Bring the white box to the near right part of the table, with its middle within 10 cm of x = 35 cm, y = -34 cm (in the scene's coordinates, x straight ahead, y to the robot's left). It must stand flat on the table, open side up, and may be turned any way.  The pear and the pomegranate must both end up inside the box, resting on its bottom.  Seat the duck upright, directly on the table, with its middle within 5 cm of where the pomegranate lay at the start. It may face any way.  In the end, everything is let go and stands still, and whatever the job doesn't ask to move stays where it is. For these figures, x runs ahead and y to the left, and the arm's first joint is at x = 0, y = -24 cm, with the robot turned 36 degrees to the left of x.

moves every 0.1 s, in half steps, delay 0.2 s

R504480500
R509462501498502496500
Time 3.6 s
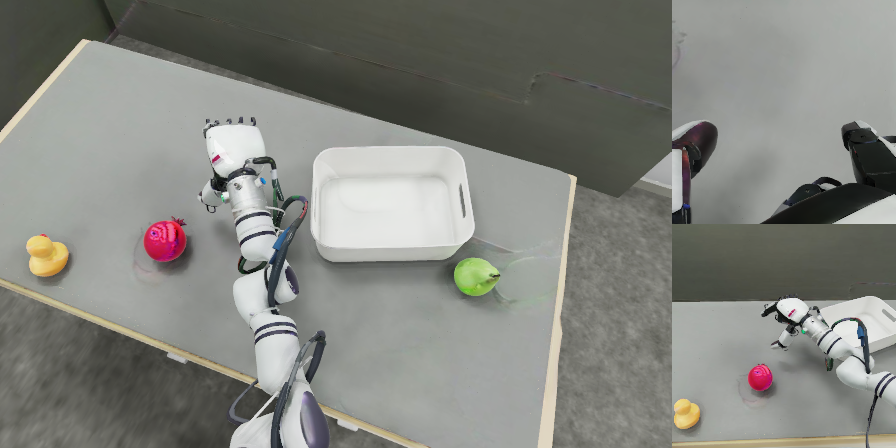C562 R442665369450576542505454589095e488641253

R540446508498510486500
R567440511495516478500
R602454517492522469490
R622468519490526461490
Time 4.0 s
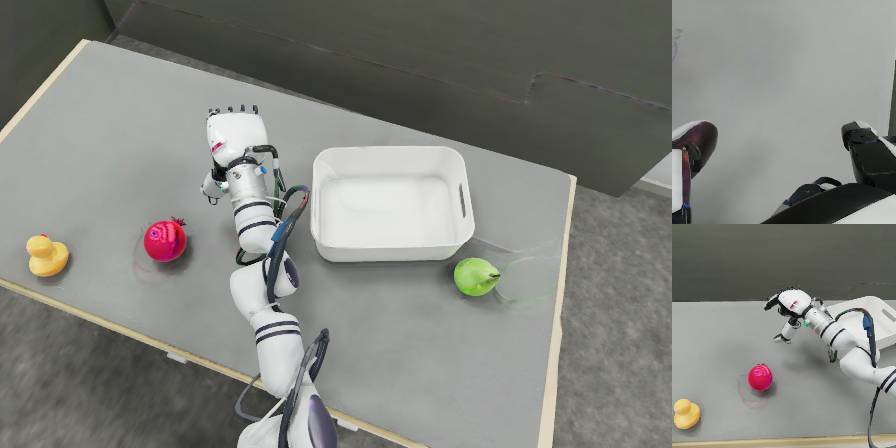C562 R449657370459581543506456590095e491640253

R632486522490528459487
R632494522490528459492
R632502522488528460490
R632506522486526460493
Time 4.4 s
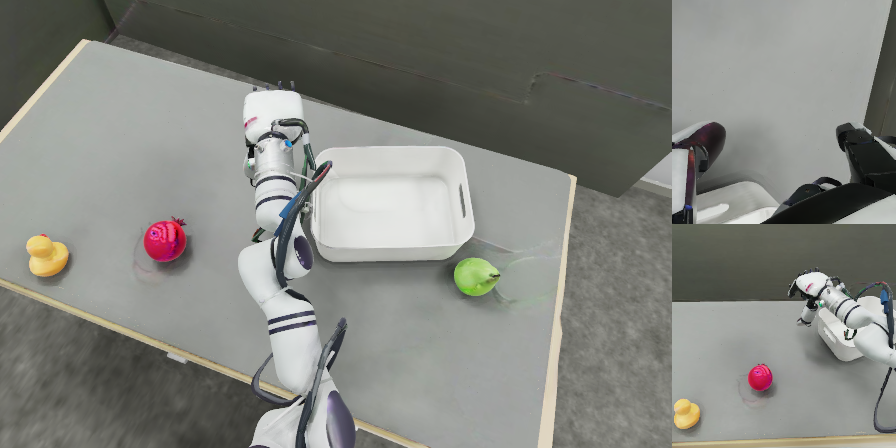C562 R474654375492591541511460591082e495636255

R620508520487524462490
R609508518488522466493
R577508514490516476494
R556506510492510481500
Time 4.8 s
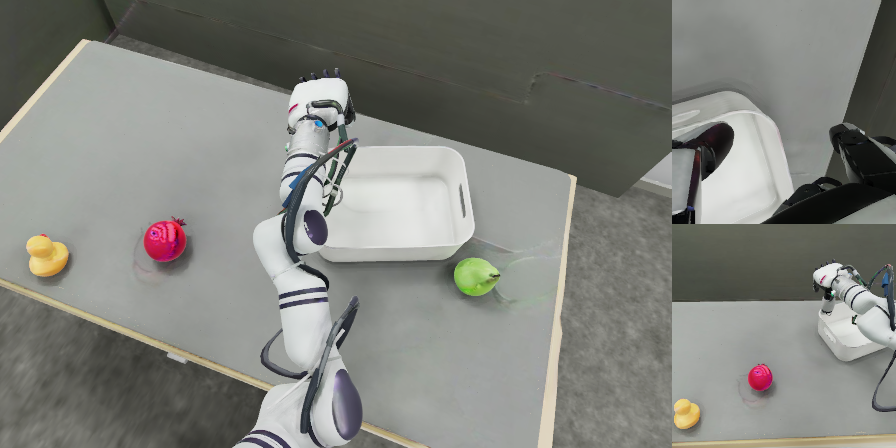C562 R499655379524592532516464592072e496632261

R526502505496504491500
R507500501
hold
hold
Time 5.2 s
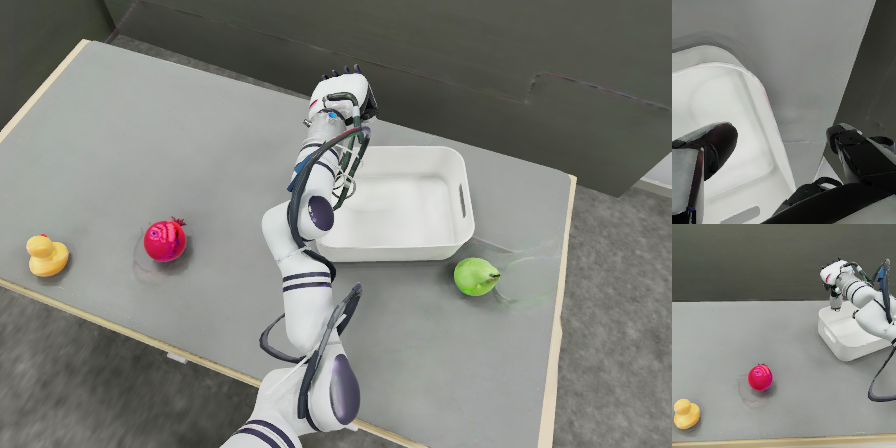C562 R506656380532591528517466592070e496630264

R503512501493498492493
R507526501485496484493
R513546501477492475485
R515560500472490468488
R511556500479492476489
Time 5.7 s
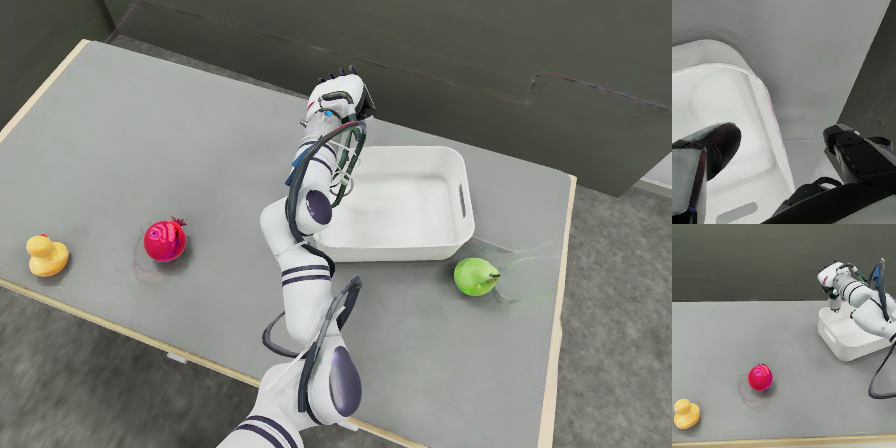C562 R507661380540589521511473596061e496628266

R504546500488494486494
R501540502495498493500
R501538502
R497524499498500501460
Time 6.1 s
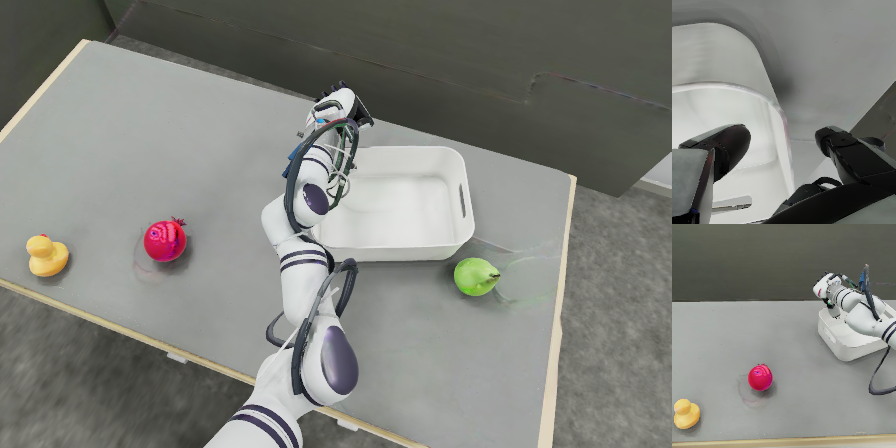C562 R509670380551585513504482598051e495625269

R498512496498500501460
R498502501500500500464
R499500503500500500482
R498500501500500500494
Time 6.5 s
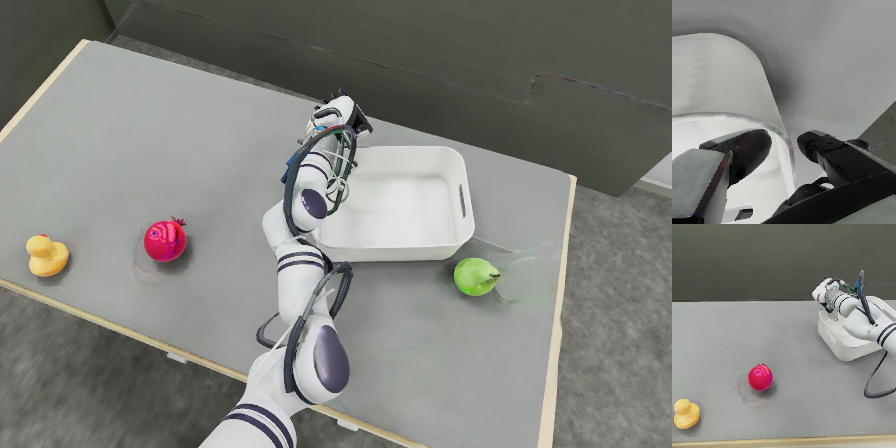C562 R509674380551585513504483598007e493626270

hold
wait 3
R490498491
R479498480500502500500
R467498466500506500500
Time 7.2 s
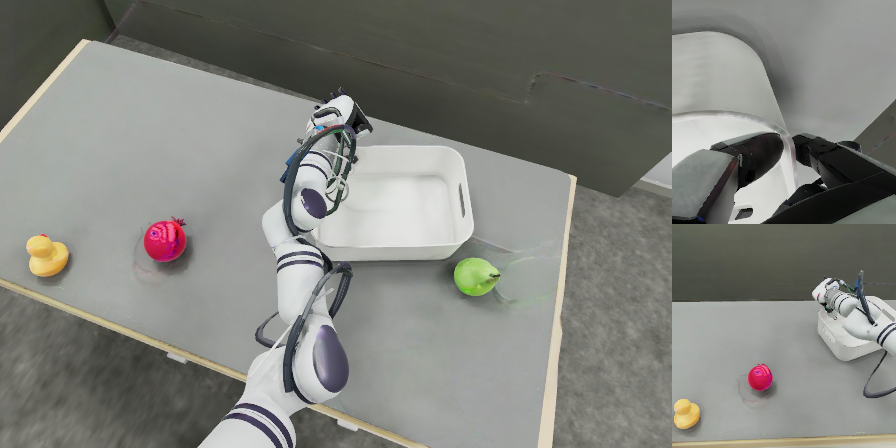C562 R508674380551585512504483598003e493627269

R459498456500508500500
R444500447501508502500
R436500439501510502500
R431502435499510503500
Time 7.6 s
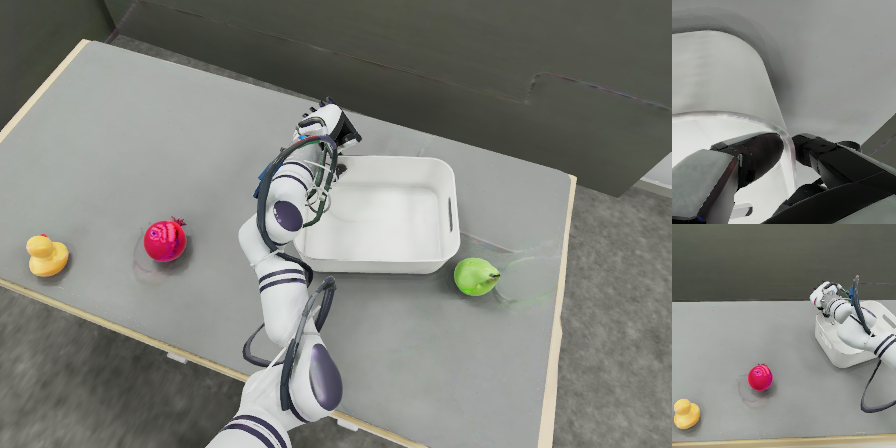C562 R502673373552585510509483598003e490632265

R431502435499510503500
R432502435500508500500
R432504435500506500500
R437506441
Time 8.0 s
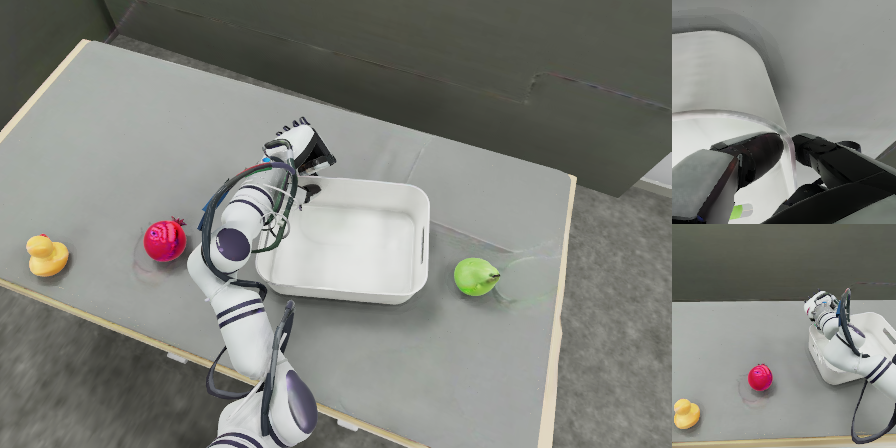C562 R488672359553585506517482597003e482641257

R445504449
R458502461
R468502470
R485500484
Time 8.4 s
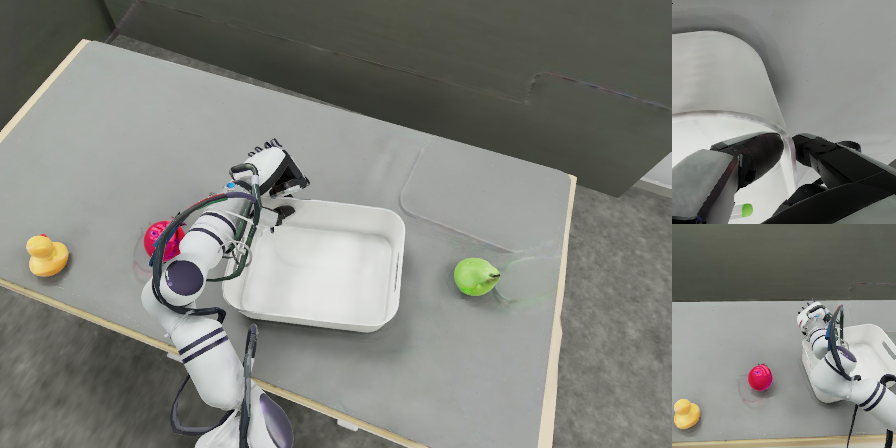C562 R478673350553585506518482597003e476645252

R493502494
hold
hold
R500500500500500500540
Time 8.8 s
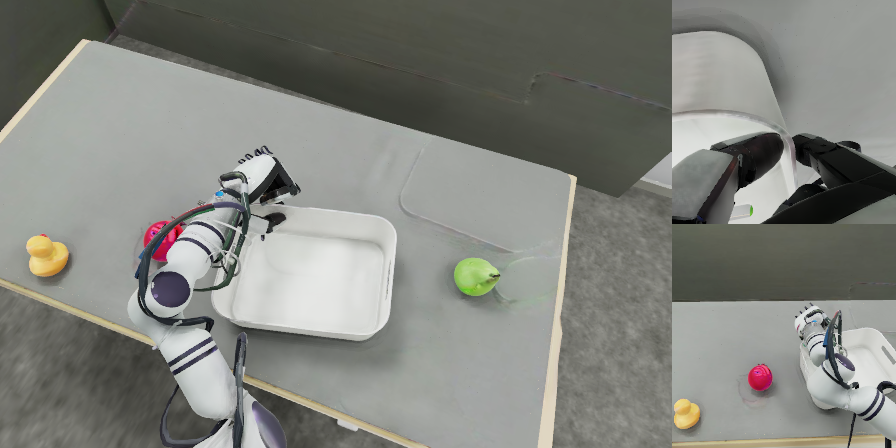C562 R475673347552585506518482597003e474646250

R500500500500500500540
R499500498500500500534
R500500500500500500521
R502478499498500501514
R502456499498500501509
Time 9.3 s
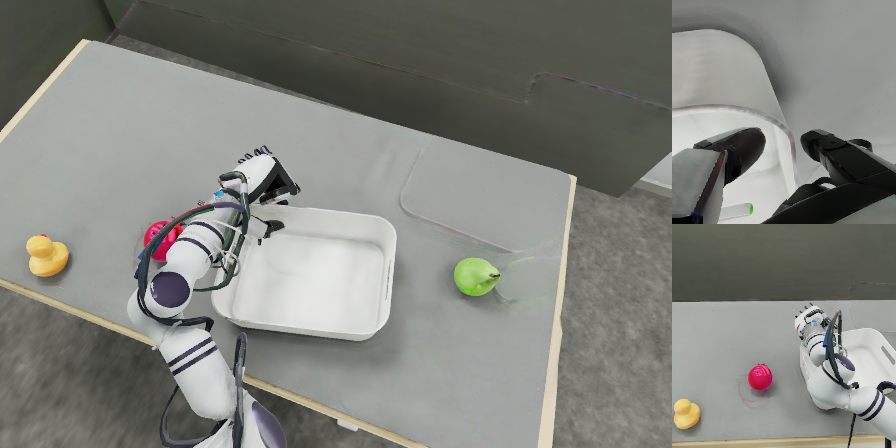C562 R475673347553585506518482597032e474646251

R515420500501502502509
R526404494499504503507
R561400486498508505512
R584408479497510508511
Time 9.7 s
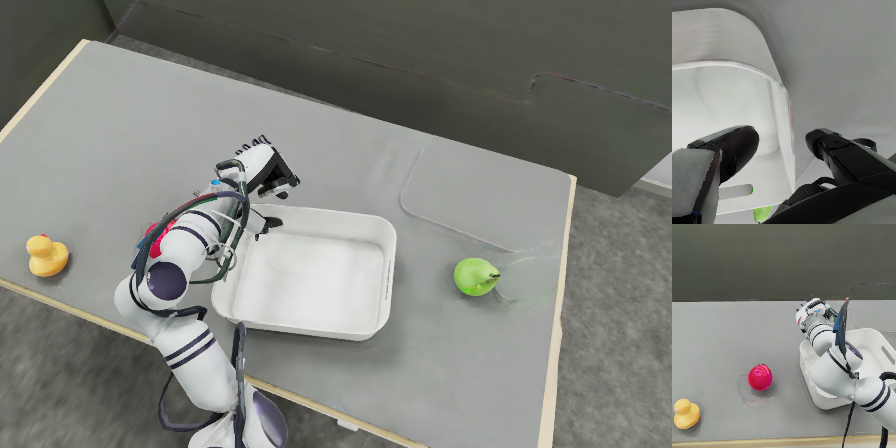C562 R478661346553585503518485597038e476643255

R615436468495514509516
R624460465493516509514
R635488460489518511518
R634498463491516510515
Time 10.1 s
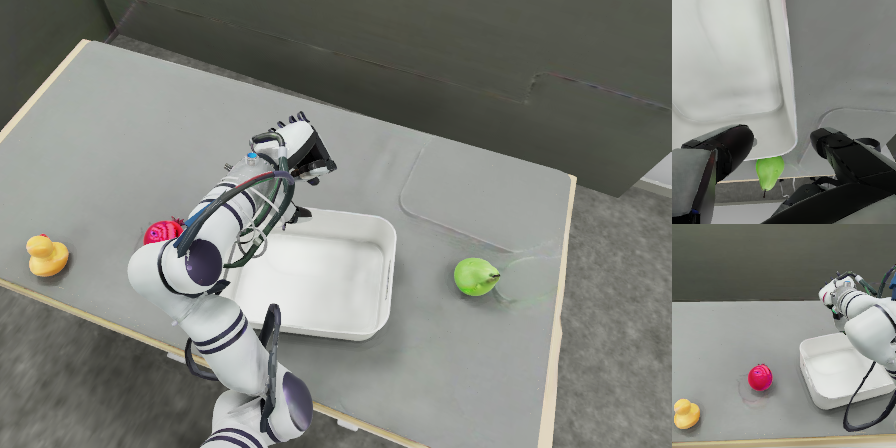C562 R493649341548588497524491597047e484638260

R635508460490516508519
R632514459489516509515
R632516459489516511518
R634514458491518510515
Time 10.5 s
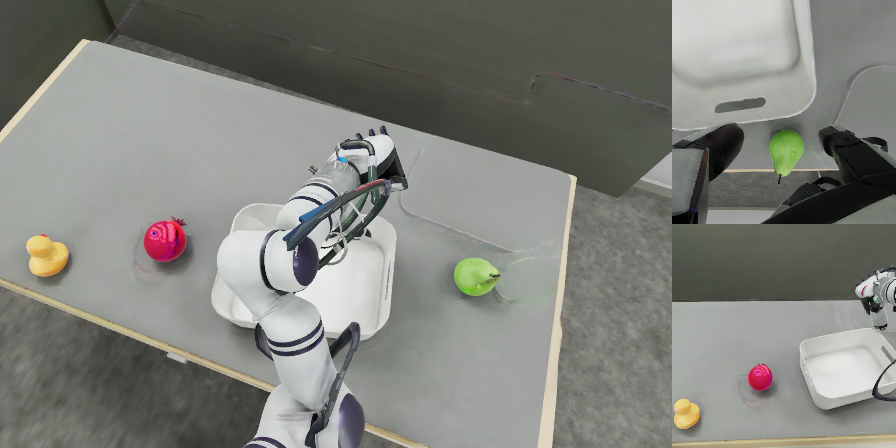C562 R521650332539591484534502594063e500633255

R634514458491518510519
R632516459492516512515
R619514464492516512517
R609512466493516509513
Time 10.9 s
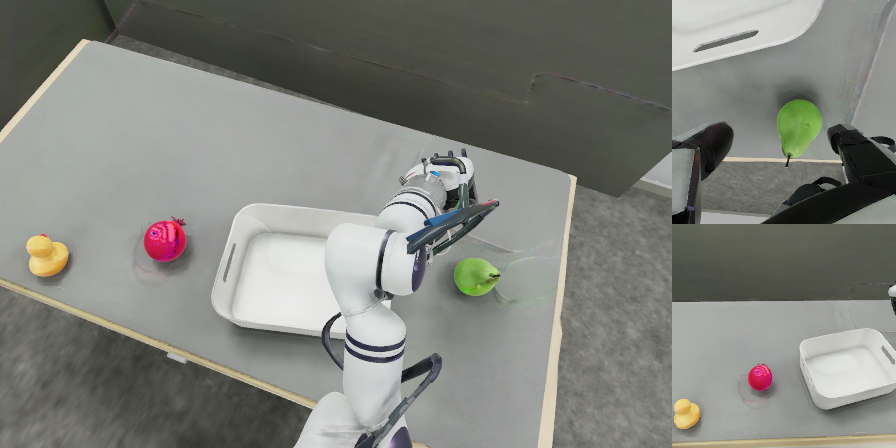C562 R547653325530592475543511590078e511627250

R579508476497512508512
R562504481498510505509
R529502492500504504507
R512498497501502502506
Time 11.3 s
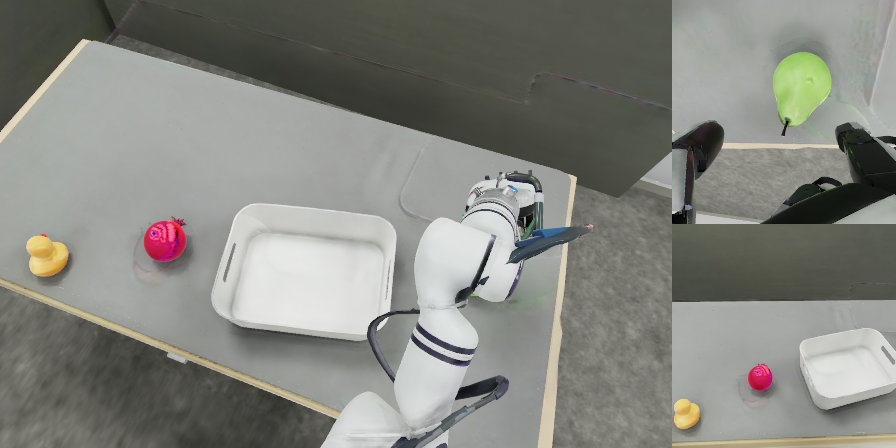C562 R564656319522592468549517585088e516621249

R501498502500500500505
R503496501
hold
hold
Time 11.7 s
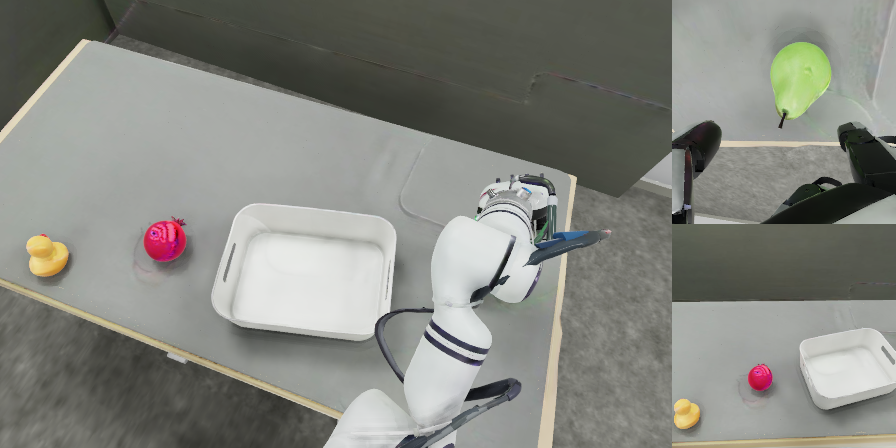C562 R565656319522592468550518585090e517620249

hold
R500516500
R498534501
R497568499
R497588499
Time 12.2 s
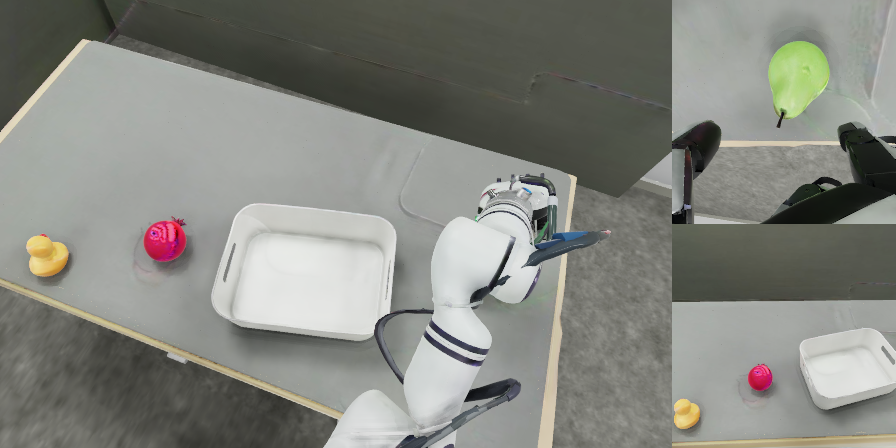C562 R565658319522592468550517585090e517622248

R497588497
R497576499
R500556500
R499544498
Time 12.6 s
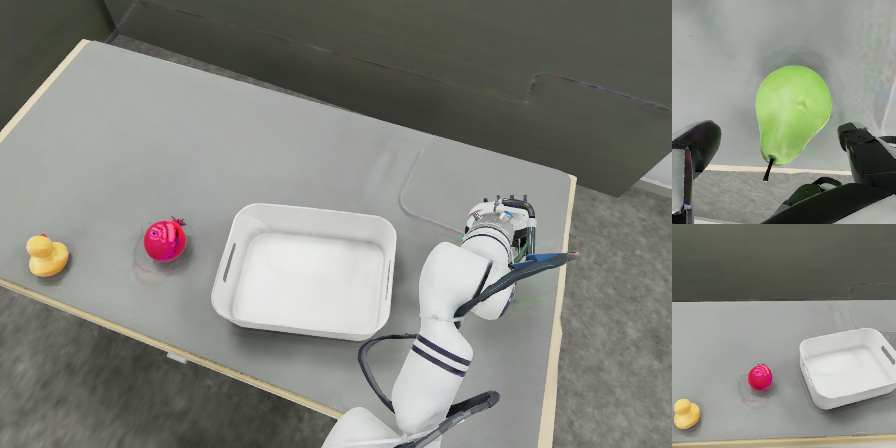C562 R565674319522592468550517585090e514627245

R500522500500500500460
R499510498500500500460
R500502500502498499460
R500502500500498500471
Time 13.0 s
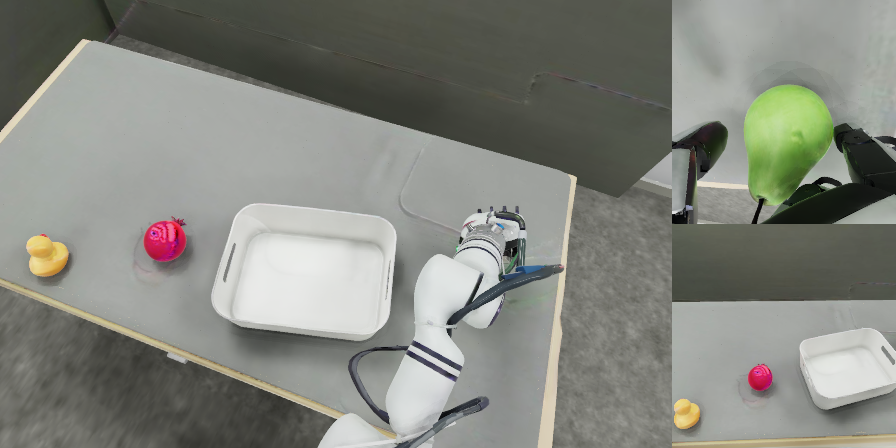C562 R565679319521592468550518585066e513629244

R498502501500500500474
R500502500500500500474
R498502501500500500474
hold
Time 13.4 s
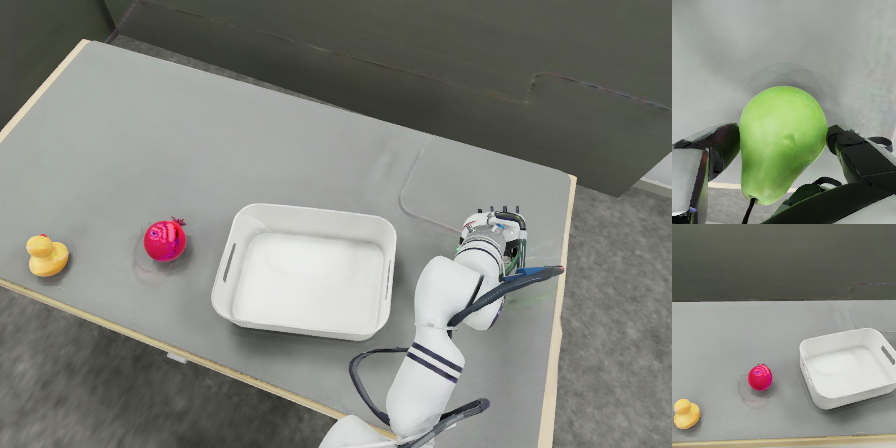C562 R565679319522592468550517585063e513628244

R497476499
R496450500
R488412503
R476390503
R444386501
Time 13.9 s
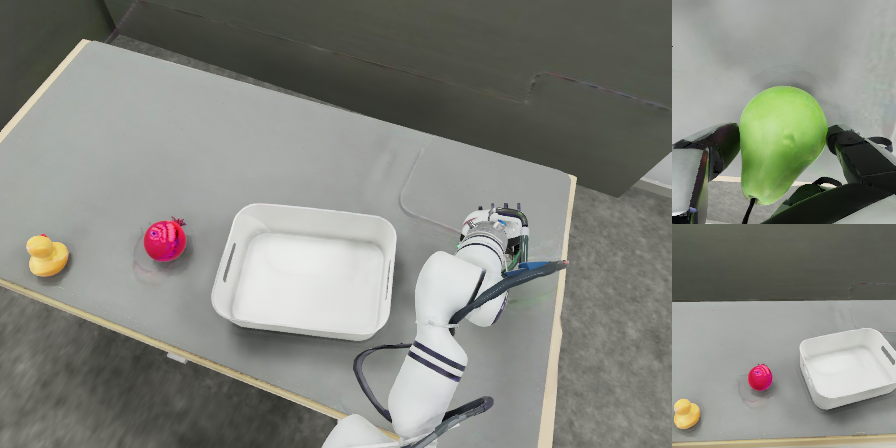C562 R563672319520592468550519585063e514626245

R418392499
R388424500
R375448501
R361480498
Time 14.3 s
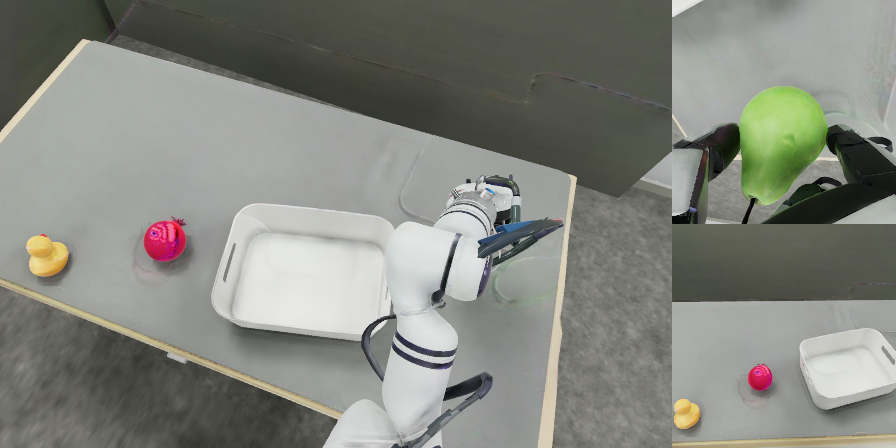C562 R548652318521593468551517584063e514624249

R360494501
R364526499
R368546500
R395580497
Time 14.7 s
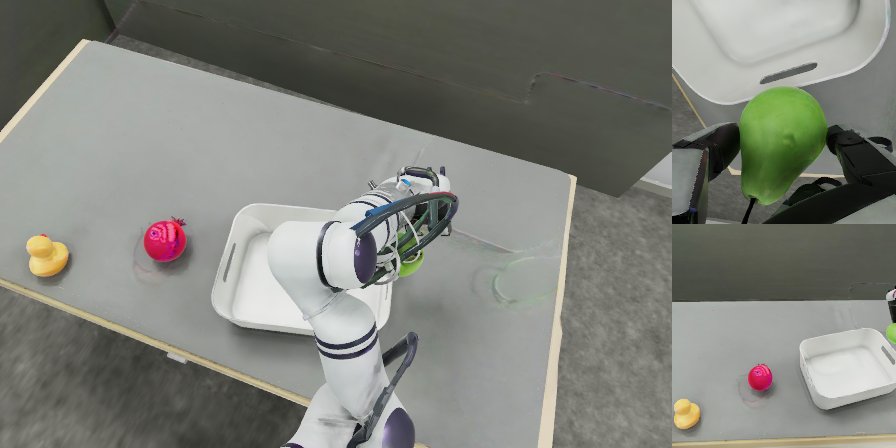C562 R521651318521593469551517584063e507628254

R419602498
R457600496
R480588498
R497562499
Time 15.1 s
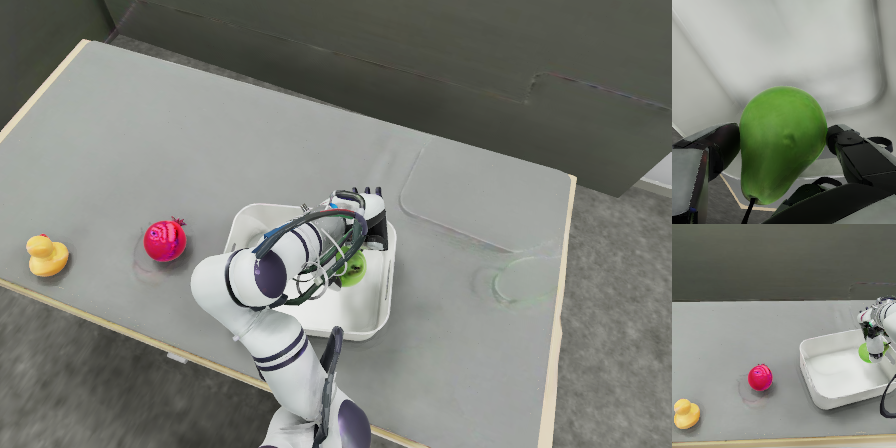C562 R504669318521593469550517585063e498636252

R497546499
R501520502
R500506500
hold
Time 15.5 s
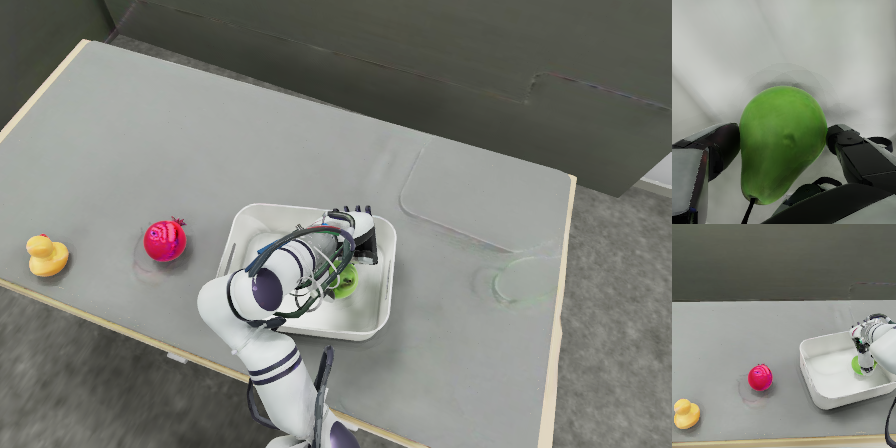C562 R504678318522592468550518585063e497640247

hold
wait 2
R501498502500498500522
R501498502500498500522
R501498502500500500518
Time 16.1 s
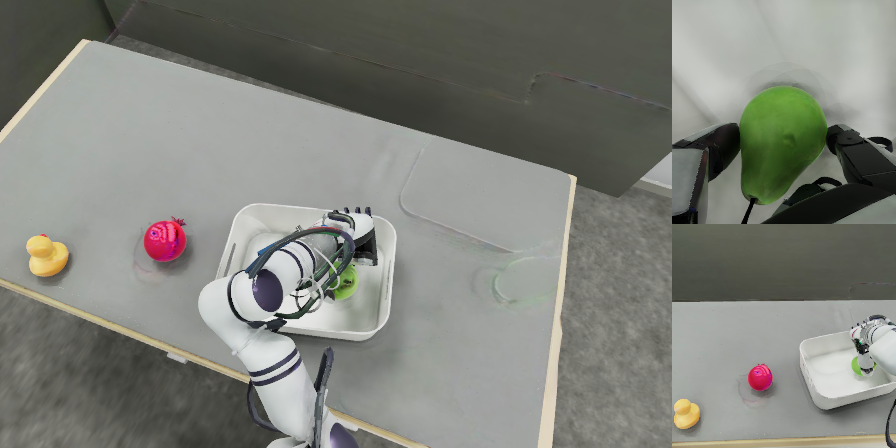C562 R504678318522592468549518585063e497640246

R503498501500500500511
R496480502500498500507
R492460501501498502506
R466438512506488504506
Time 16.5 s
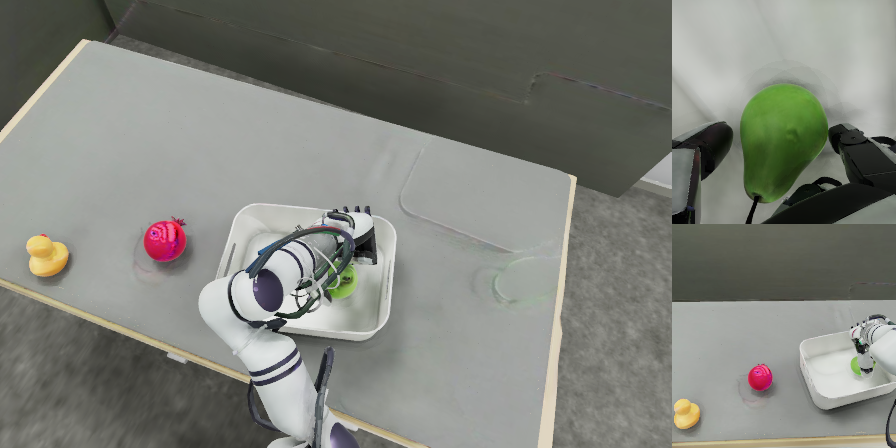C562 R503677318522592468549518585076e497639248

R442426517509478505505
R405432526512468508507
R383442530513460510506
R370458531512454513508
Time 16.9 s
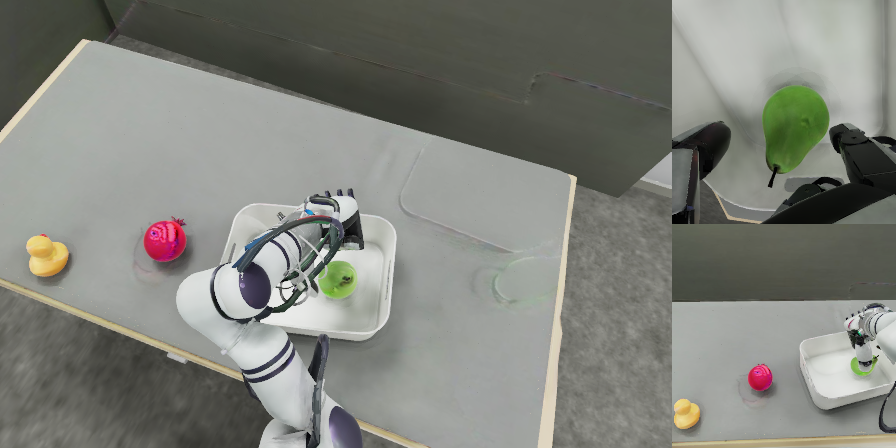C562 R493664321523594476536515592078e495638253

R371464533512454514507
R368472532511454517508
R367474535511454517507
R369480534509452516508
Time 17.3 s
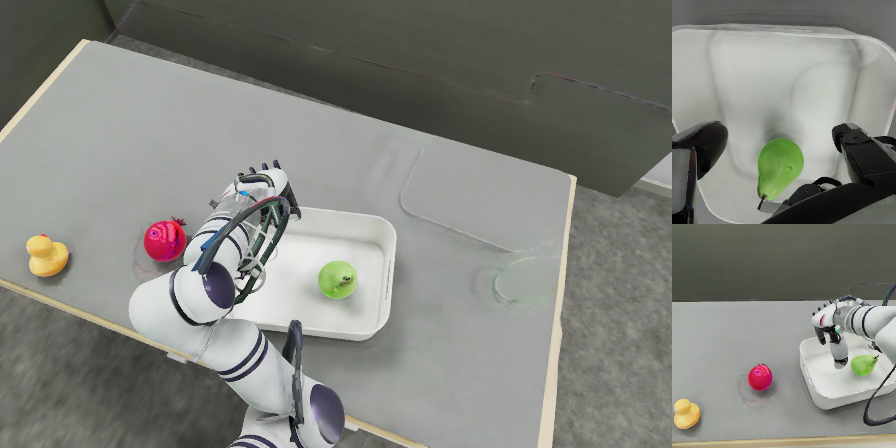C562 R466657327518598490503510599082e490637259

R367482535505452517507
R372492535503454518508
R372502537503454518507
R398528526500464515507
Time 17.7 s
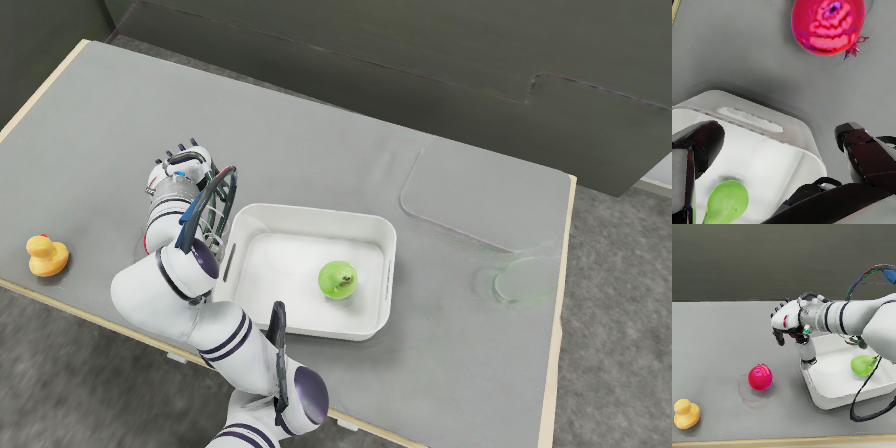C562 R439654333509600499468503595086e486636263

R426548519499476513506
R465556510499490507505
R487554501497498503505
R497530499
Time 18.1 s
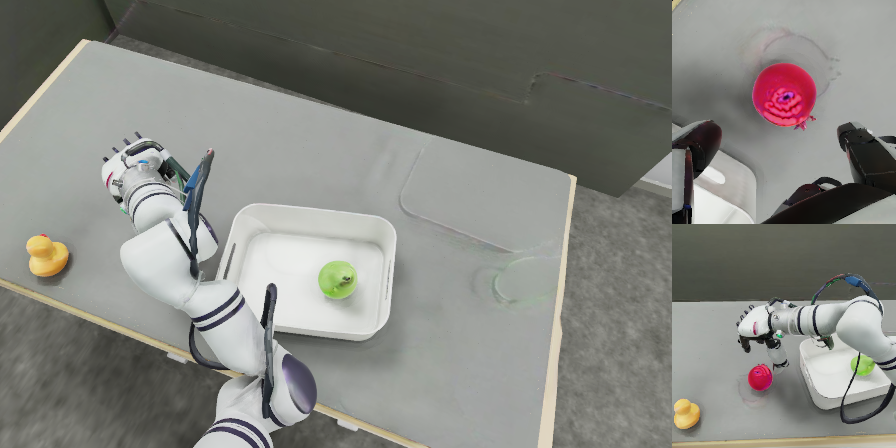C562 R424661338500600501450499587089e483636264

R499512498
hold
hold
hold
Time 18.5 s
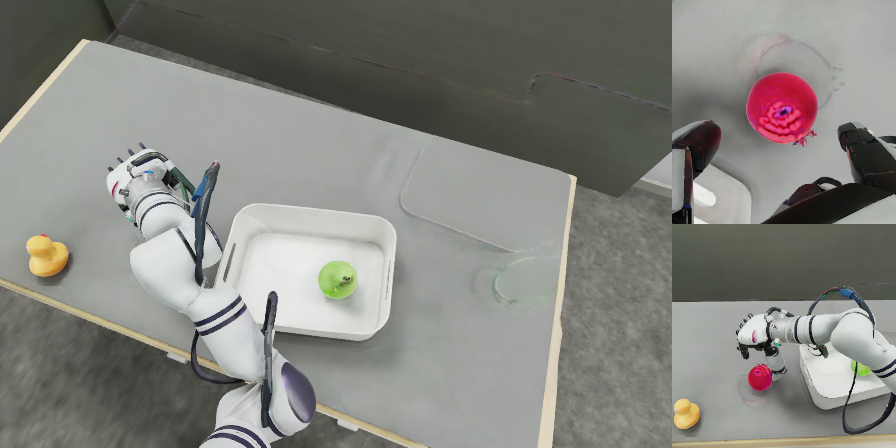C562 R423665337500600500450500587090e483638261

R501520502
R501542502
R501560497499498498500
R501566497
R499556498
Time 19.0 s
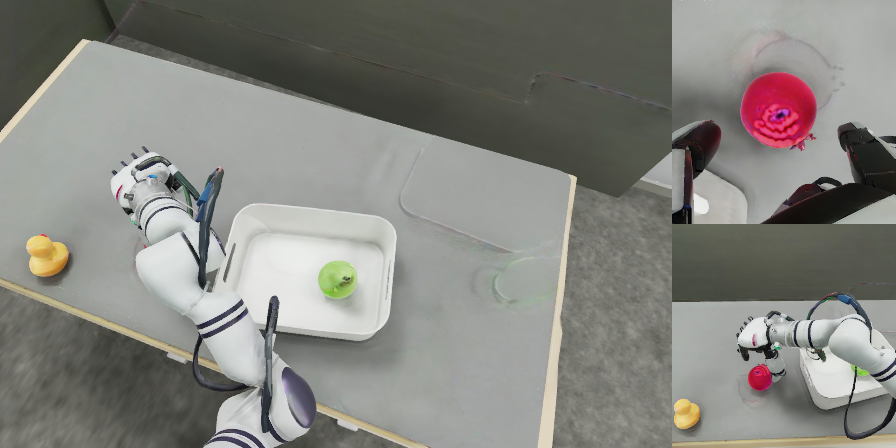C562 R424670338500600501450499587090e483639260

R501546497
R499524498498502501460
R499510498498502501460
R497502499500500500460
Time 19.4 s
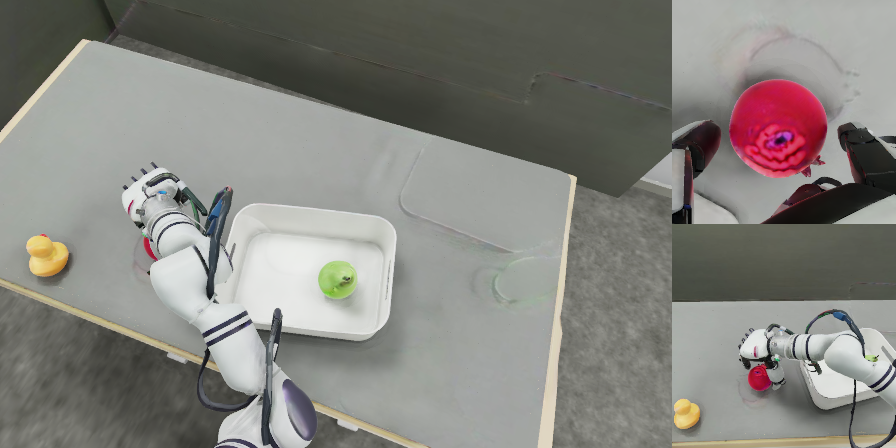C562 R424680338501600501450500587082e484641256

R499502498500500500471
R499500498500500500471
R499500498498500501471
hold
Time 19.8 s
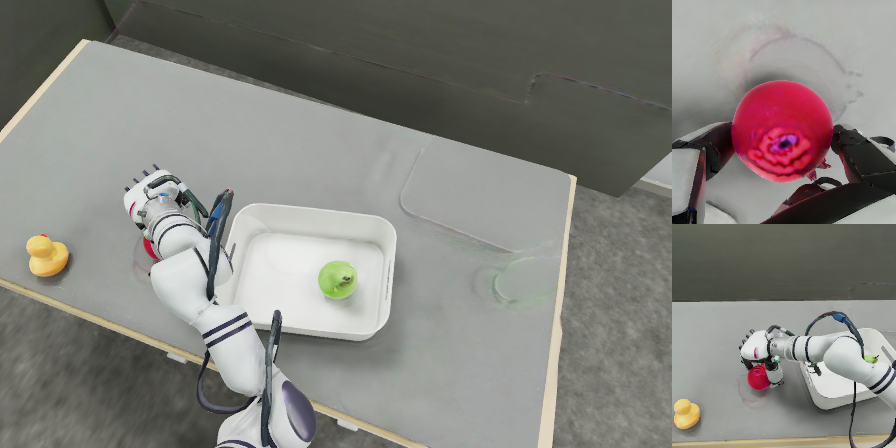C562 R424680338501600501450500587068e483641256

hold
hold
R502482499
R506462498
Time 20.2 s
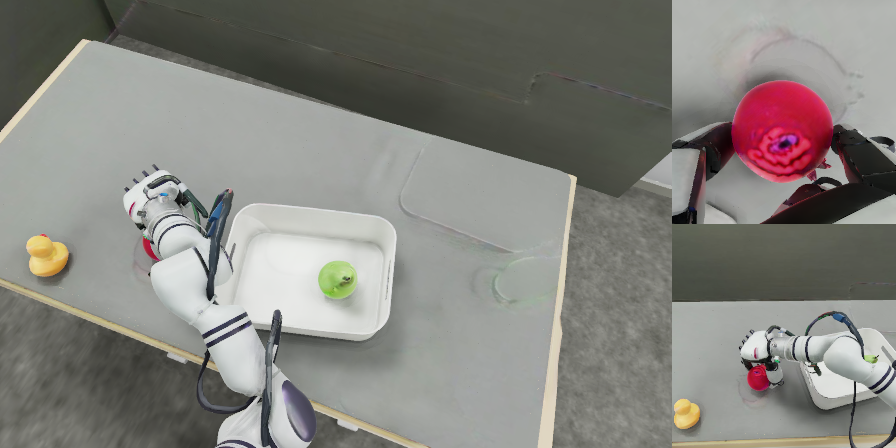C562 R424680338501600500450500587068e484641256

R525430498503504501490
R543412495504508498490
R573408490504514498490
R593410484504518498490
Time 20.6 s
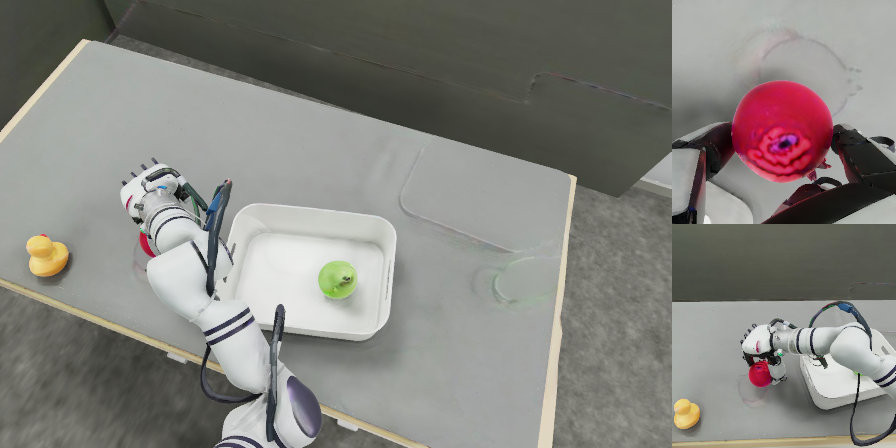C562 R428669336500600499453501588068e487639258

R613424480503522497490
R614430477504522498490
R619454475503524497490
R623472474503524497490
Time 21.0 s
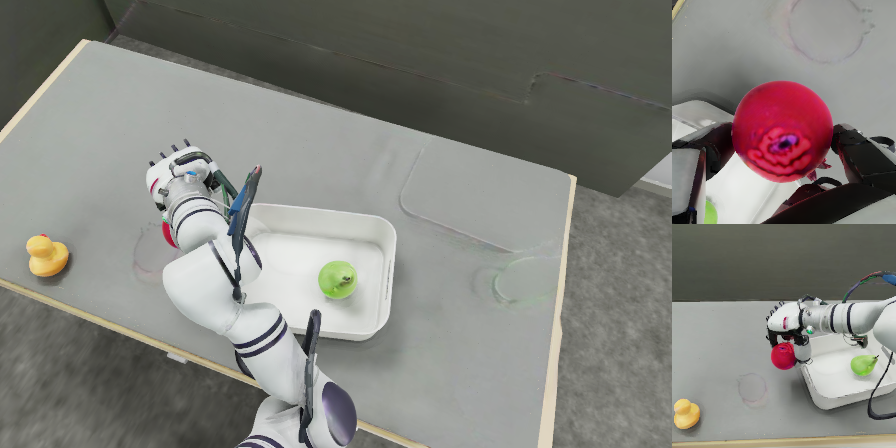C562 R447654332499600500466500594068e498634255

R606522474499520498490
R589560481500518500490
R553596483498510501490
R530608490500506500490
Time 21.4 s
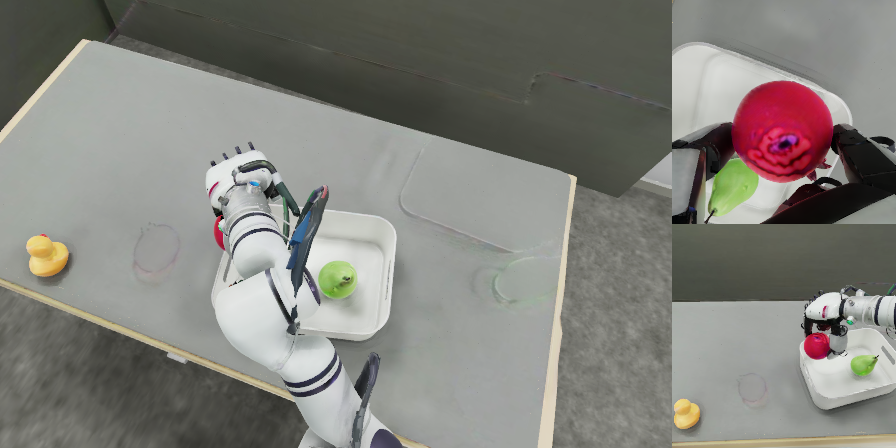C562 R468656327500600501480499598068e508633244

R509592494
R501572497
R498550501
R500540500
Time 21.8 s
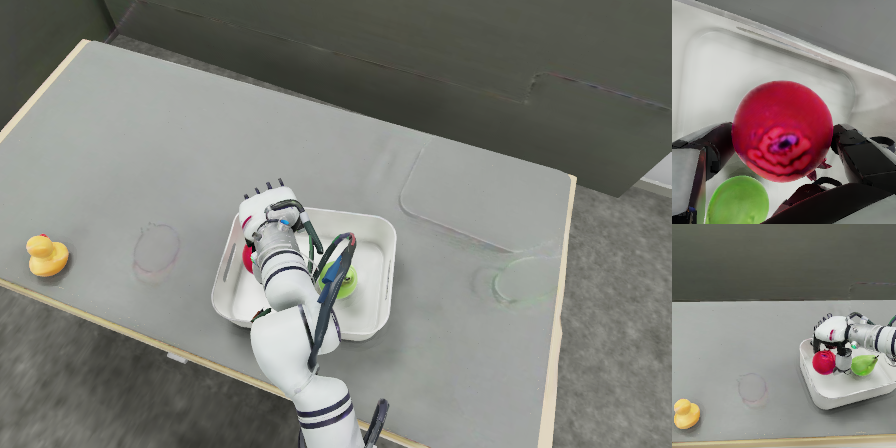C562 R472674326501600501482499598068e507637232

R498520501
R498506501
hold
hold
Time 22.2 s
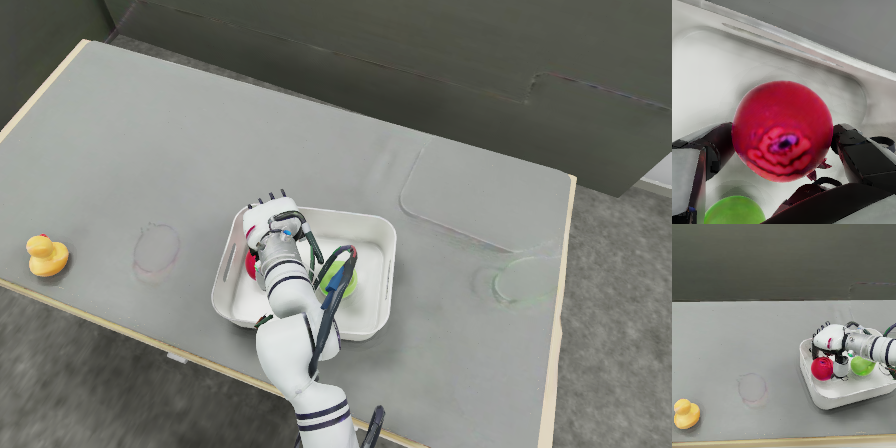C562 R472679326500600500483500598068e506638229

hold
R500500500500500500522
R500500500500500500522
R500500500500500500519
R500500500500500500511
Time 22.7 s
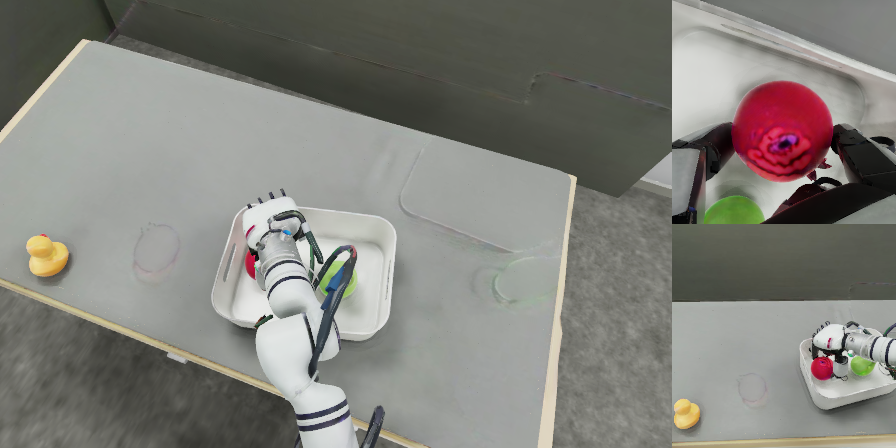C562 R472679326500600501483499598075e506638230

R498476501500500500507
R496454500500500500505
R487418505502496499500
R474400504
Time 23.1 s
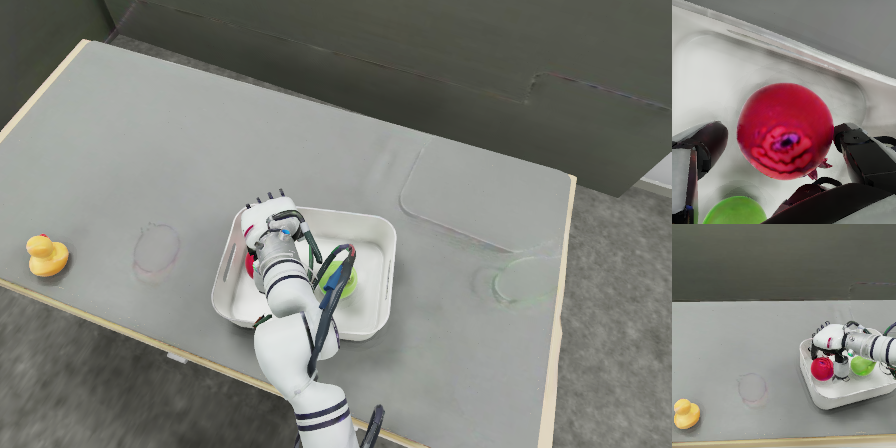C562 R471675326500600500483500598081e507637232

R438400508503490501500
R408414507501484502500
R382446507500480504496
R373470511500478504500
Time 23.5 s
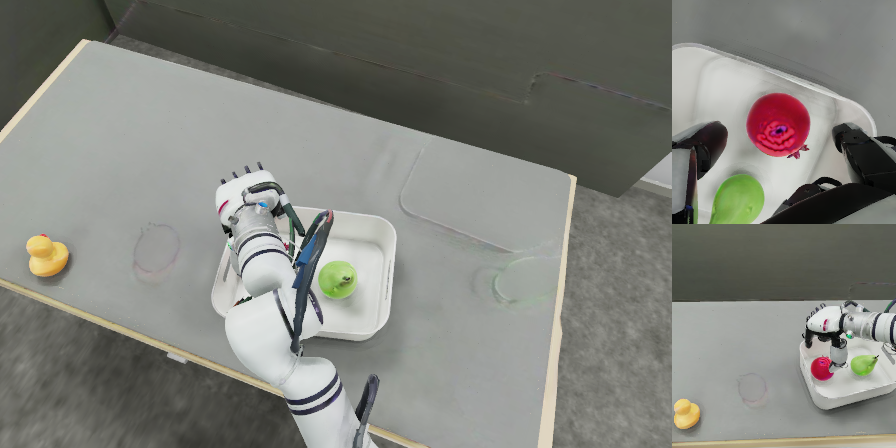C562 R463659327498600500478500598081e506635242

R364500506496478506500
R365512508497480508500
R362520506497478508500
R362518506497478508500
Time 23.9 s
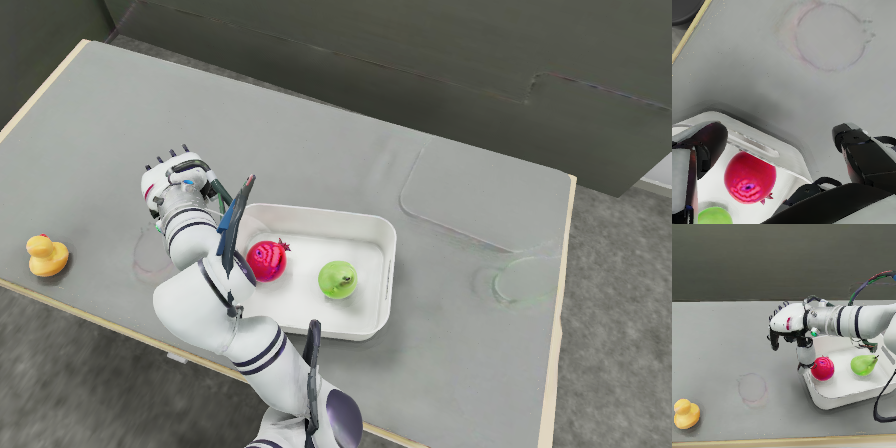C562 R434655329494600498463500593081e493636258

R365518508496480506494
R365520508496480506494
R363520508496478506493
R365520508496480506500
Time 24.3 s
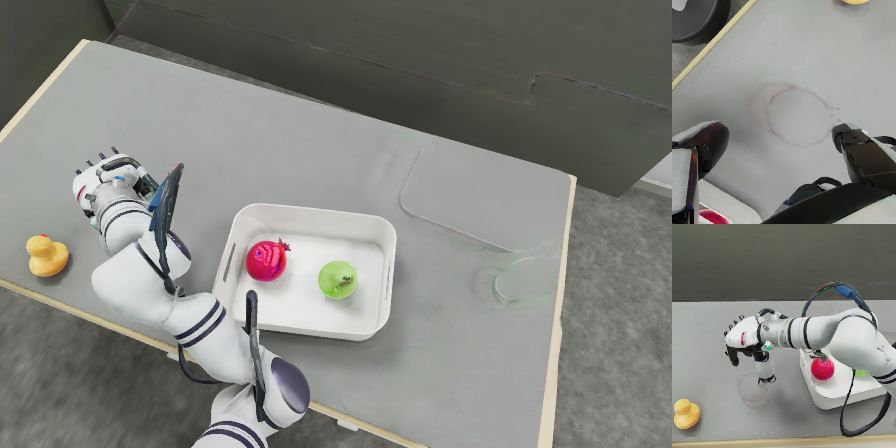C562 R407659330490599495450500586077e478636265

R377518507496482506500
R388516507497484503500
R416512506497488503500
R437508504497490503500
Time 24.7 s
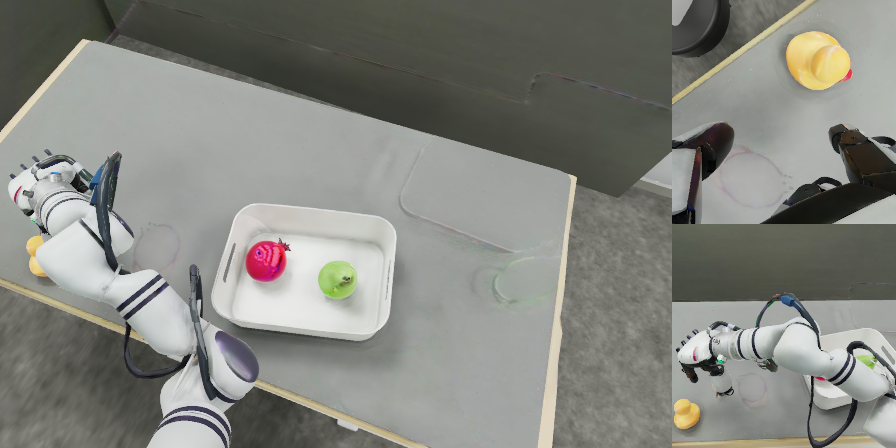C562 R382663331488599491439500579074e464633270

R472506505
R490500502
hold
hold
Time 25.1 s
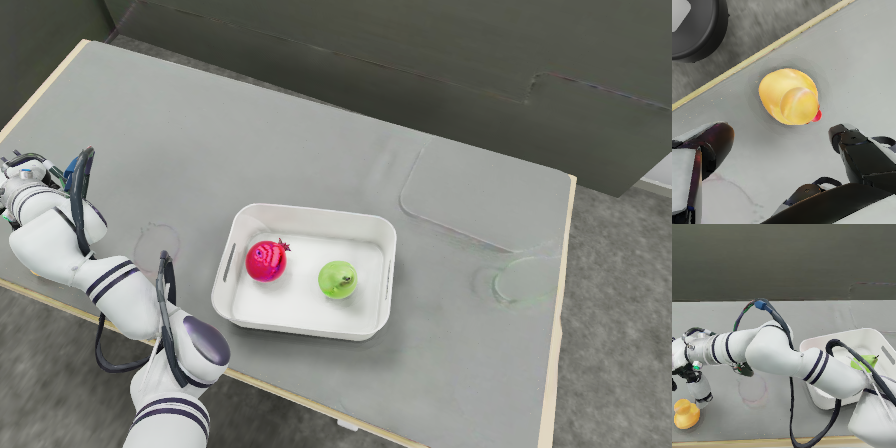C562 R374664332487599489435500576074e458630272

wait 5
R491512499
R479522502
R468536502
R464546502
R476546499
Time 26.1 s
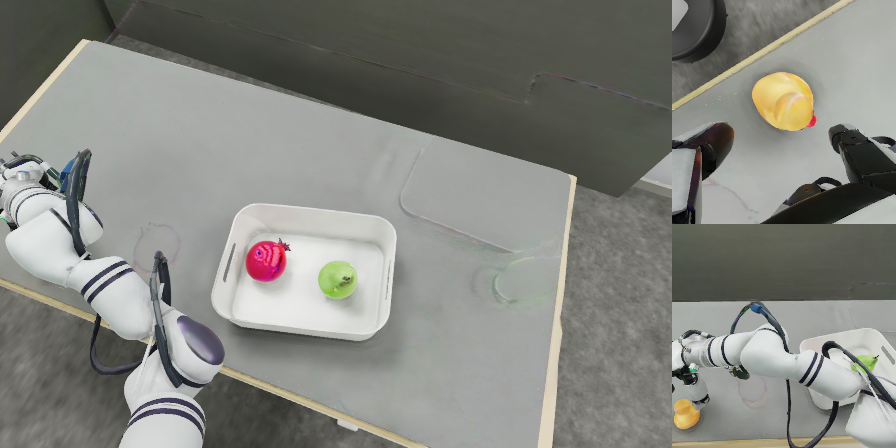C562 R372667332487599490435500576074e456630272

R488540498
R496534500
R497530499
R499518498500500500460
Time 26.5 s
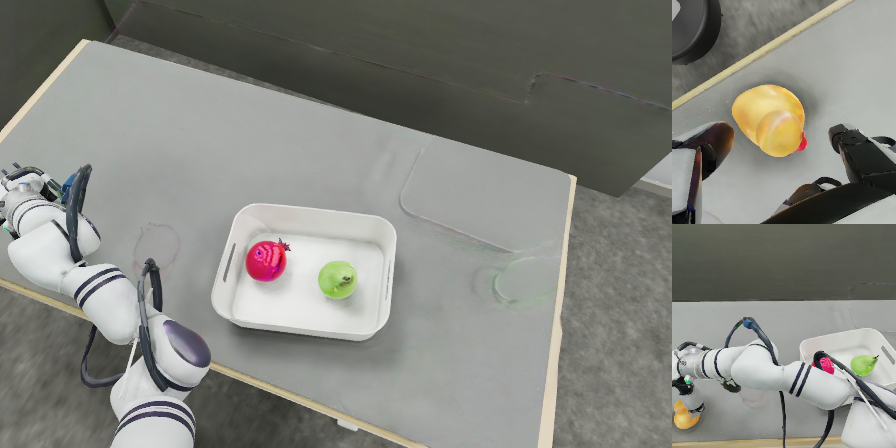C562 R368675333487599490435500576074e453631271

R499508498500500500460
R497500499501500502460
R500500500501500502463
R500500500500500500475
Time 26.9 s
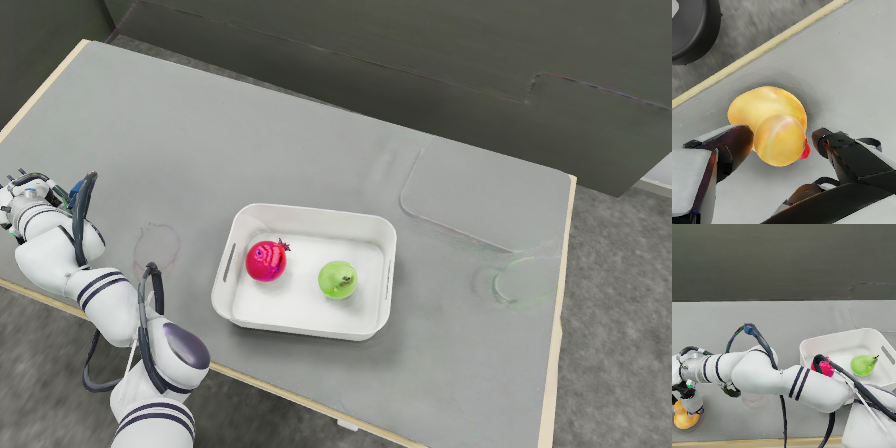C562 R367678332487599489435500576034e453631270

R500500500500502500483
R500500500500500500483
R499500498500500500483
hold
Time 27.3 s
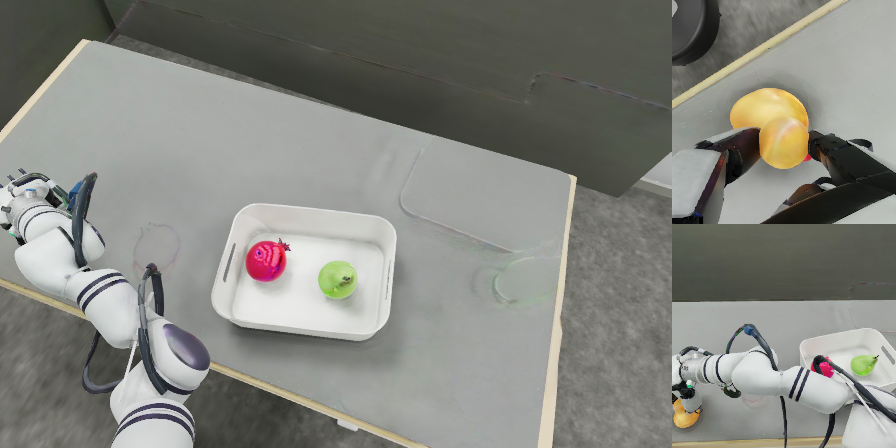C562 R367678332487599490435500576027e453631270

hold
R511484500
R520470502
R557464512500506500490
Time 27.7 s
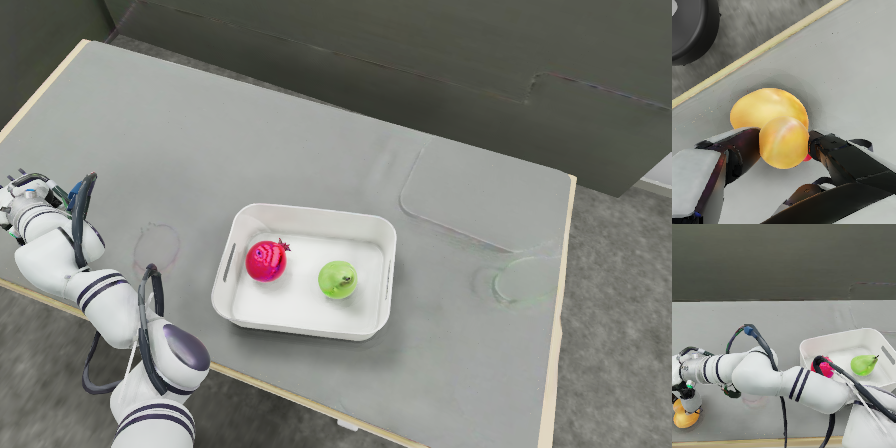C562 R368677332487599489436500576027e455632270

R588466514500510500490
R620478518502512499490
R632488517502512499490
R642496520502514499490
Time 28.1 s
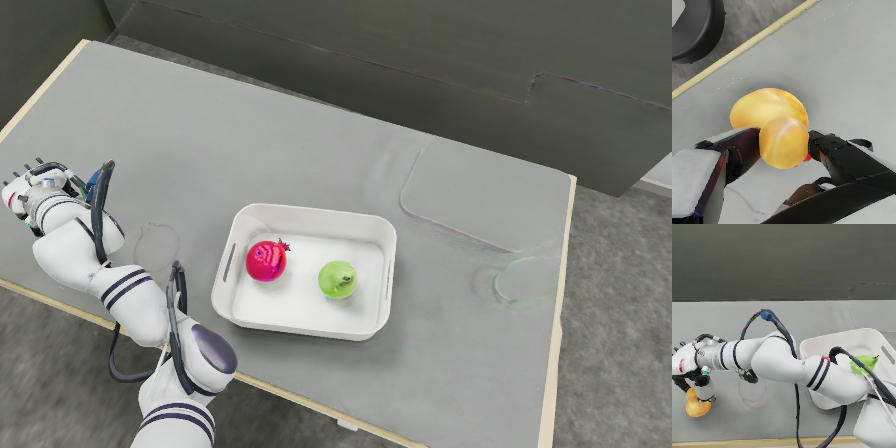C562 R383671334486599490439500580027e465633269

R642500520502514499490
R630508518500512500490
R617510517500512500490
R583516514502510499490
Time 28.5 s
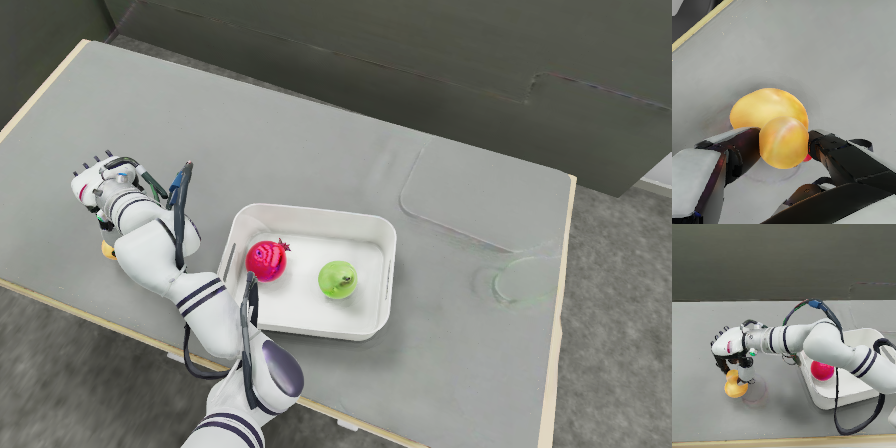C562 R410671337485598491446500584027e483635265

R556522510502506499490
R525528503
R512534504
R500522500
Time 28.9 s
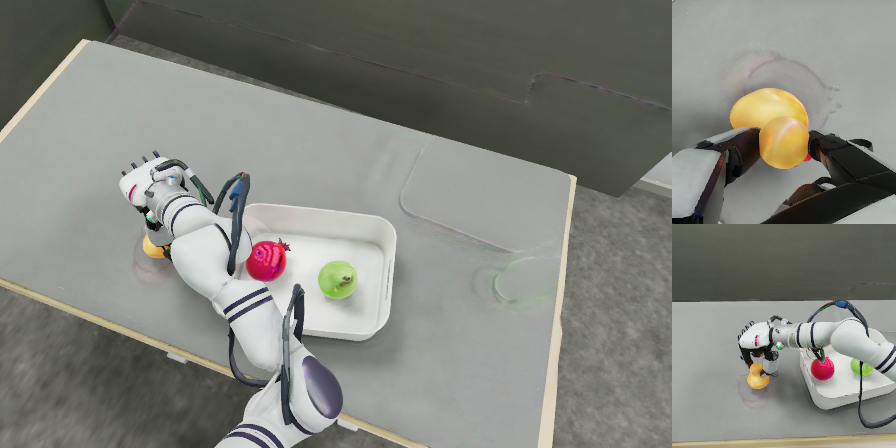C562 R422675339485599492450499586027e491634262

R499510498
hold
hold
hold
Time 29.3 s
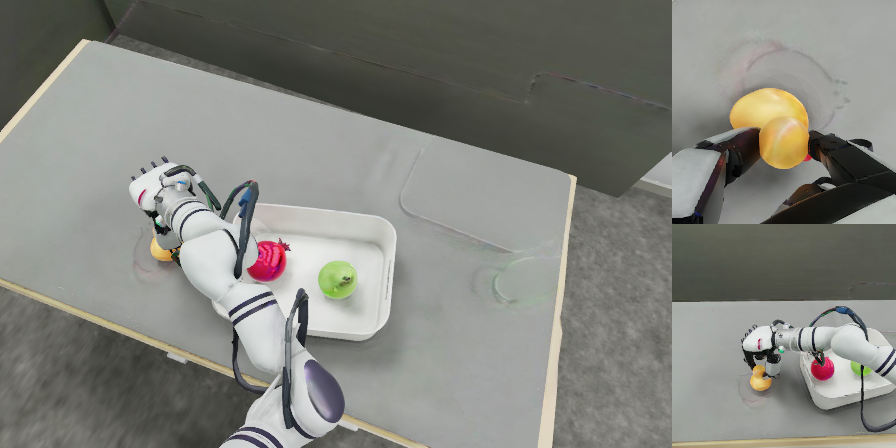C562 R423678339485599492450500587027e492635261

hold
R498500501500502500534
R498500501500502500534
R497498499500500500527
R500498500500500500516
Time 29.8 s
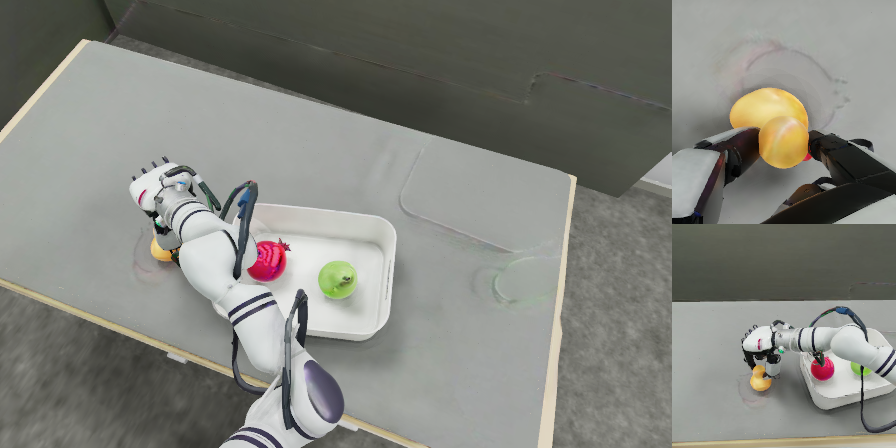C562 R423678339485599492451500587034e492635261

R500482506500500500516
R502468510499500498513
R502438521502500499523
R502422525502500499520
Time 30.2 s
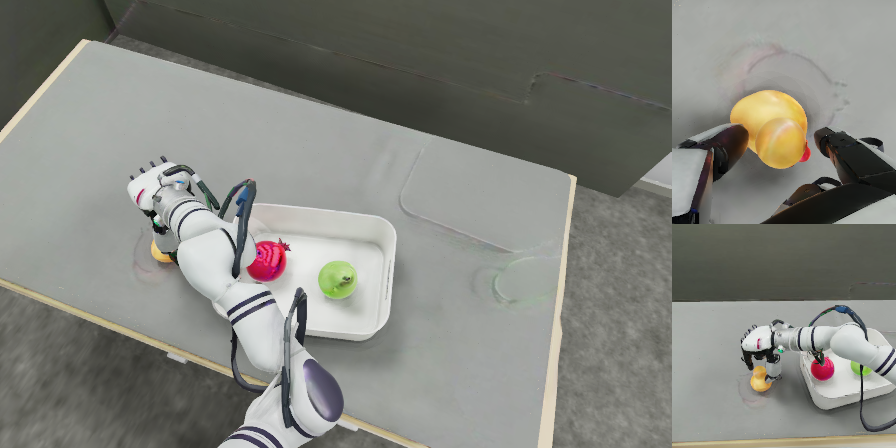C562 R422675340485599491450500587055e491633263

R501412530502500499528
R501412530502500499522
R500430522500500500522
R500448517500500500516
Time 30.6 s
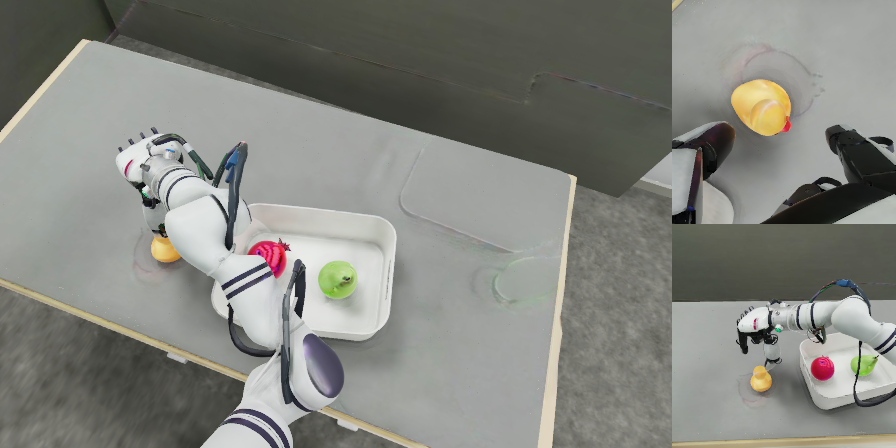C562 R422659345485599492450500587077e491628269

R501476508500500500512
R502490504500502500508
R502500499500502500506
R500502500499500498505
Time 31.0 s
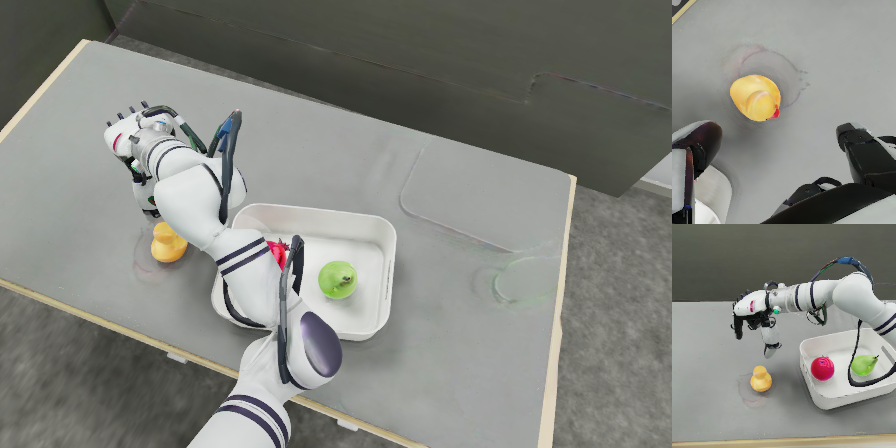C562 R422653347485599492450499587089e491623273

hold
hold
hold
hold
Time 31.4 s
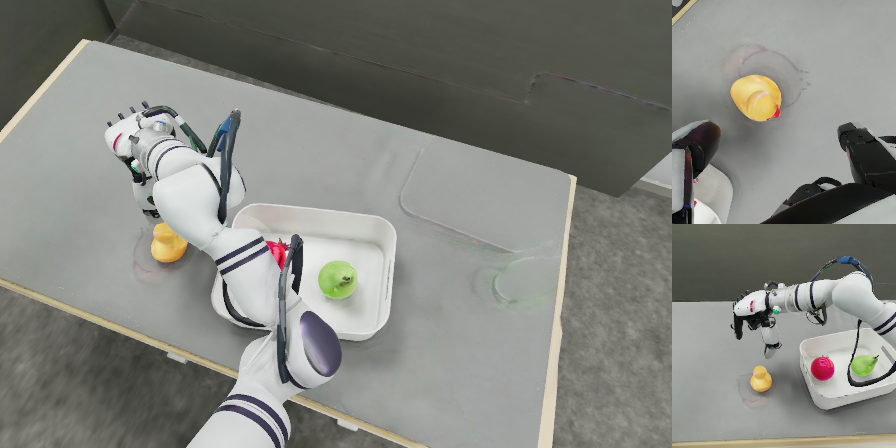C562 R422653347485599492450500587090e491623273

hold
hold
hold
hold
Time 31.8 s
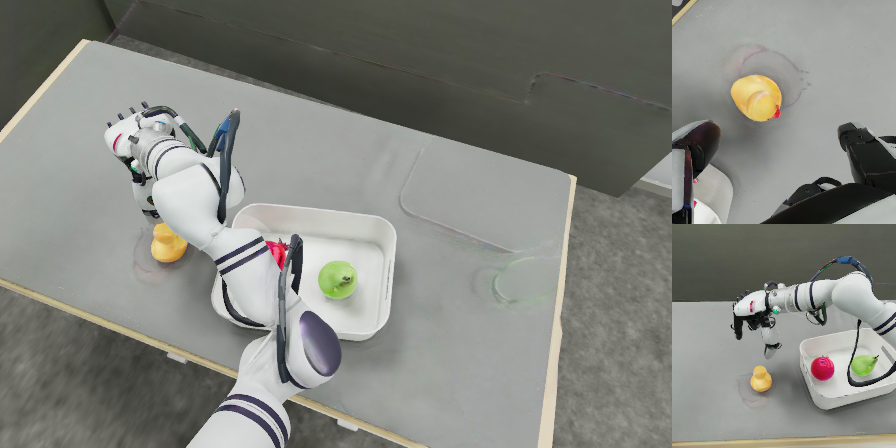C562 R422653347486599492450500587090e491623273

hold
hold
hold
hold
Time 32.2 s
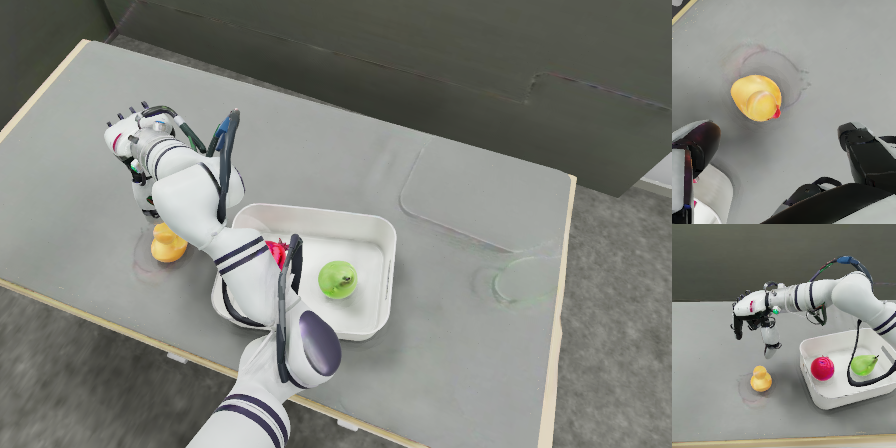C562 R422653347486599492450500587090e491623273

hold
hold
hold
hold
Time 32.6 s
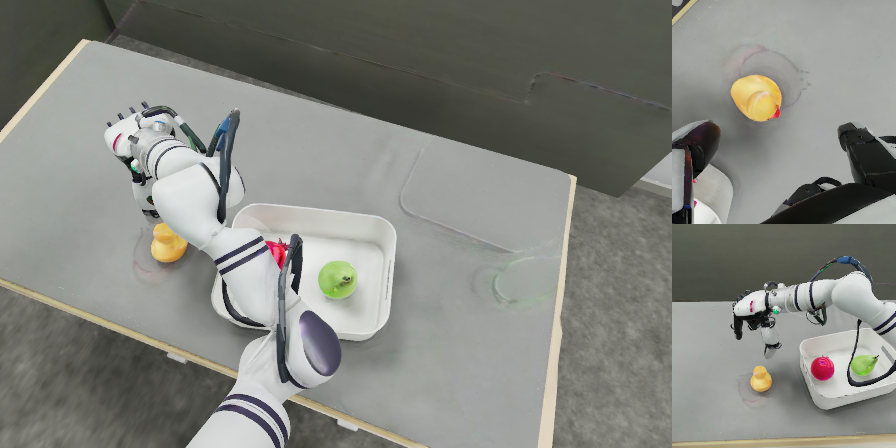C562 R422653347486599492450500587090e491623273

done
